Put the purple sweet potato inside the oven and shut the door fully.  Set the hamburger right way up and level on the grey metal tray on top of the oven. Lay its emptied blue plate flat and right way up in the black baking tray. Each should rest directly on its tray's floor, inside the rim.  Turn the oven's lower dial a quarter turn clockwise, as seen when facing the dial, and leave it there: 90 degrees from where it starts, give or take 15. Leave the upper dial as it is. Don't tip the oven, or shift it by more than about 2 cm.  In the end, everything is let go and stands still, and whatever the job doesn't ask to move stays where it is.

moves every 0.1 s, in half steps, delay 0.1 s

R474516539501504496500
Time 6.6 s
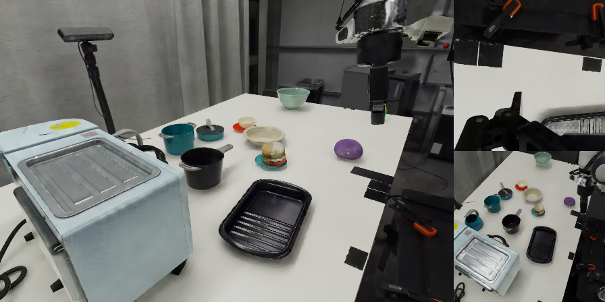C526 R580548375506596473452480415088e652440313

R446530576503508493500
R423544611504510489500
R407554631503514485500
R399560639500514484500
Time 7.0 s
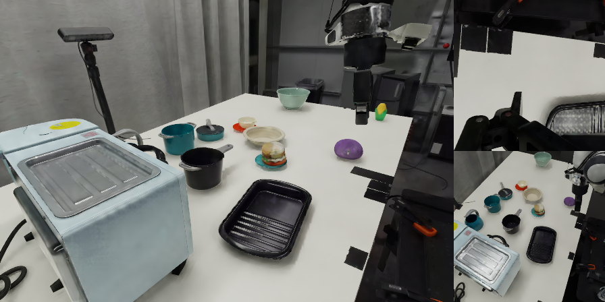C526 R574552386507597477449484416088e641439320

R394562642500516482500
R392562643500516482500
R392560645502516483500
R392558645502516483500
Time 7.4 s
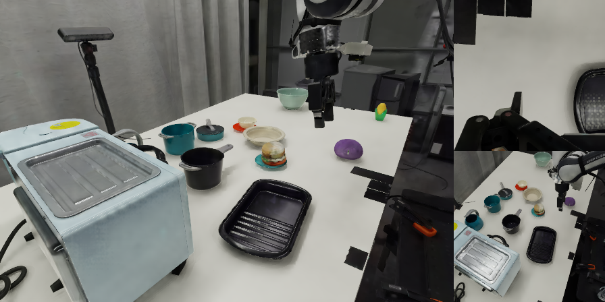C526 R560561405513597478443489419088e618441337

R394556642503516485500
R398554641503516485500
R399552639500516484500
R402550640500516484500
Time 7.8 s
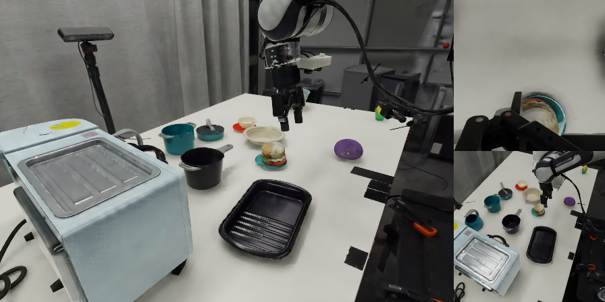C526 R546569424517596480437495422088e599452351

R400550641500516484500
R426536604499514488500
R452524565498510492500
R473508533497506497500
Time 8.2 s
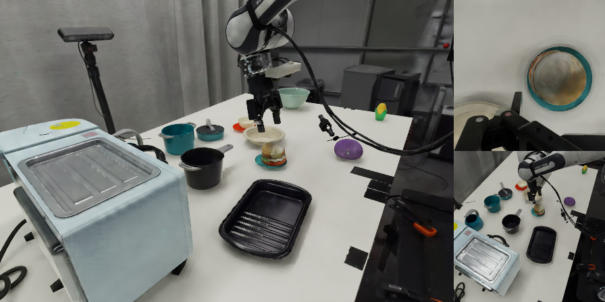C526 R536577440522595480433500425088e586465361

R485492514498506499500
R489484507498506499500
R492482502498506500500
R496490501
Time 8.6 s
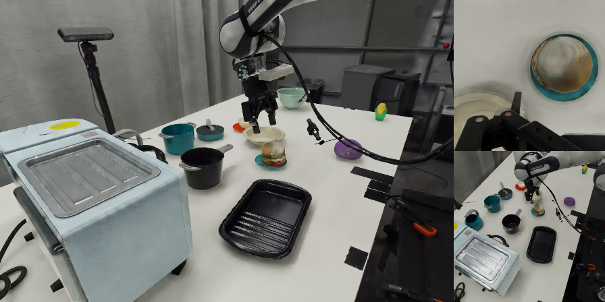C526 R534576442523595480433500426088e584469364

hold
R502504500
R502506500
R500504498
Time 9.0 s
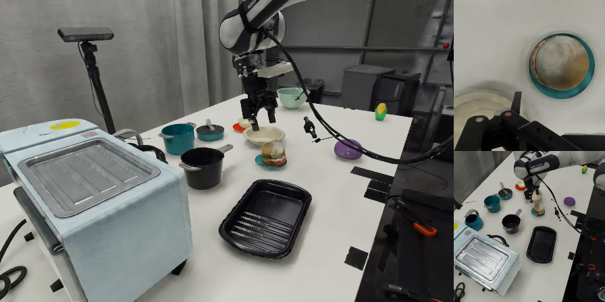C526 R534575442522595479431500427088e584469364

hold
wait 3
R507518486
R514536472
R520558464
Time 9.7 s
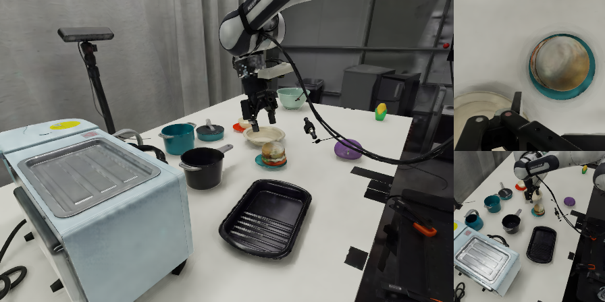C526 R535578441523595478431500427088e583470364

R525572459
R526576461
R523572466
R518558473
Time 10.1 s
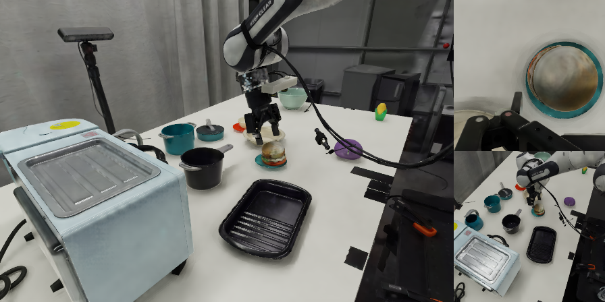C526 R538588437523595478431500427088e583470364

R513546478
R508536484
R507532484
R503524487
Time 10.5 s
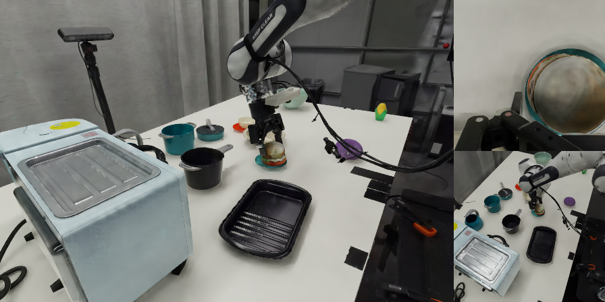C526 R540594435523595478431500428088e582471364

R501516487
R500508490
R498506490
R498504492500498502460
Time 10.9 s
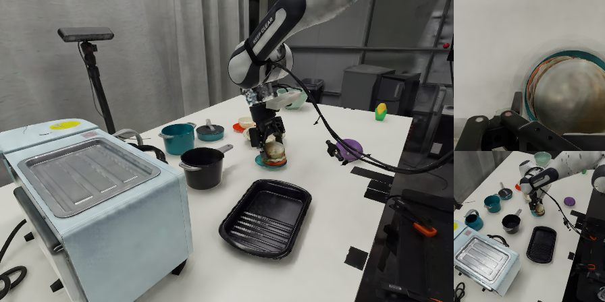C526 R540595435523595478431500428088e582471364

R498504492500498502460
R500504492500498502460
R503502493500498502460
R503502493500498502460
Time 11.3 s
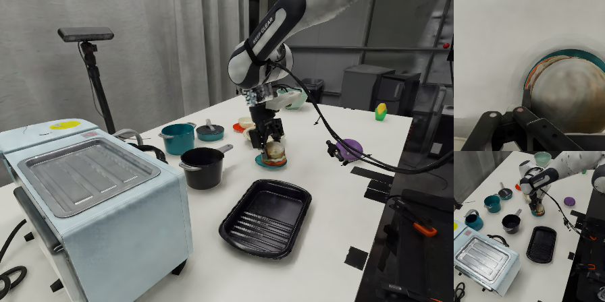C526 R539595435523595479431500428072e582471364

R503502493500498502460
R503502493498498500460
R503502493
R503504495
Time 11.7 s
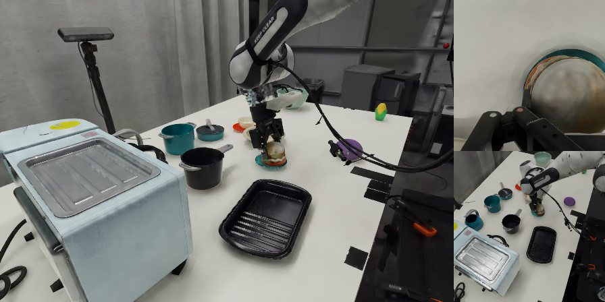C526 R539595434522595479431500428072e583470363

R503502495
R503502497
R503502497
R503502497
R503502497
R504502499
R504502499
R504502499
R504502499
R504502499
R504502499
R504502499
R504502499
R504502499
R504502499
R503460497
R503418497
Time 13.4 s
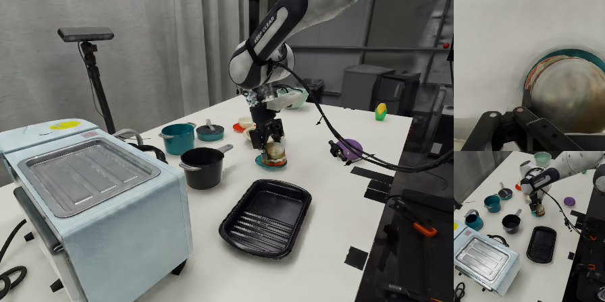C526 R539595434522595479432500427072e583469363

R484380483500508500490
R465350473502518500490
R434346446504536499490
R408356423506554499490
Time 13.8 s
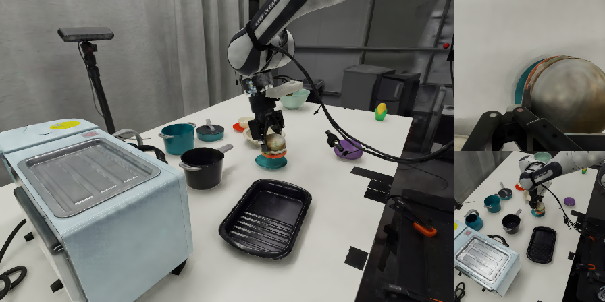C526 R536581429521595475428498431072e585464359

R388374407506564499490
R382388400504568499490
R384394400503568497490
R385394404501570498490
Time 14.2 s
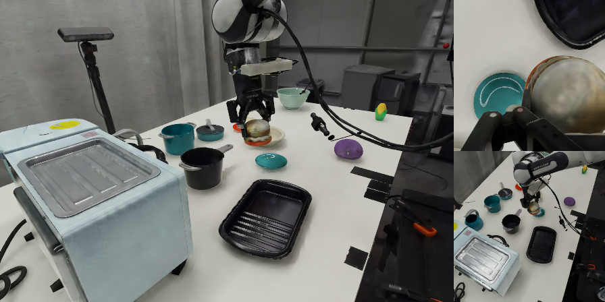C526 R519567413513595471410499455072e587458352

R385392406501570498490
R386390408502572500490
R385388406502572500490
R385388404502572500490
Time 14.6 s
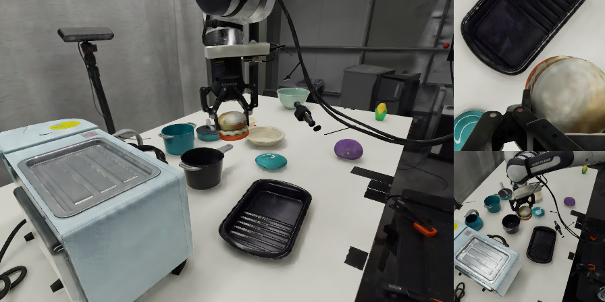C526 R502555396504595468401500487072e588454345

R383390404502570500490
R379392405502572500490
R375404404502572501490
R370414403502572501490
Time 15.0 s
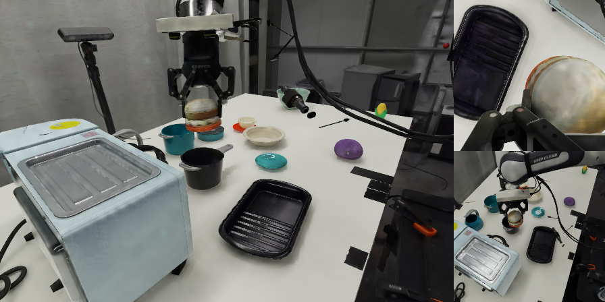C526 R486542379494595469402501520072e589452339

R369434397502566501490
R368448393502558501490
R365468390500552502490
R361482391500548502490
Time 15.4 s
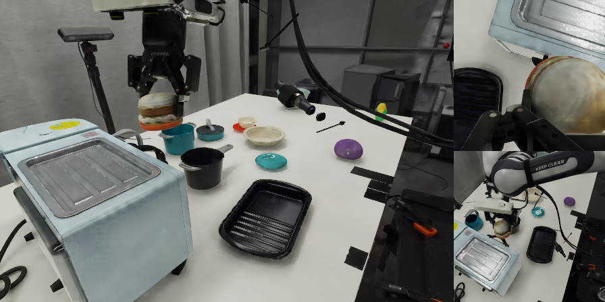C526 R469535360486595473411501546072e587452333

R356496394500548502490
R352502395500548502490
R386498434500536502490
R421492471500524502490
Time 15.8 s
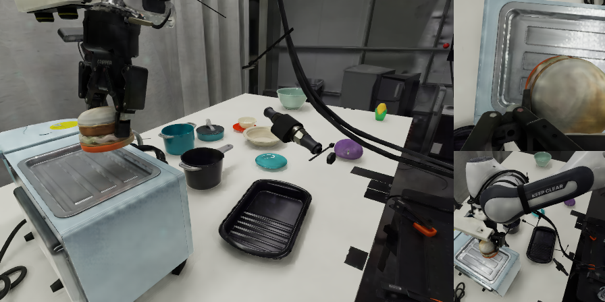C526 R452538342482595475422501563072e581456328

R450484506500514502490
R466476520501510504490
R474472519501508504490
R477472514501508504490
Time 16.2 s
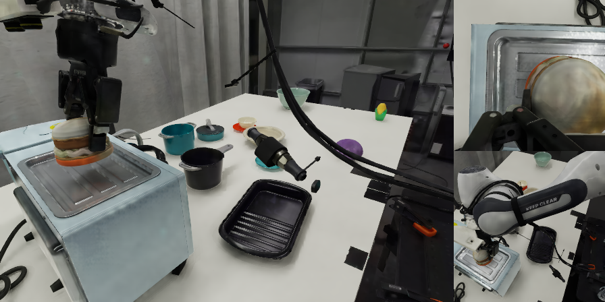C526 R449538341481595476424501565072e577459327

R480478509500506502490
R487486505
R492494502
hold
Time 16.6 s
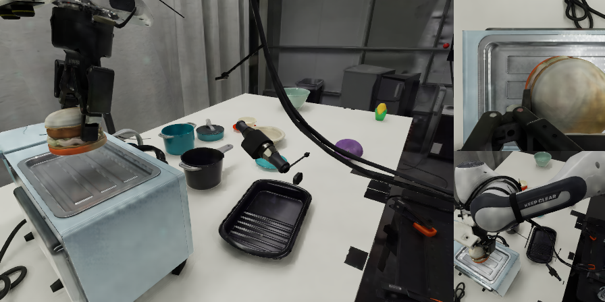C526 R446535343479595477426500567072e576459327

hold
R503502495
R503500497
R503498497
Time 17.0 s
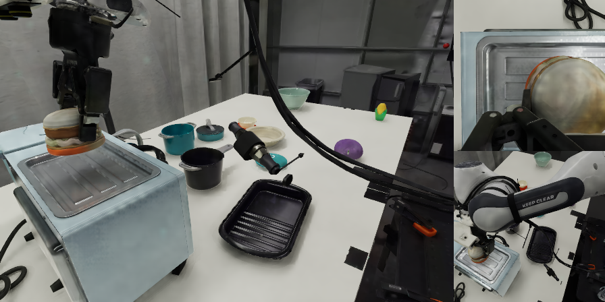C526 R446536342479595477426500567072e575460327

R504498499
R504498499
R504498499
R504498499
R504498499
R505524497
R507552494
R507562494
R503564497
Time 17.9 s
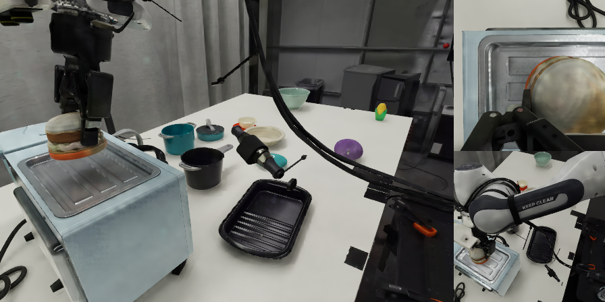C526 R447540342481595477427502568072e575460327

R498554499
R496544501
R496528501501496506490
R496518501501496506490
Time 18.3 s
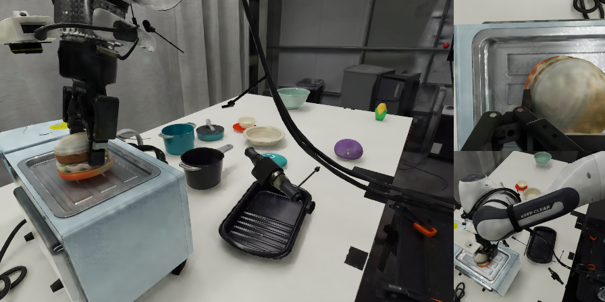C526 R447546341481595477428502569072e574461327

R496510501501496506516
R494508499501496506516
R496506499501494506516
R496508499501494506510
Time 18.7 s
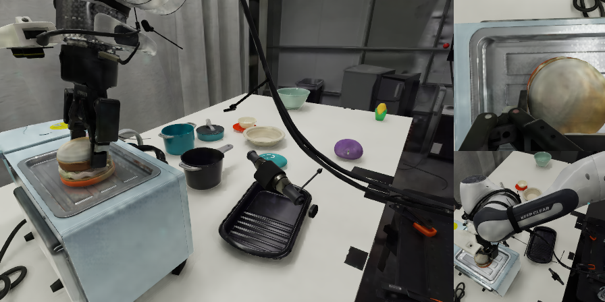C526 R447547342480595477427501569087e574461327

R498508499501496504500
R500506498
hold
hold
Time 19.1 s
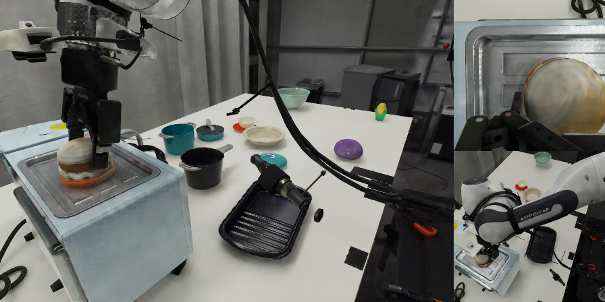C526 R447548342479595477426500568088e574461327

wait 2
R502498501
R502498501
R502498501
R502498501
hold
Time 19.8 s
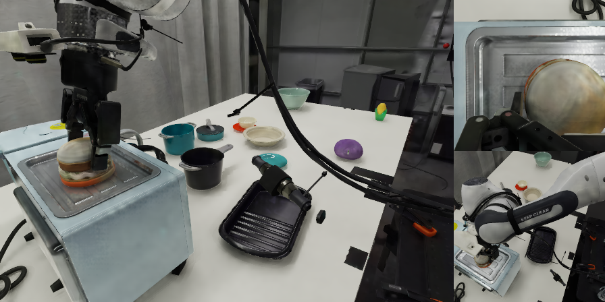C526 R447548341479595477426500567088e574461327

hold
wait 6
R506468509
R514436515
R531416536495500505495
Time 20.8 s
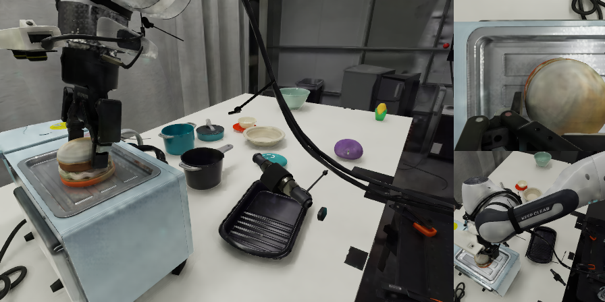C526 R447545342478595477426500568088e576460327

R547408553492500508495
R572434580479500517484
R592464595471500523488
R603504605460500532460
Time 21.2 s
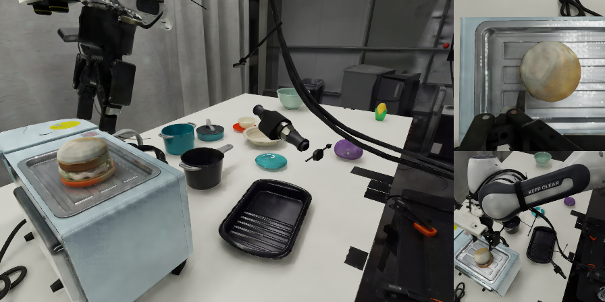C526 R453533352471590469427499568071e583454331

R603532607455500537465
R598554600454500542460
R592568593455500544460
R562550555468500530460
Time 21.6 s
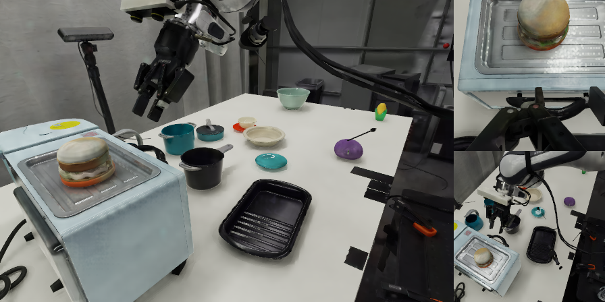C526 R469539370453572449427500568040e592450338

R530526524481500517460
R500506498494498508470
R484496483499496502480
R485496487498498500490
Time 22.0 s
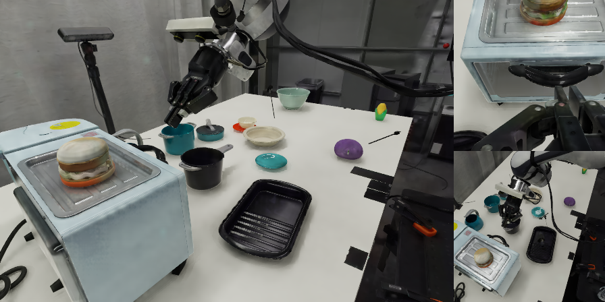C526 R474543373448564444427500568001e594450342

R489496498
R491496506
R494498508
R496500507
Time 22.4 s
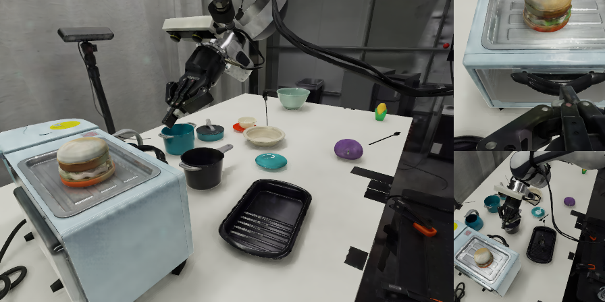C526 R473542372447564444427499568000e593450342

R497502505
R497504505
R499506502
R498506500
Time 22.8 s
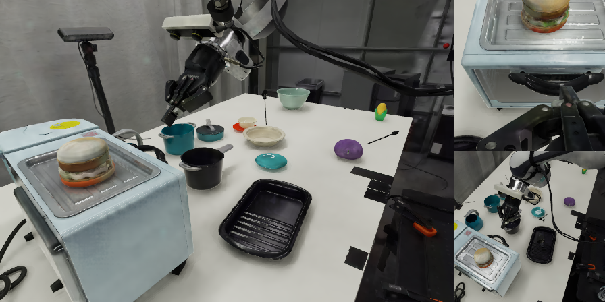C526 R473542373447564444427499568000e593450342

R498504499
hold
hold
hold
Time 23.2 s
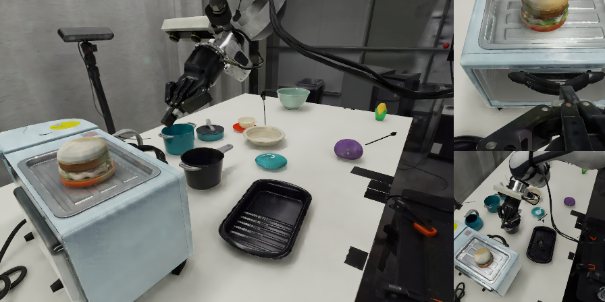C526 R472542373448564444427500568000e593451342

hold
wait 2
R488506484
R472512470
R461520456
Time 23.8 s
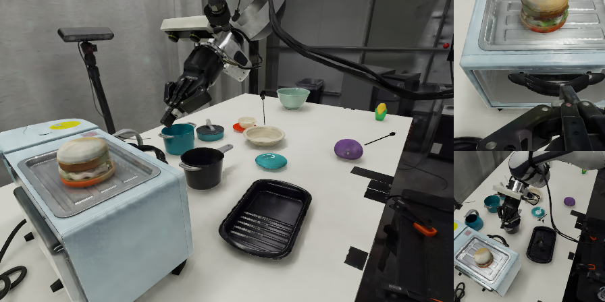C526 R471543370448564443427501568000e591451342

R452526452
R456532463
R463536476
R475538491
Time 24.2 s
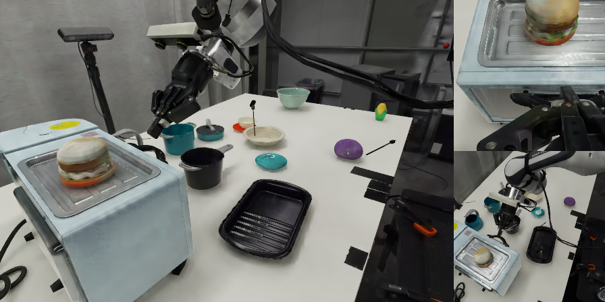C526 R466546364449564442426502567000e589452341

R484538500
R489536505
R491536504
R493526506505500505500
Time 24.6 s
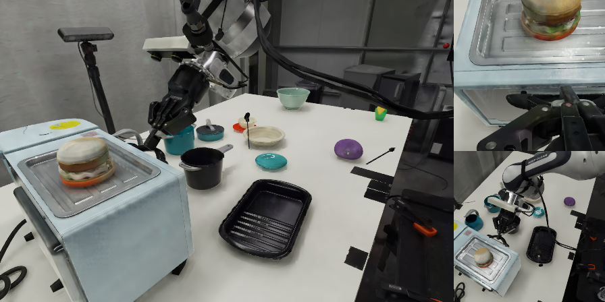C526 R465551363449564442427504568000e587454341

R497520507505498505500
R503516514505498505500
R508516519504498507500
R519518528502500508500
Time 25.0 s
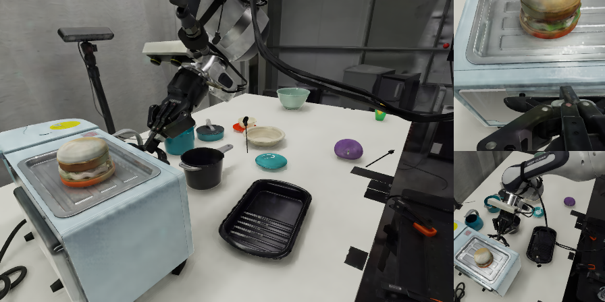C526 R465552364449564442427503568000e586455342

R527522537500500510500
R542528546496498511500
R553534551493498514500
R558542554491498514500
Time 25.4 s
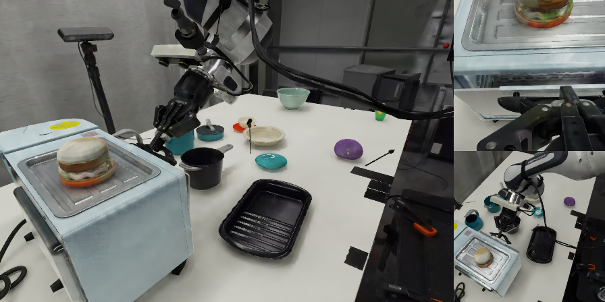C526 R469554370446559441427502569000e586456345

R560550556492498516500
R559558552492498516500
R554562547492498516500
R548562538491498514500
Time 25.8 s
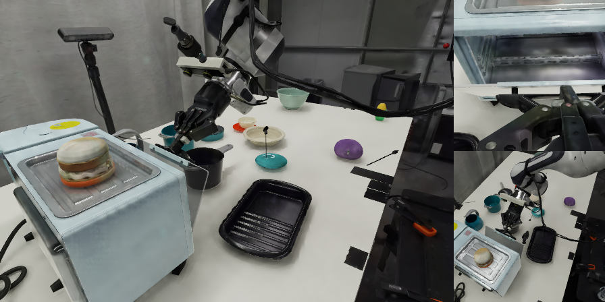C526 R476560378442553438428502569000e586458350

R540562532491498514500
R532558523491496514500
R527554518491496514500
R518546514493496514500
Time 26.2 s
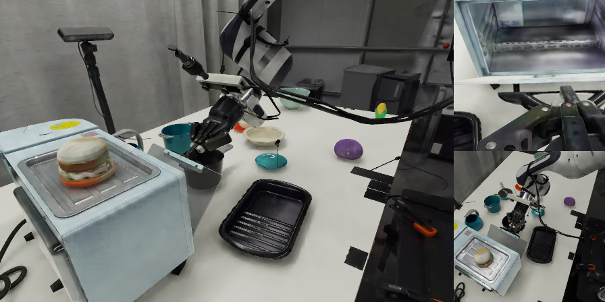C526 R482568383440546435428503569000e585463356

R512538509493498514500
R505528505495498512500
R502520501496498511500
R506504507500498508500
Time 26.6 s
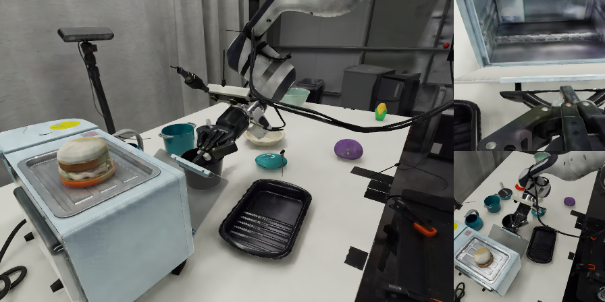C526 R484573385438541433428503569000e583466360

R511492512503498505500
R519474520505498503500
R529462528507498503500
R530466522506496501500
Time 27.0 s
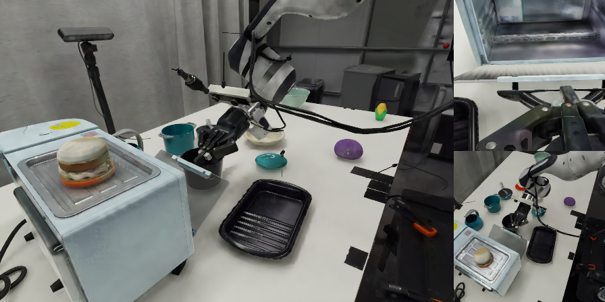C526 R484572388437541434428502569000e584467361

R529474512504496501500
R523484501
R519492493
R519496492
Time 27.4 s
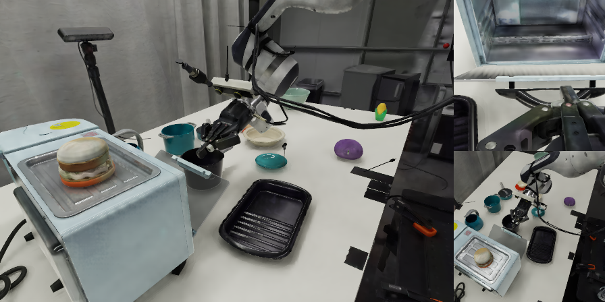C526 R486569390437541434428500569000e585466361

R519496492
R515494492
R513494493
R509494494
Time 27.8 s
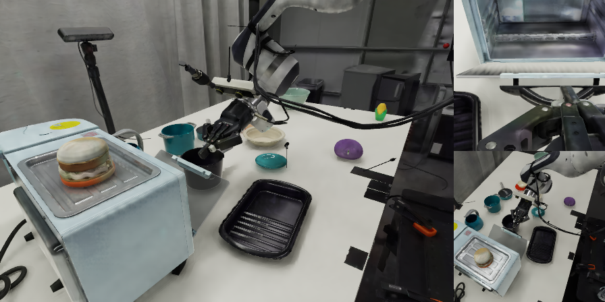C526 R487569390438542433427500568000e586465361

R505496495
hold
hold
R498504500
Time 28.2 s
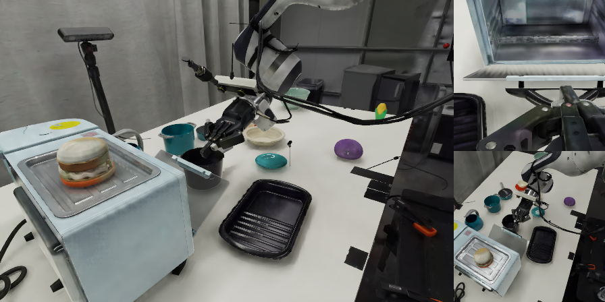C526 R488568389438542433427501568000e587464361

R499504502
R497504503
R497504505
R497504505
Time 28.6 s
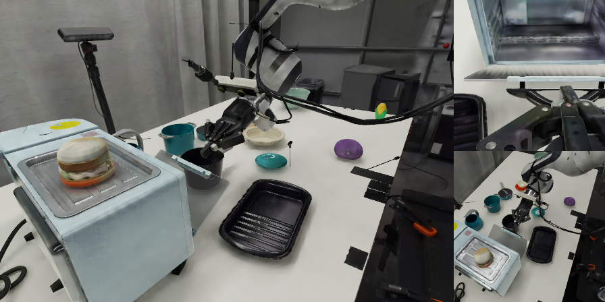C526 R488568389438542433427500568000e587464361

R497504503
R499504502
hold
hold
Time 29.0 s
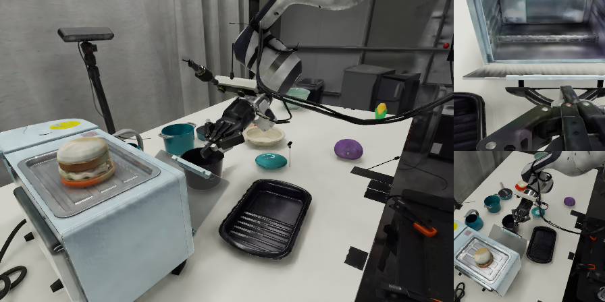C526 R488568389438542433427500568000e587464361

R523482517504476499514
R548462536508450500500
R589466565510436500513
R619484593511432502500
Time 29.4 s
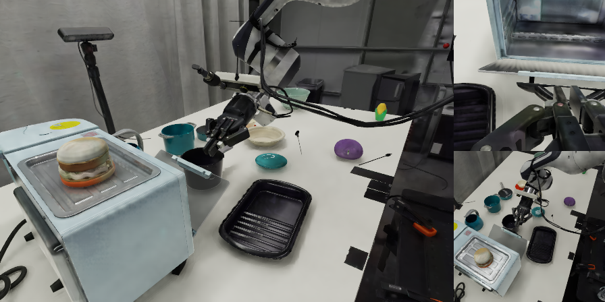C526 R494564391451545425416497554014e588466364

R642510604510432500514
R650528604508430498513
R649534601508430498523
R645532599508428498513
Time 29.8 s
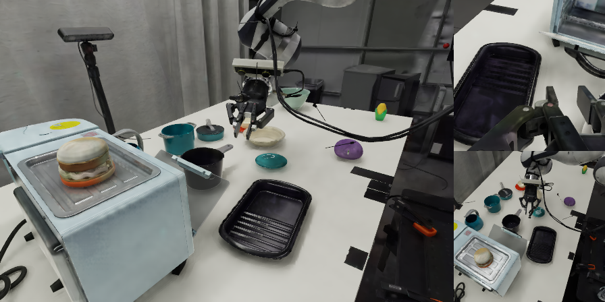C526 R518563406477550417403493523029e589474374

R643530600510428498524
R643526602509428496516
R645524601511428495525
R646526603511428495518
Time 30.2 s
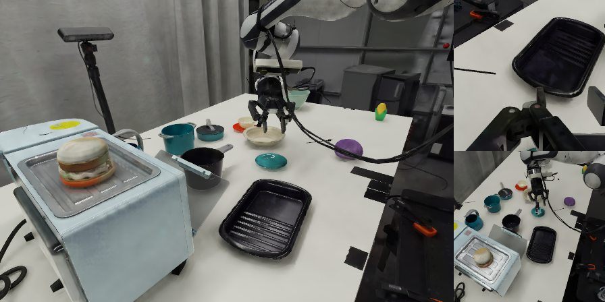C526 R545567422509556418402493484061e590487383

R645532601511426495518
R645536599511426495510
R642544596509426496515
R641548594509426496507
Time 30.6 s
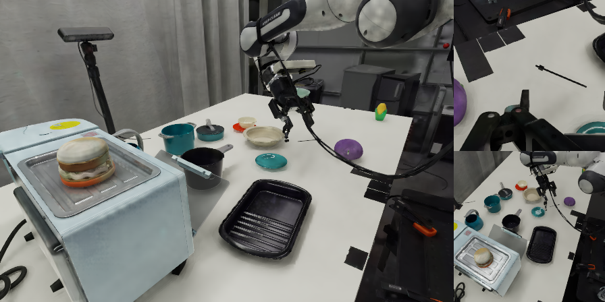C526 R566572435534561428412494453075e590494386

R637552595512426497512
R638552591512426497506
R597530553507446496505
R556504518501468496500
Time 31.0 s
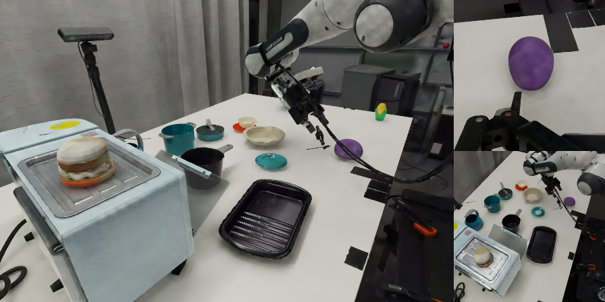C526 R586582451556565449433499425088e589494386

R521486495499486496500
R506478490501492498500
R504480493
R504484493
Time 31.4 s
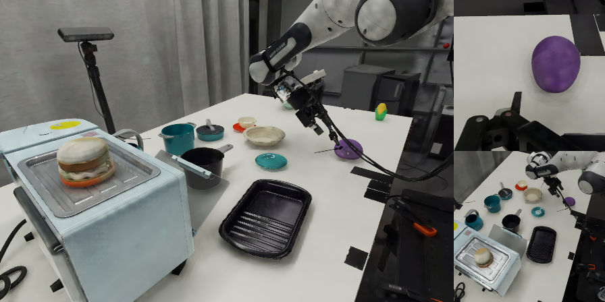C526 R588582451559565452438499422088e589491384

R504488493
R503494495
hold
hold
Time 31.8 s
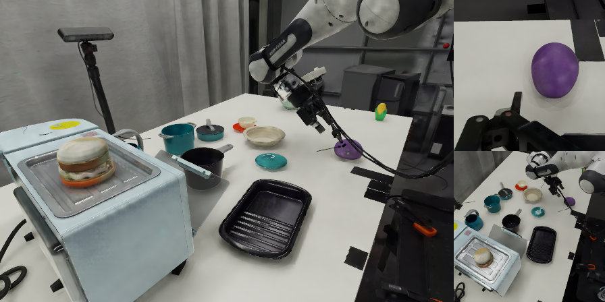C526 R589580450560565453439500421088e588489382

R501502504
R499502504
R497502503
R497502503
R497502503
R497502503
R497502503
R497502503
R516520488
R535538475
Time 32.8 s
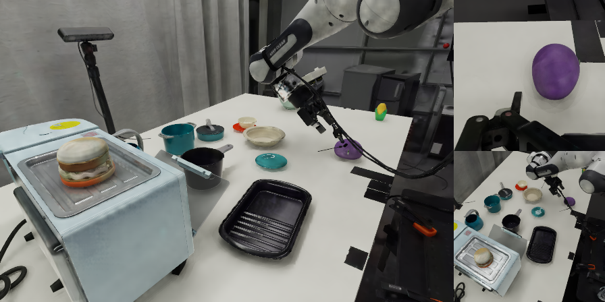C526 R589581450560565453439500421088e588488382

R554554459
R565556446
R562546442
R555534444
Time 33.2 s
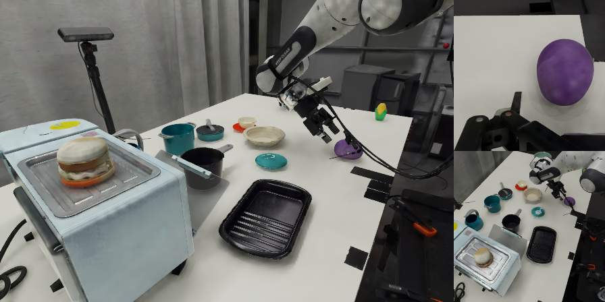C526 R596591446561564453439499420088e588486381

R542520451
R534512459
R529508464
R525510467
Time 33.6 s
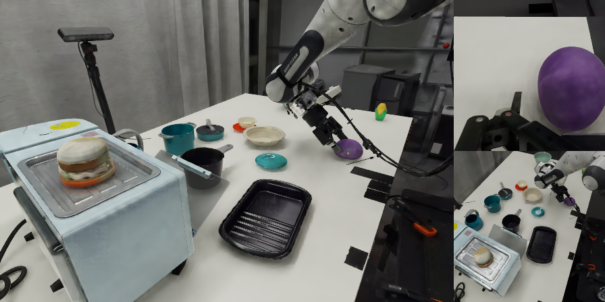C526 R602595442560564453440498420088e589483380

R518504473
R513500478
R507494484503504497500
R505492486503504497500
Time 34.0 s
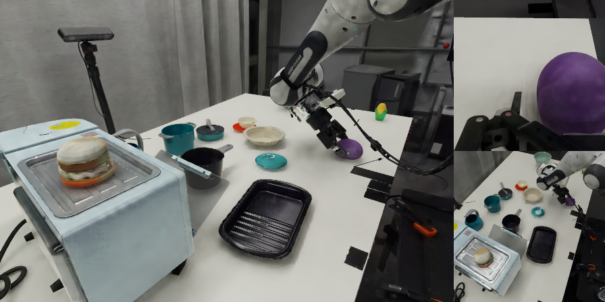C526 R604597440560564453440498420088e590482380

R504490489503504497460
R504492489503504497460
R504492491503504497460
R503494493503502497460
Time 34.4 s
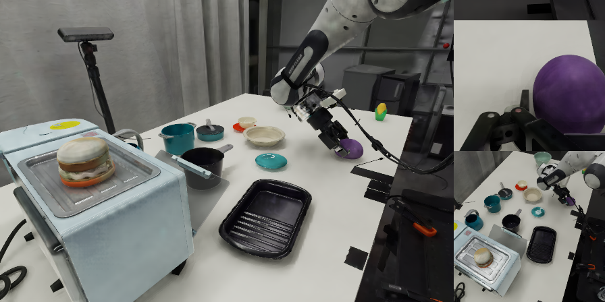C526 R604596439560564452439499421063e590481379

R501498496501502498460
R500500498500500500460
R500502502500500500460
R500502502500500500460
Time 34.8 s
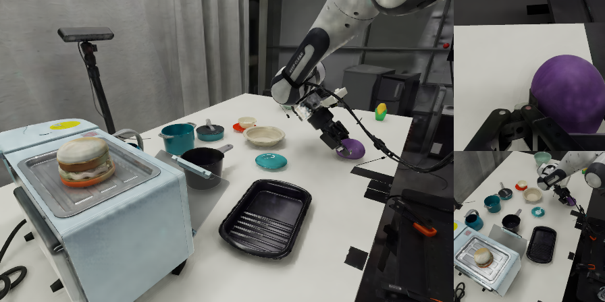C526 R604595438560564453438500421061e590479378

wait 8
R499464502
R499426502
R484398492498504500490
R468380477496510499490
R438394453491532498490
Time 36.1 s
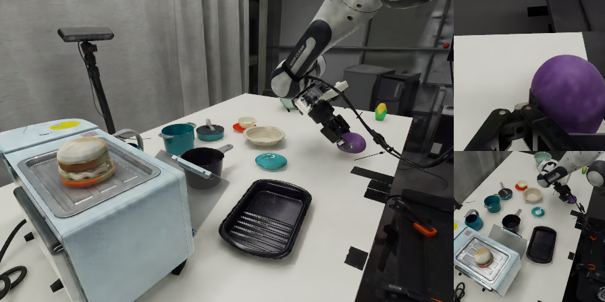C526 R603586438560564452437500422061e591477377

R411418437486554495490
R385446422485572495490
R373464421482578494490
R367476424480580492490
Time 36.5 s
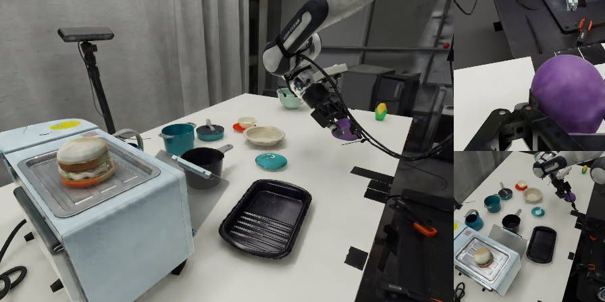C526 R589573426544560433417499444061e592474376

R366480427480580492490
R364478427480582492490
R363474425478582493490
R362466421478582493490
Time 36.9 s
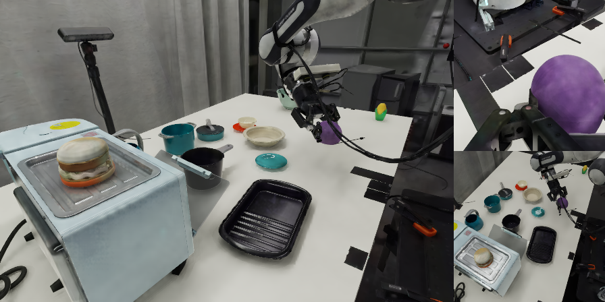C526 R568571415515553417402500482061e592475377

R365462417478582493490
R368454410478582495490
R367452408482584494490
R366450402482584494490
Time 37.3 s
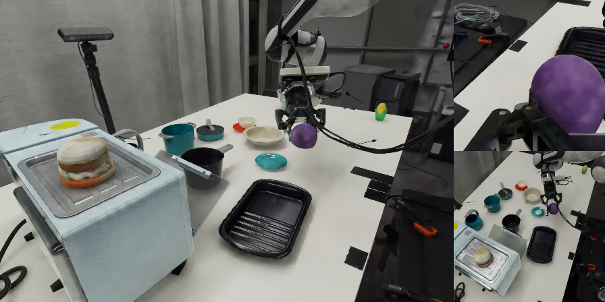C526 R548568404482544412403504522061e594470373

R365448398482584494490
R369448397482584494490
R371448399482586492490
R373448398482586492490
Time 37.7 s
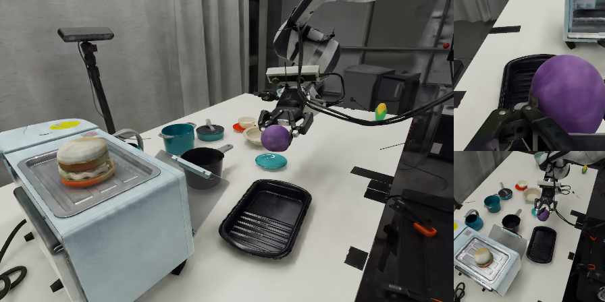C526 R527563392449539423420511559061e597458362

R378446399482586492490
R381450403482586492490
R386456408482584492490
R392472417484564493490
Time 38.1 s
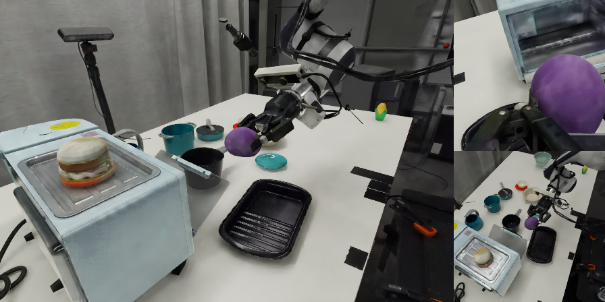C526 R505559378422537448452519586061e602448347

R396486424488542495490
R394504441493524497490
R387520455496514501490
R379532465496510501490
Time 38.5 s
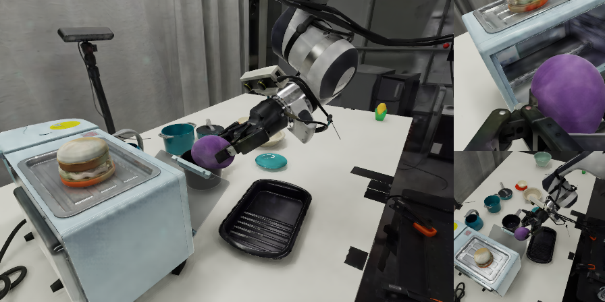C526 R491558365416537460467523591060e602445339

R369544469497506503490
R396540485
R428530500
R456518514
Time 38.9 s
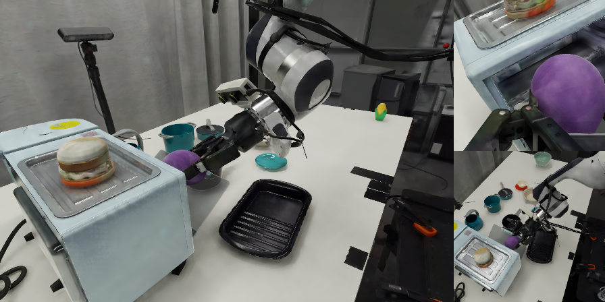C526 R478563358416537460467525591060e595448339

R470504521501506504490
R476496520501506504490
R477494518501506506490
R482498512
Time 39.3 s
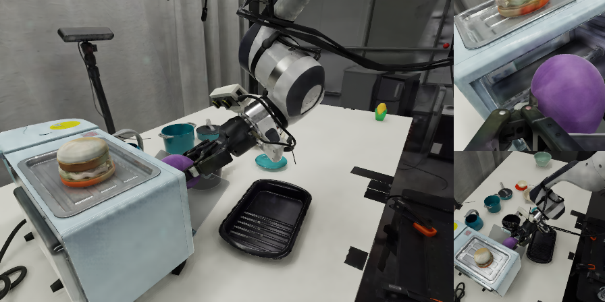C526 R476564360415537461469525592060e592450340

R488502509
R495506503
R498504500
hold
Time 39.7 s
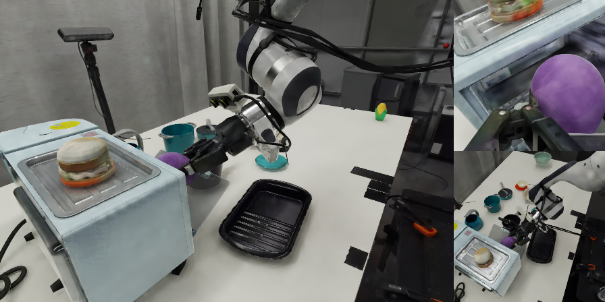C526 R474564361415536462470524592060e591451340

hold
R502496500
R502496500
R502496500
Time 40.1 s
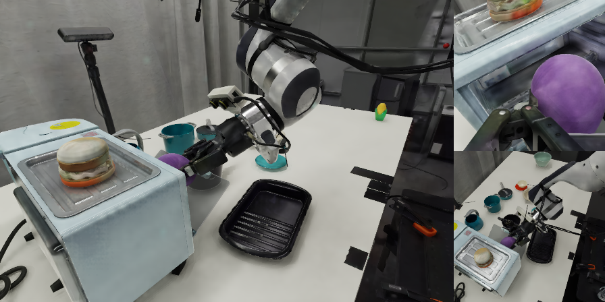C526 R474565361415536462469524592060e591451340

R501496498
R501496498
R501496498
R501496498
R479516489504492491490
R456536478508486482490
R432552465507484478490
R416564456500484475490
R408568452493486479490
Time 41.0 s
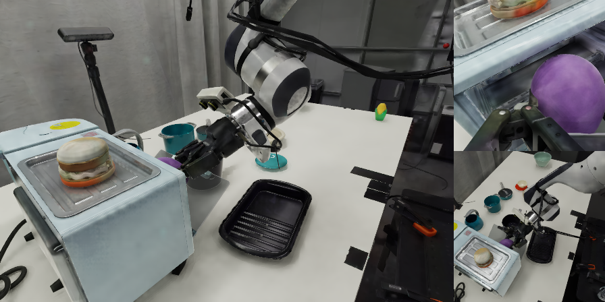C526 R468567357419541459465523591060e587454340

R409570456489490480490
R413566461484492483490
R416558464482494484490
R422546467483492490490
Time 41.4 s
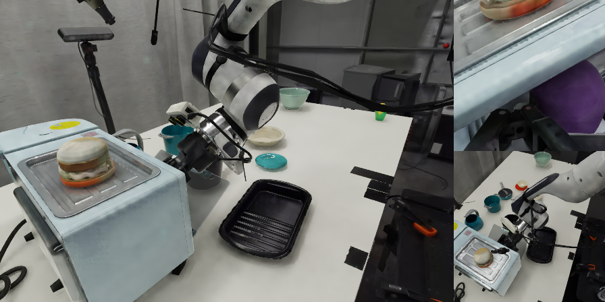C526 R456574350423542452463531587060e578461341

R428536466486490495490
R442526471490490500490
R455522474492490502490
R463518476494490501490
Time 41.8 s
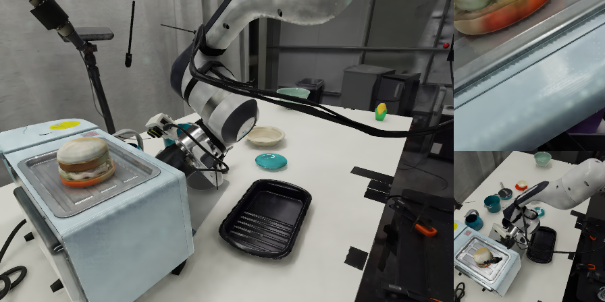C526 R447576345424539448460535585060e572468342

R468514477497490503490
R477514483498492500490
R487514487500494500490
R493514489500494498519
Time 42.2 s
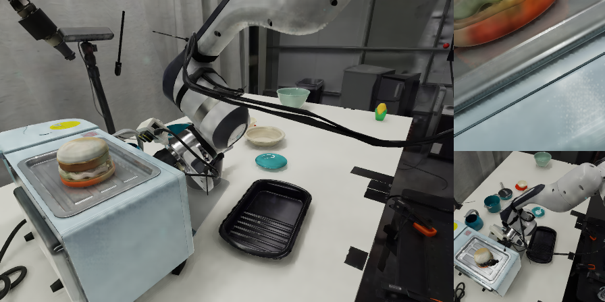C526 R443576344424536446457535583060e570471343

R496514491500494498519
R498512492500494498519
R500512492500494498512
R501514494
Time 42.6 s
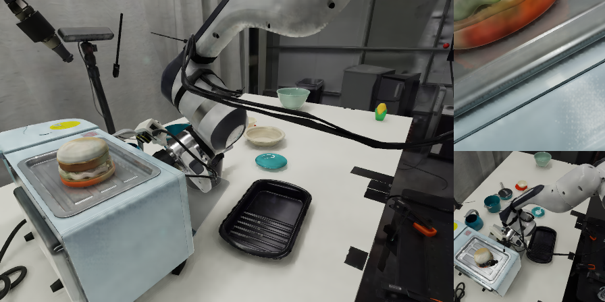C526 R442577343425536445456535583080e569472343

R501510496
R500506498
R500502500
hold
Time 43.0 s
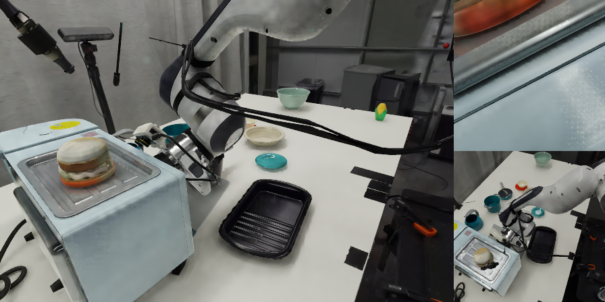C526 R442578342426536444455535582079e568473343

hold
hold
hold
hold
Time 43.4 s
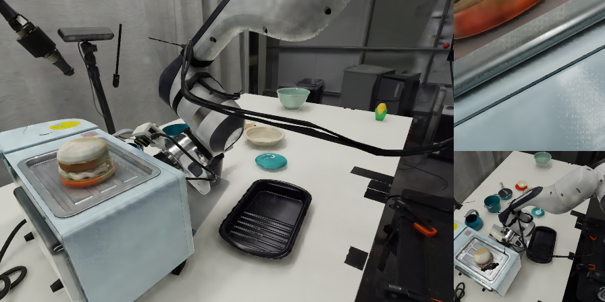C526 R442578342426537444455535582079e568473343

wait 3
R517498512503504493500
R533498525504508489500
R555494541509508488500
R573488547514508489500
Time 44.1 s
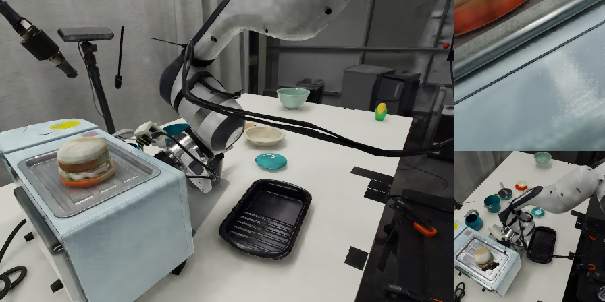C526 R444579345426539445457536583079e569472343

R586474558521500493500
R594464566528492497500
R595448580535480508490
R593436591539468516490
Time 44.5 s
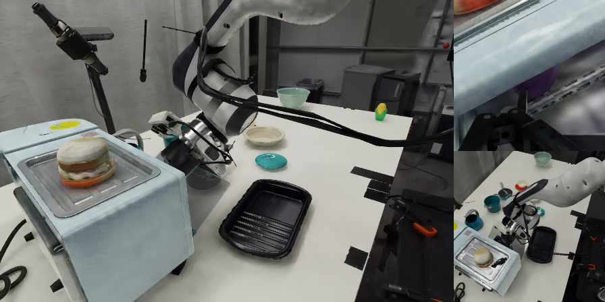C526 R454576356429548448456528585077e574466344

R582436604536464520475
R572442613529462520484
R553456619523466517464
R532466626518470516474
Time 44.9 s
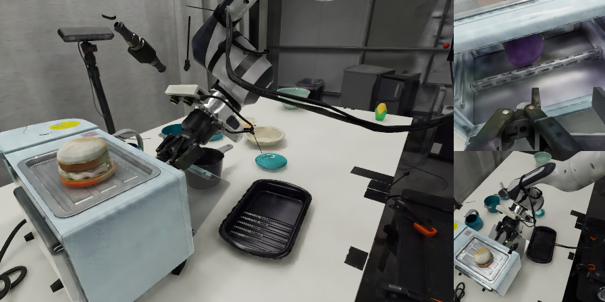C526 R466568373436552443440512579052e580463348

R516478630516472515460
R505490634515472513462
R496516622513478511465
R491534609511482510475
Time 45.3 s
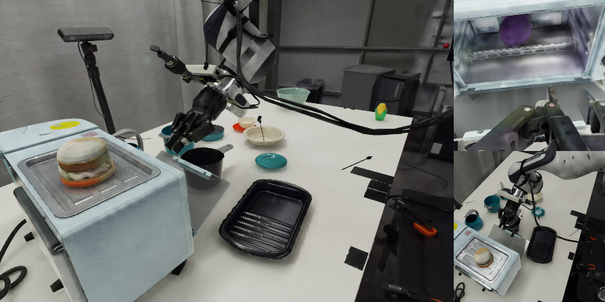C526 R471563394441554440430504572011e580468357

R485556584506486509485
R483568568504490507494
R484554545504492507500
R484534526502494510500
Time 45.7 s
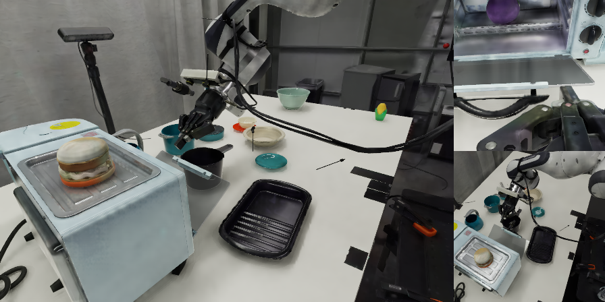C526 R471571403443555439429504570000e577476363

R485512516502494510500
R488496511502494510500
R490490509502496510500
R494492508502496510500
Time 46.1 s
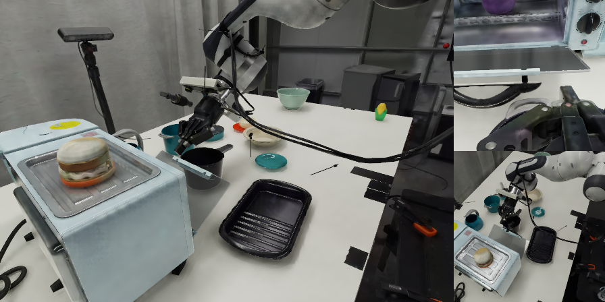C526 R469573404443554438428503569000e576480365

R496496507502498508500
R497502503
R496502501
R495502497
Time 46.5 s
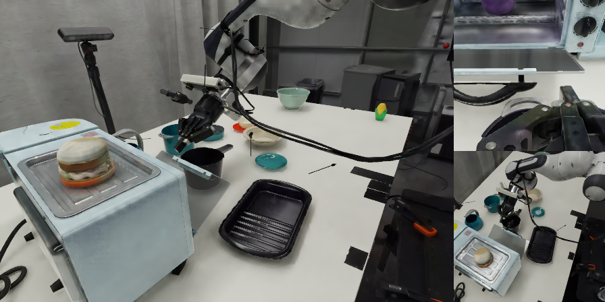C526 R469572405443554438427500568000e576480366

R495500497
R496498499
hold
hold
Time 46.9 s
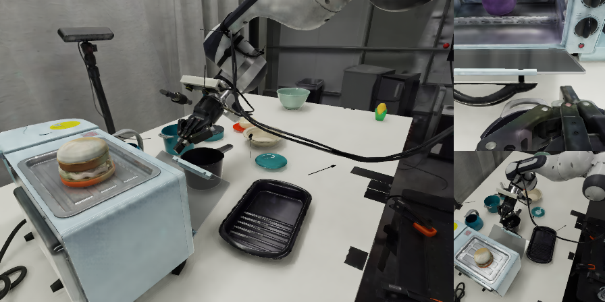C526 R469573405443553438426500568000e576481366

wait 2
R489510490
R478522478
R470530468
R463534464
R465514465
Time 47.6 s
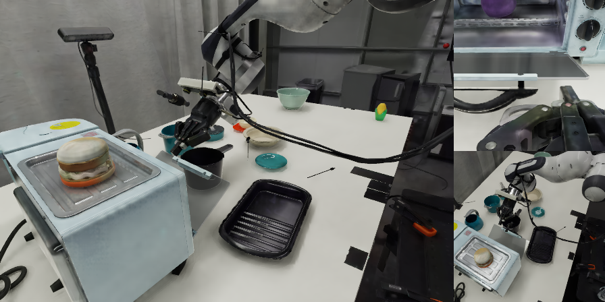C526 R466575401442552437426501568000e575482366

R469494472
R467468473
R464450469500502500500
R458440461
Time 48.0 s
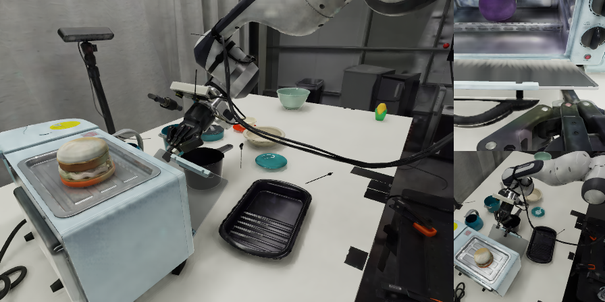C526 R461574397443552436425499567000e574482364

R456436451
R452442445498506499500
R452448444498506499500
R454462445497506497500
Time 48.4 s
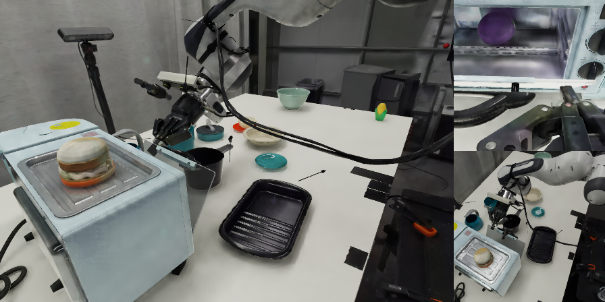C526 R454565390442550436425498566000e573480361

R459472448497506497500
R465480455499506496500
R468486462499506496500
R475488471499506496500
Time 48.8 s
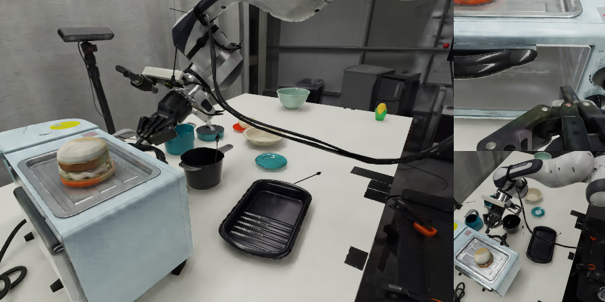C526 R448563383442549435425498566000e572479358

R480490476499506496500
R486492483499506496500
R489494488499506496500
R492494492499506496500
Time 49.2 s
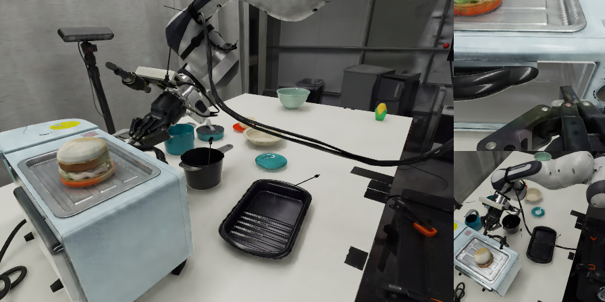C526 R446562380441549435425498566000e571479357

R495494495499504496500
R495496497499504494500
R497496497499504494500
R497496497
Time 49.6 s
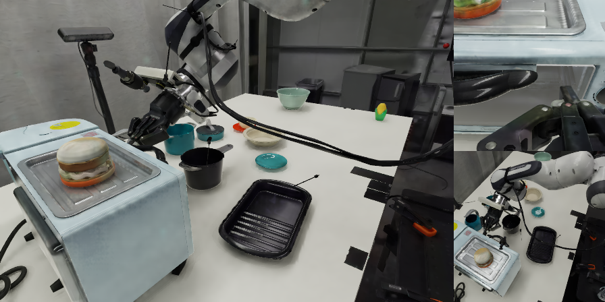C526 R445562380441549436426500567000e571479357

hold
hold
hold
R504500499
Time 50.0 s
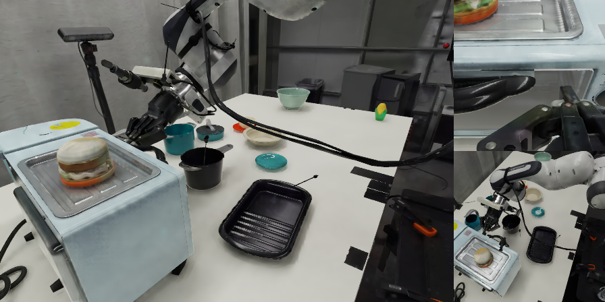C526 R444561379441549436427501568000e571479356

R504500499
R504502499
R506502499
R506502499
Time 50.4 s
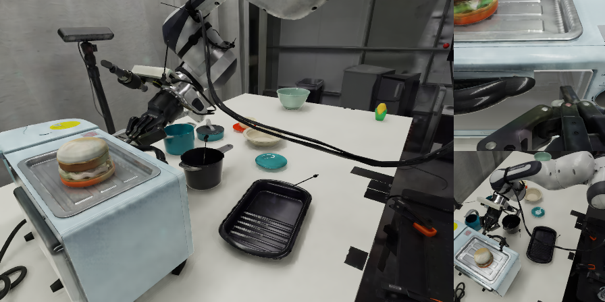C526 R444561379441550436427500568000e570478356

R504502499
R522508548500500500514
R539514596500500500508
R518550619494500508529
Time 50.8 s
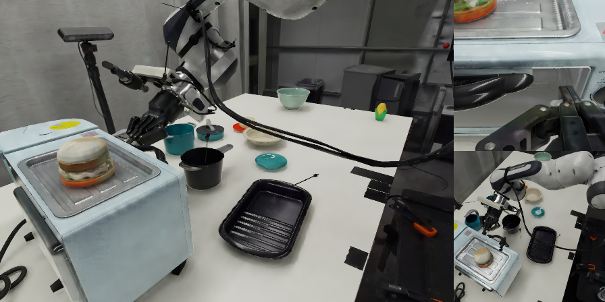C526 R446562383441551438428500569012e571481358

R490584624483496516520
R475582586485494516520
R466568547489494515511
R467538518493494512500
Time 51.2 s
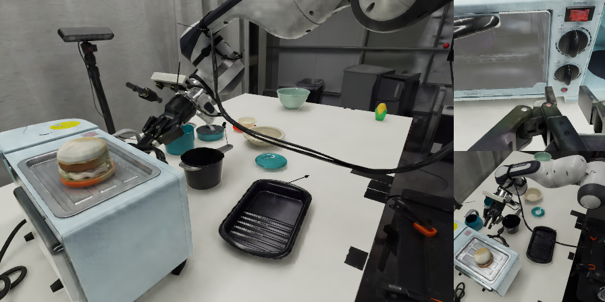C526 R449571399439547436429503570032e570490365

R468506503496494511500
R476488502496496511500
R482486504496496509500
R489492507496498507500
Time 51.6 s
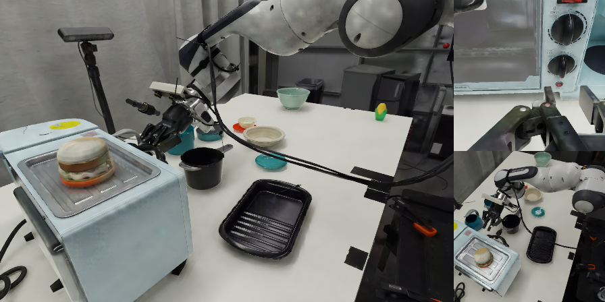C526 R446573398439545434427501568032e569497368

R494496510497500507500
R496498509
R497498503
R498496499
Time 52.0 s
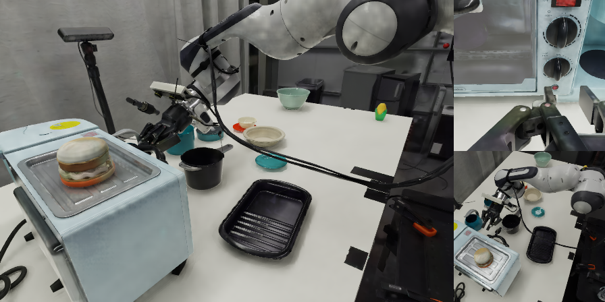C526 R445572399438542434427501569032e569500369

R499498496
R501498496
hold
hold
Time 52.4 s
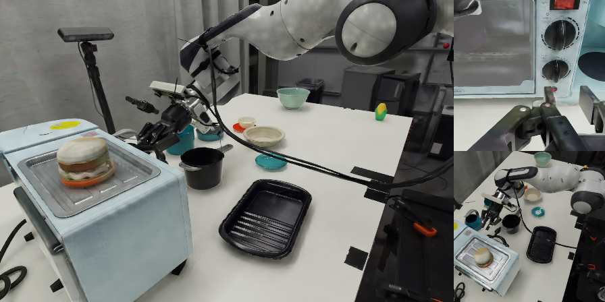C526 R445572399438542434427500568032e569500369

hold
hold
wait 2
R490510484
R477518471
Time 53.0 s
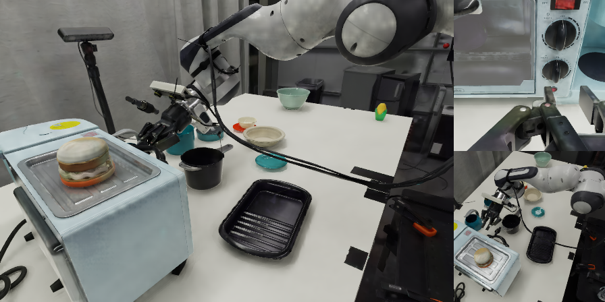C526 R445572399438542434427500568032e569500369

R466524461
R458528461
R462528468
R468526479
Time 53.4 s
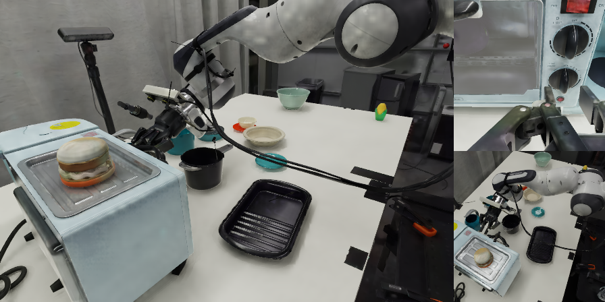C526 R440575392439542433426500567032e567501367

R473522488
R474520494
R478514501
R481510505
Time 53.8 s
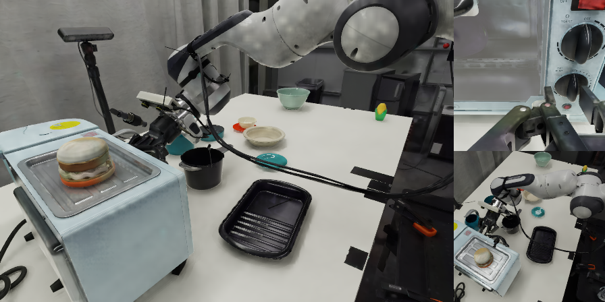C526 R438577389439542433426500567032e566502365

R481508508
R484506510
R484506510500502500468
R484506510500502500468
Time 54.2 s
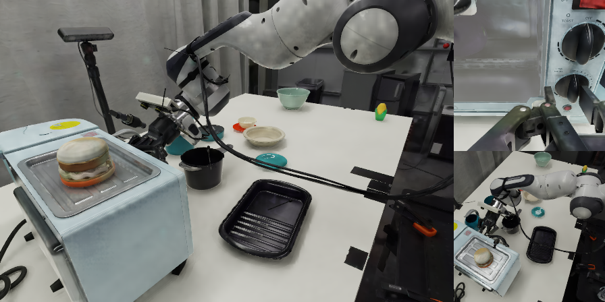C526 R438577389439542433426500567029e566503365

R488506509500502500471
R491506506498502499481
R498506500497500497491
R500506498497500497493
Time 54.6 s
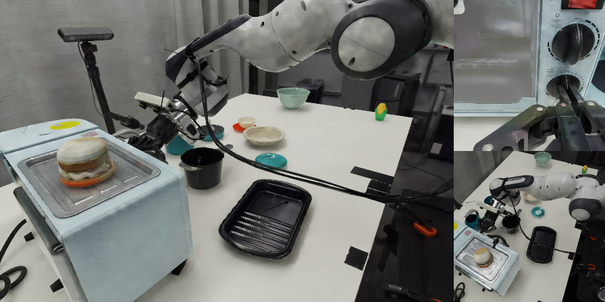C526 R436577390438542434427499568008e565505366

R500506498500500498493
R500506498500500498493
R500506498
R500506498
R500506498
R500506498
R500506498
R500506498
R500506498
R500506498
R500506498
R500506498
R500506498
R500506498
R500506498
R500506498
R500506498
R500506498
R500506498
R500506498487508487493
R500506498474516475493
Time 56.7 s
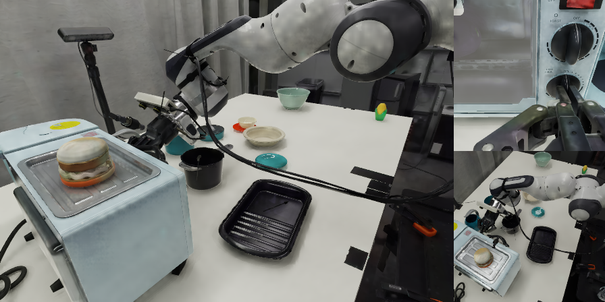C526 R436577390438542433427502568008e566506366

R500506498459524465493
R500506498449530457493
R500504498437536449493
R500504498429542441493
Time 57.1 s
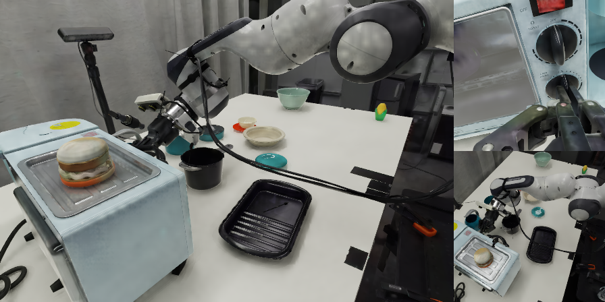C526 R436577390437538432444537574008e566507367

R500504498421544436492
R500504498418546433492
R500504498419544435492
R501504498419542437492
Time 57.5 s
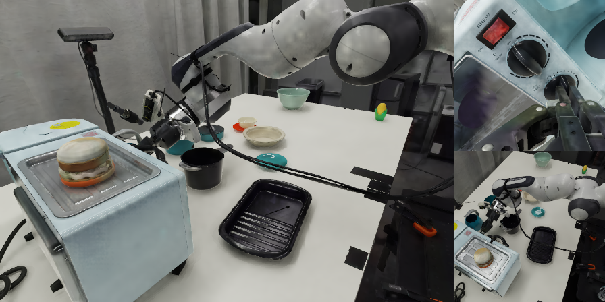C526 R436577390435533432473574561009e566508368

R501504498427536441492
R501502498434532446492
R501502498445526451492
R501502498453524456492
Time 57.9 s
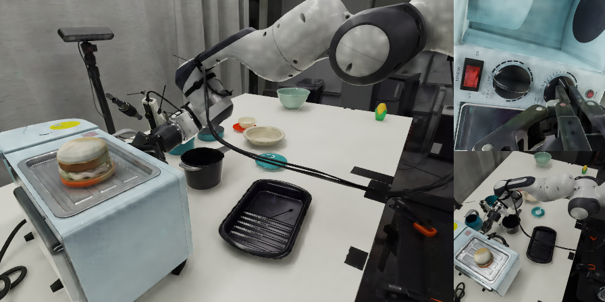C526 R436577390432528432505594533008e567508368

R501502498470516468492
R503502497483510481492
R503502497492506492515
R503502497497506495515
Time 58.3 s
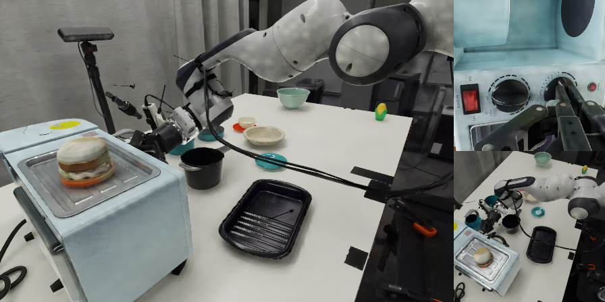C526 R436578390432527432519596520013e567508368

R503502497499504496515
R505500497500502498506
R505496497
R505492497
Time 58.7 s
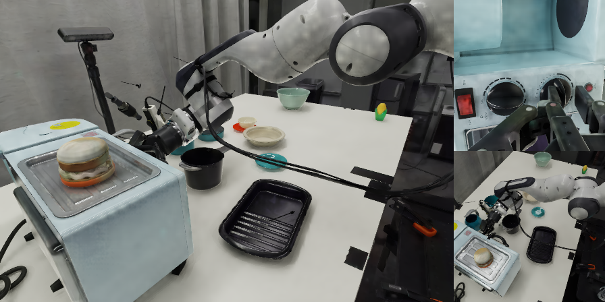C526 R436579390431527433520596519023e567508368

R504492499
R504490499
R504492499
R504496499
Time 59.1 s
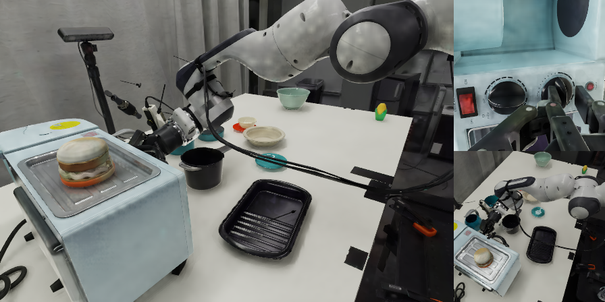C526 R436578390431527433520596519023e567507368

hold
hold
R500504500
hold
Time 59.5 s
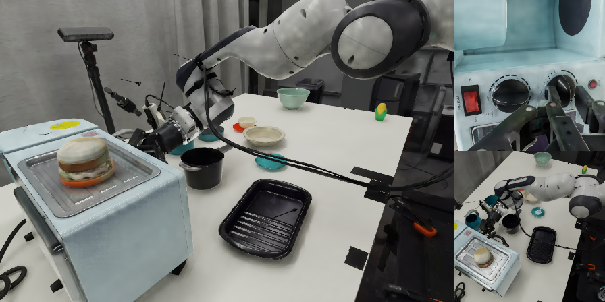C526 R436577390431528433521596518023e567506368

hold
hold
R516494517
R535488535
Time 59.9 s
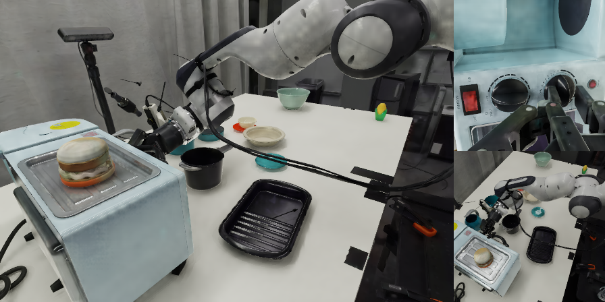C526 R436578390431528433520596519023e568505369

R557448548501500498500
R574410554503500495500
R601382554506500490500
R623372551509498488500
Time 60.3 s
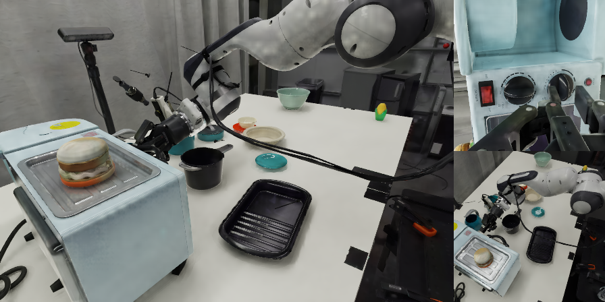C526 R442569399429529435520596520023e571497370

R651412549510500481500
R674454547511502479500
R688498546511502477500
R691520545509502477500
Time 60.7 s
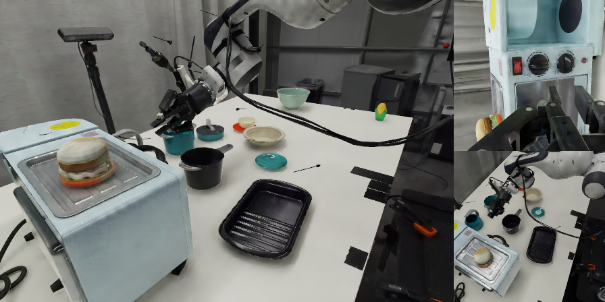C526 R463558410430540440529592527023e580480370

R689528544510500479494
R683526545512500481494
R679522546512500481494
R675518547512502481500
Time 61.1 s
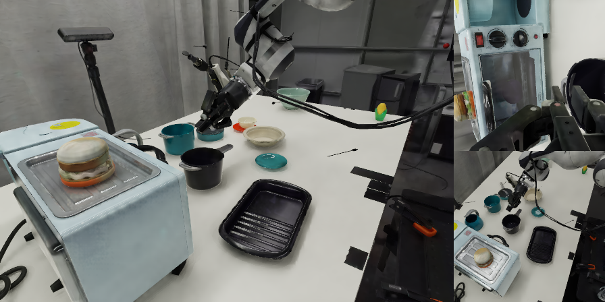C526 R490564421433551445539586532017e589470369

R672520548512502481500
R668526551512502481500
R662536552512500483500
R659546555511500485500
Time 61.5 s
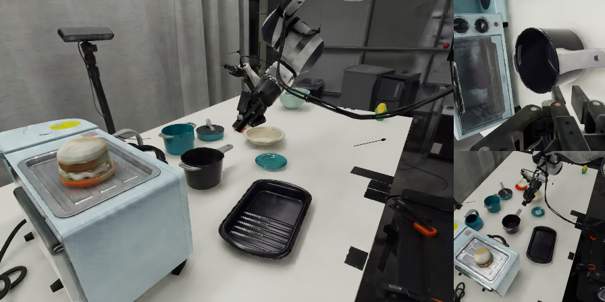C526 R519570431437561452549579537016e596464369

R653560558509500488500
R650572559509500488500
R644580563507498488500
R641590567507498488500
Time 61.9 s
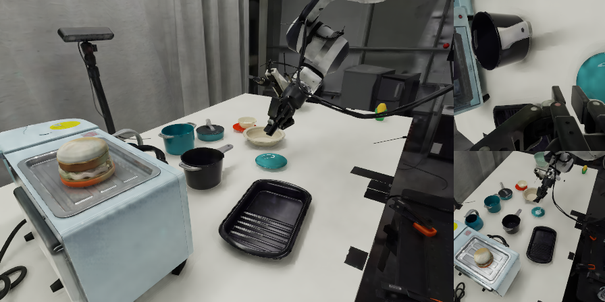C526 R540578439439566456553575539016e600464372

R594570550506498490500
R551546533503496493500
R513524520503494493500
R495510515503494493500
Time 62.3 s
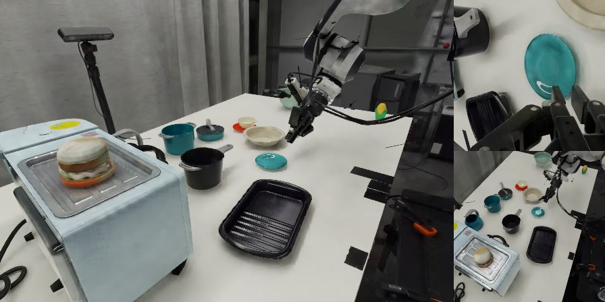C526 R553586443440568458555574540016e602467376

R493506516503494493500
R495506515501494494500
R497506515501496496500
R498508511
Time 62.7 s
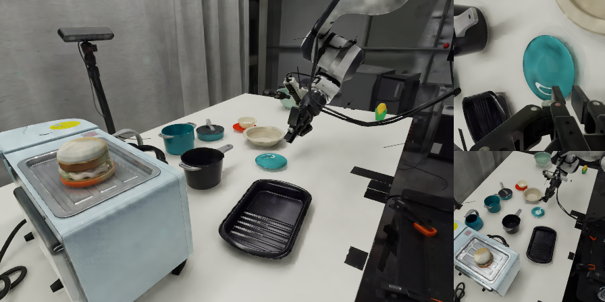C526 R552585444442569458555572543016e602468376

R499508506
R500504502
hold
R501496498
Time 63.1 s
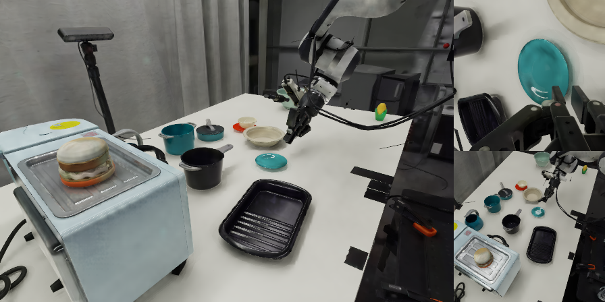C526 R552587445443570457556571543016e601469377

R501494496
R501494496
R501494496
R501494498
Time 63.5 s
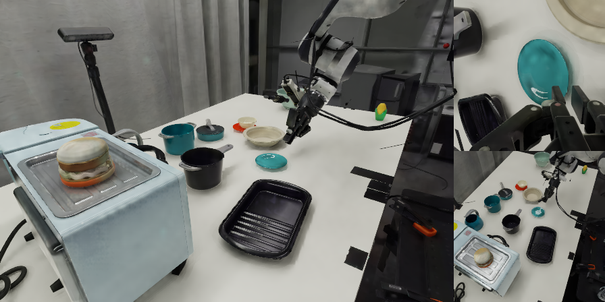C526 R552587445443570457556572542016e601469378

R501494498
R501494498
R502496500
R500496498
R494520493
R489544488
R487558487
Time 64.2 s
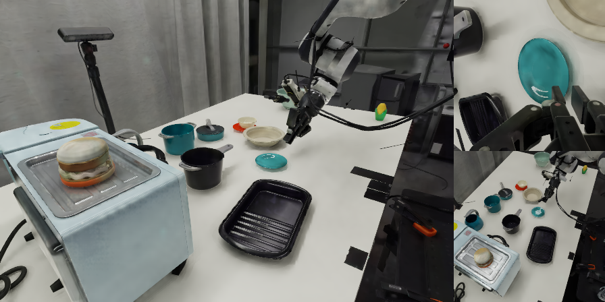C526 R552587445443570457556572542016e601470378

R482568486
R482562492
R481552496
R480538501505500503500
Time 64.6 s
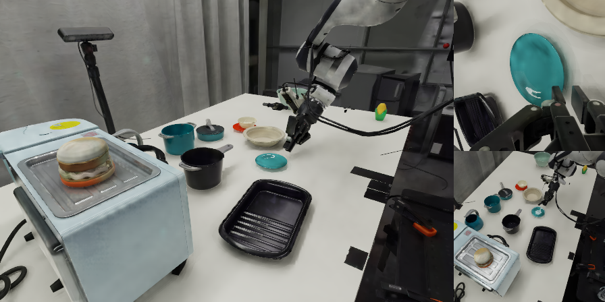C526 R551594442444569455557572540016e600472379

R478528501505500505500
R473524500507502504500
R471522501507502504500
R470522497507502504500
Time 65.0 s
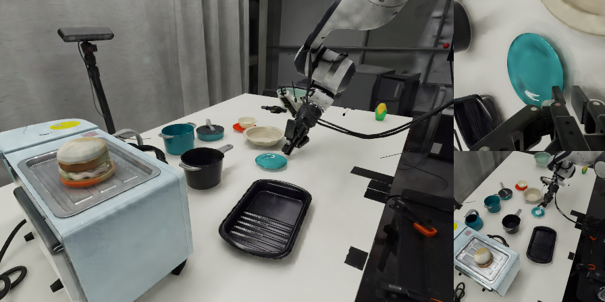C526 R549595441444569454557572540016e599473379

R472520494507502504500
R473520492507502503500
R475520491505502503500
R478518493505502503500
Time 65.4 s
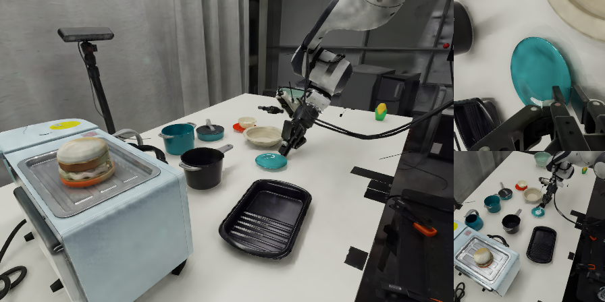C526 R547596440445569454556572541016e598473379

R478516495505504503500
R483516498505504503500
R485516497505504503500
R487516499505504503500
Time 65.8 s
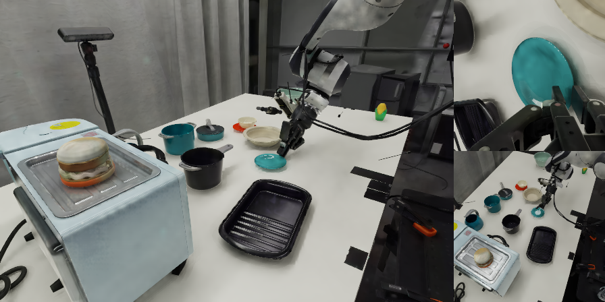C526 R546596439445569454556572541016e597473378

R487516499505504503500
R487516499505504503500
R487516499505504503500
R491514498505504503500
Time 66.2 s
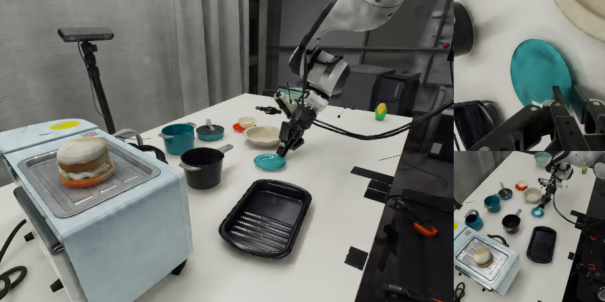C526 R545597439444570455556572541016e597473378

R496510499
R498504500
hold
hold
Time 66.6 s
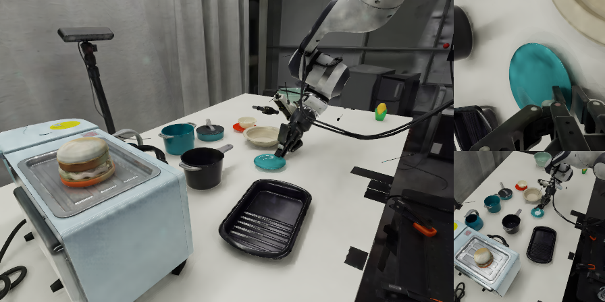C526 R544598439443569457556572541016e597473378

hold
R502500500500500500484
R502500500500500500484
R502500500500500500487
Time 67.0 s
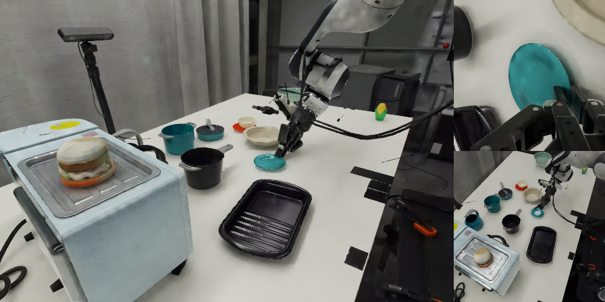C526 R544598439443570457556572542005e597473378

R500498500500498500495
R500498500500498500495
R500498500500500500495
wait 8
R500484500
R500468500
R501454498
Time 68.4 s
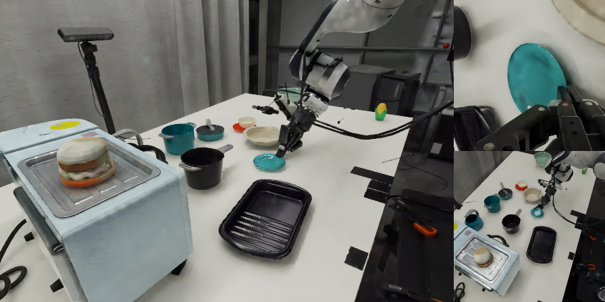C526 R544597439442570457556572542005e597472378

R503446497
R504422493
R508402490495498497497
R506386472495496495498
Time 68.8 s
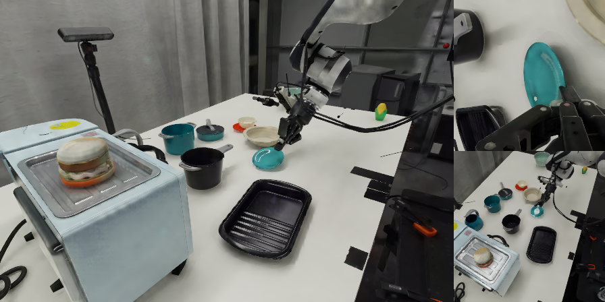C526 R543589440441569459554572544002e599468375

R504378454495494495498
R494406413496486493498
R487436376496478493498
R481468350498474490498
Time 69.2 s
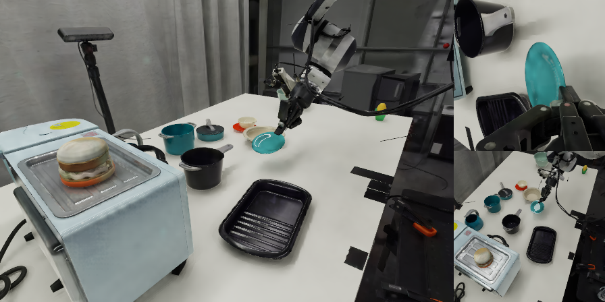C526 R540574430445570454551572548002e601458366

R479488343500472490498
R480496346502472491498
R481496350504470493498
R484496354505470495498
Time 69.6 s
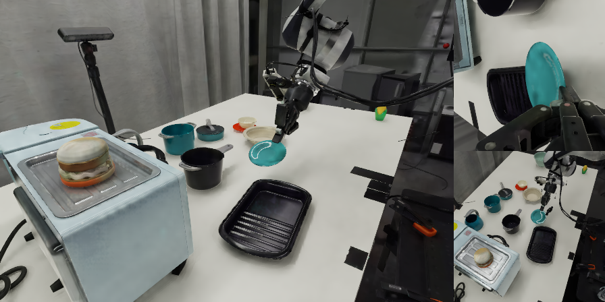C526 R535574409454571447546570554002e602453357

R485496356507468494498
R485500366505474497498
R485504374505480497498
R487510382505484497498
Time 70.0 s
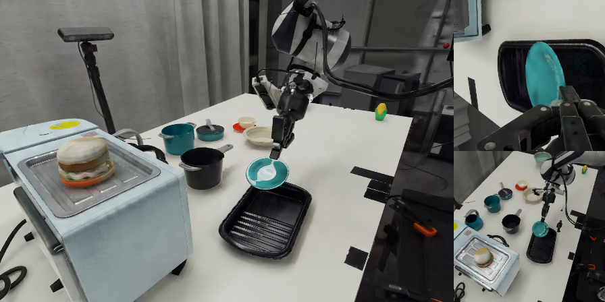C526 R530575388463573442539569561002e603448349

R488514388505486497498
R493508426504490499498
R497500462
R500494492
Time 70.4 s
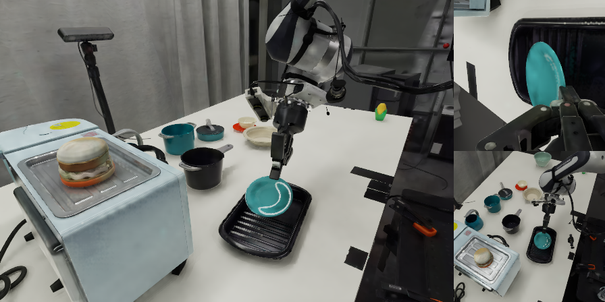C526 R529578373469575441536567565002e603446344

R501490506
R500490508
R499492506
R499494506
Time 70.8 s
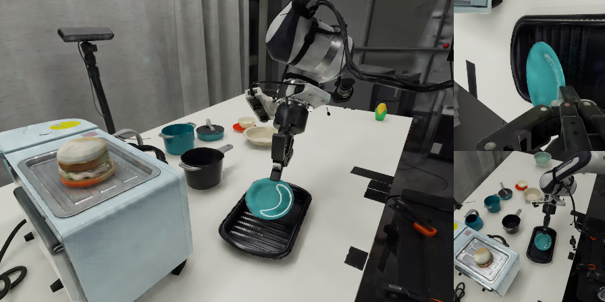C526 R529577373469575442536566566002e604446344

R500496502
hold
hold
hold
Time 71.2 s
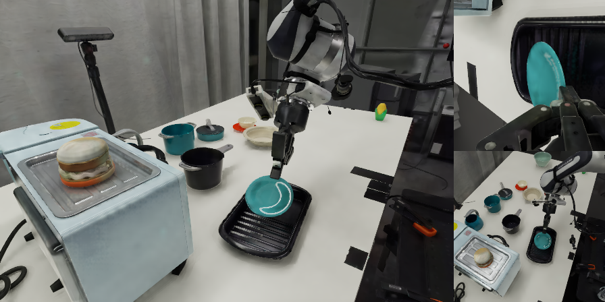C526 R529577374468575442536567565002e604446344

hold
R497522505
R496544511
R497558513
R497568515
R495570514
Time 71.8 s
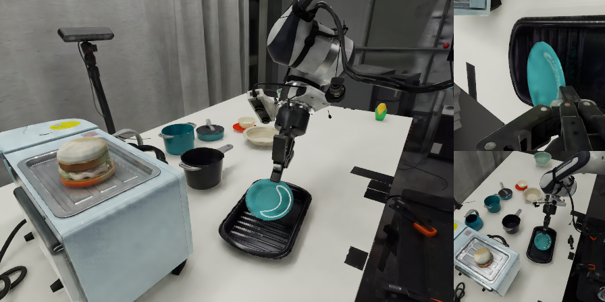C526 R529581374467574441536567565002e602447345

R491566514
R489562513
R487560513
R484548512
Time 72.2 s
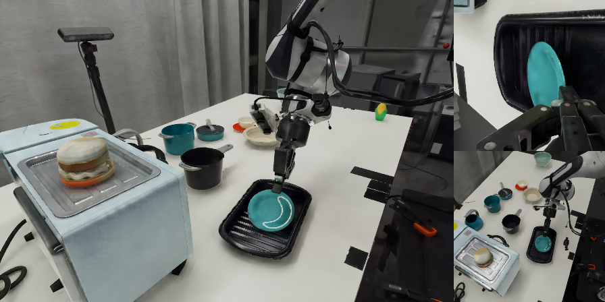C526 R530588374467574441536567564002e598449348

R484536512
R484524510501500498518
R484518510501500498518
R485518508501500498516
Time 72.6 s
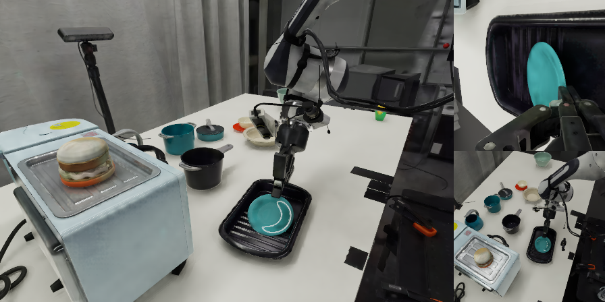C526 R530590375467574442536567565017e596451349

R489518505501500498507
R493514504
R497508503
hold
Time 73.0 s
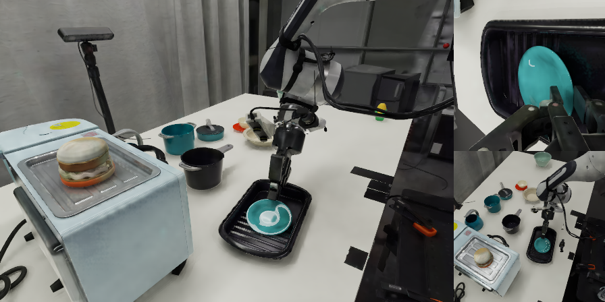C526 R528593375468575442536566565020e595452350

R500496502
R500494500
R501494498
R501494498
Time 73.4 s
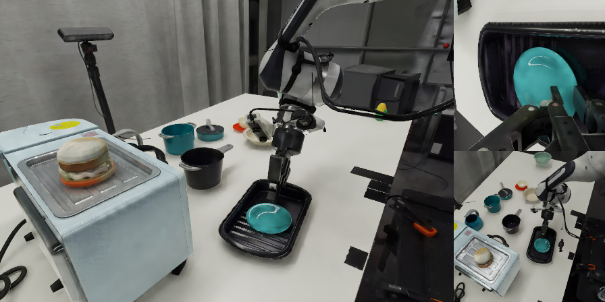C526 R528593376468575442536566565020e594453350

R501494498
R501494498
R501494498
R501494498
R501494498
R501494498
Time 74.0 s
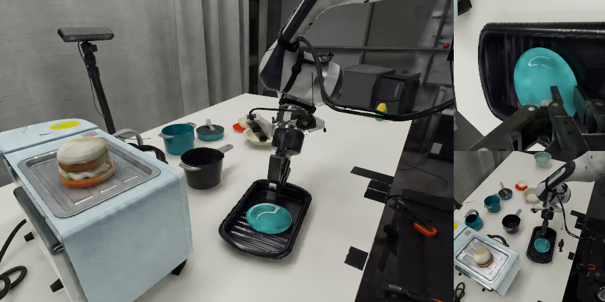C526 R528593376468575442537566565020e594453350

R503496495
R503498495
R505500495
R505500495
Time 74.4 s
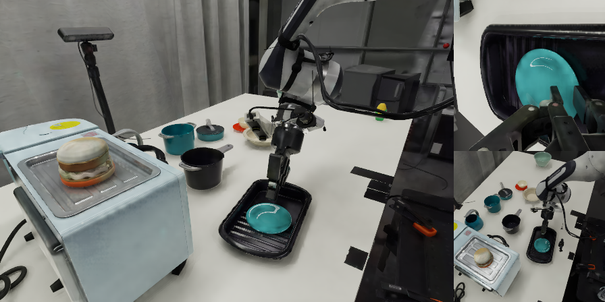C526 R528592376467575442537566565020e595452350

R503500497
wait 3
R506492509
R513482520
R517466529500498500505
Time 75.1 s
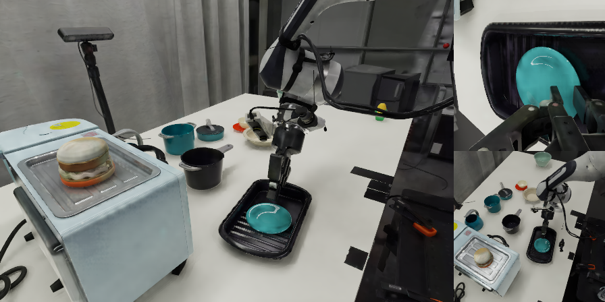C526 R528592376467575442537567565020e596452350

R523452536498498500505
R523410538498498499536
R521374538500498498532
R519346537500498498540
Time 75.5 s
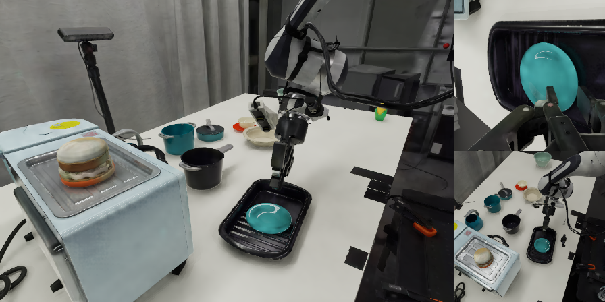C526 R531583380467574441536567564037e601449348

R518330533502500500540
R516376523502500500540
R513430513501500498532
R512478505499498496523
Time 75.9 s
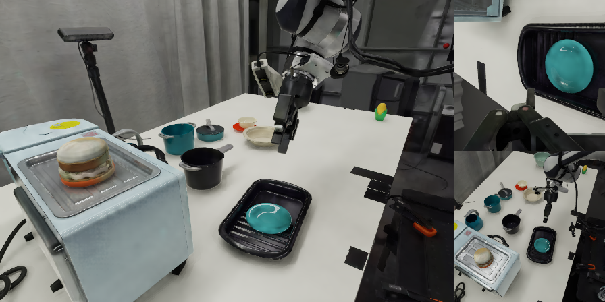C526 R532560384465574442536567565074e611443342

R511508502499498494513
R509518504
R508516506
R504512507
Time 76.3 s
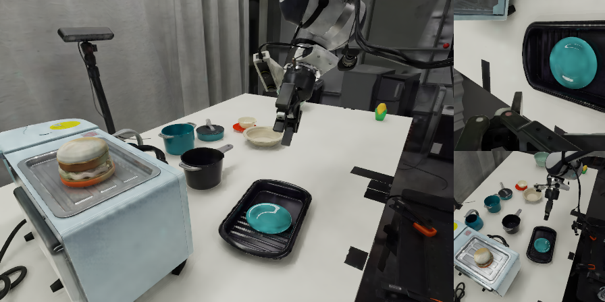C526 R533560383467574442536567565087e612442341

R500508508
R496502507
R494498508
R495496503
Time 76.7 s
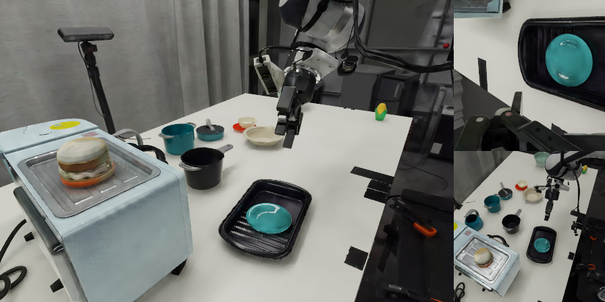C526 R534562384468575442537567565087e611443342

R496496501
hold
hold
hold
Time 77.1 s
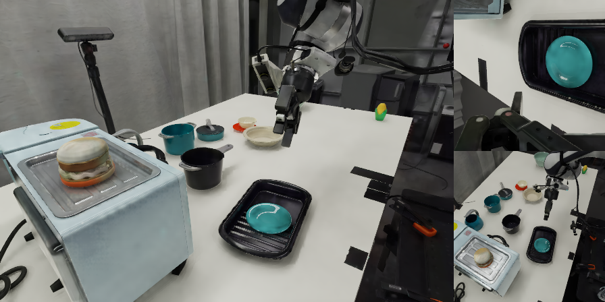C526 R533561384468575442537567565087e611443342

hold
hold
hold
hold
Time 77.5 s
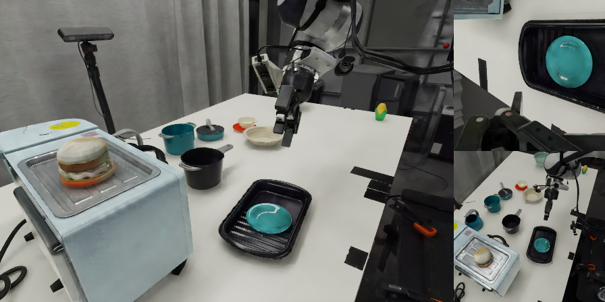C526 R533561384468575442537567565087e611443342

hold
hold
hold
hold
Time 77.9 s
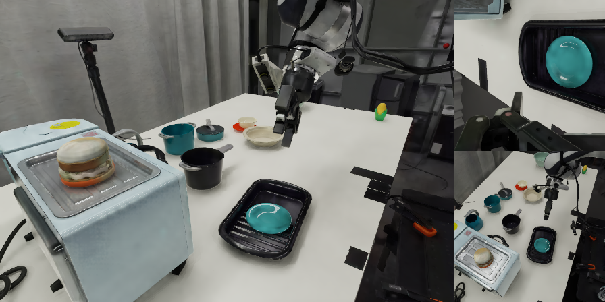C526 R533561384468575442537567565087e611443342

hold
hold
hold
hold
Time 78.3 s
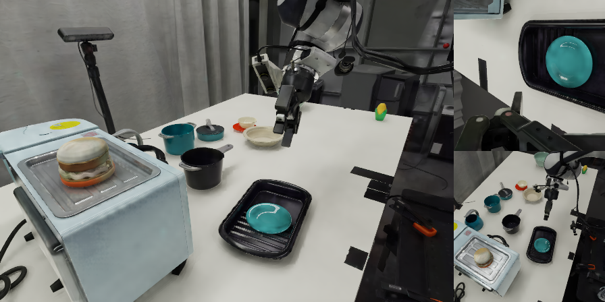C526 R533561384468575442537567565087e611443342

done
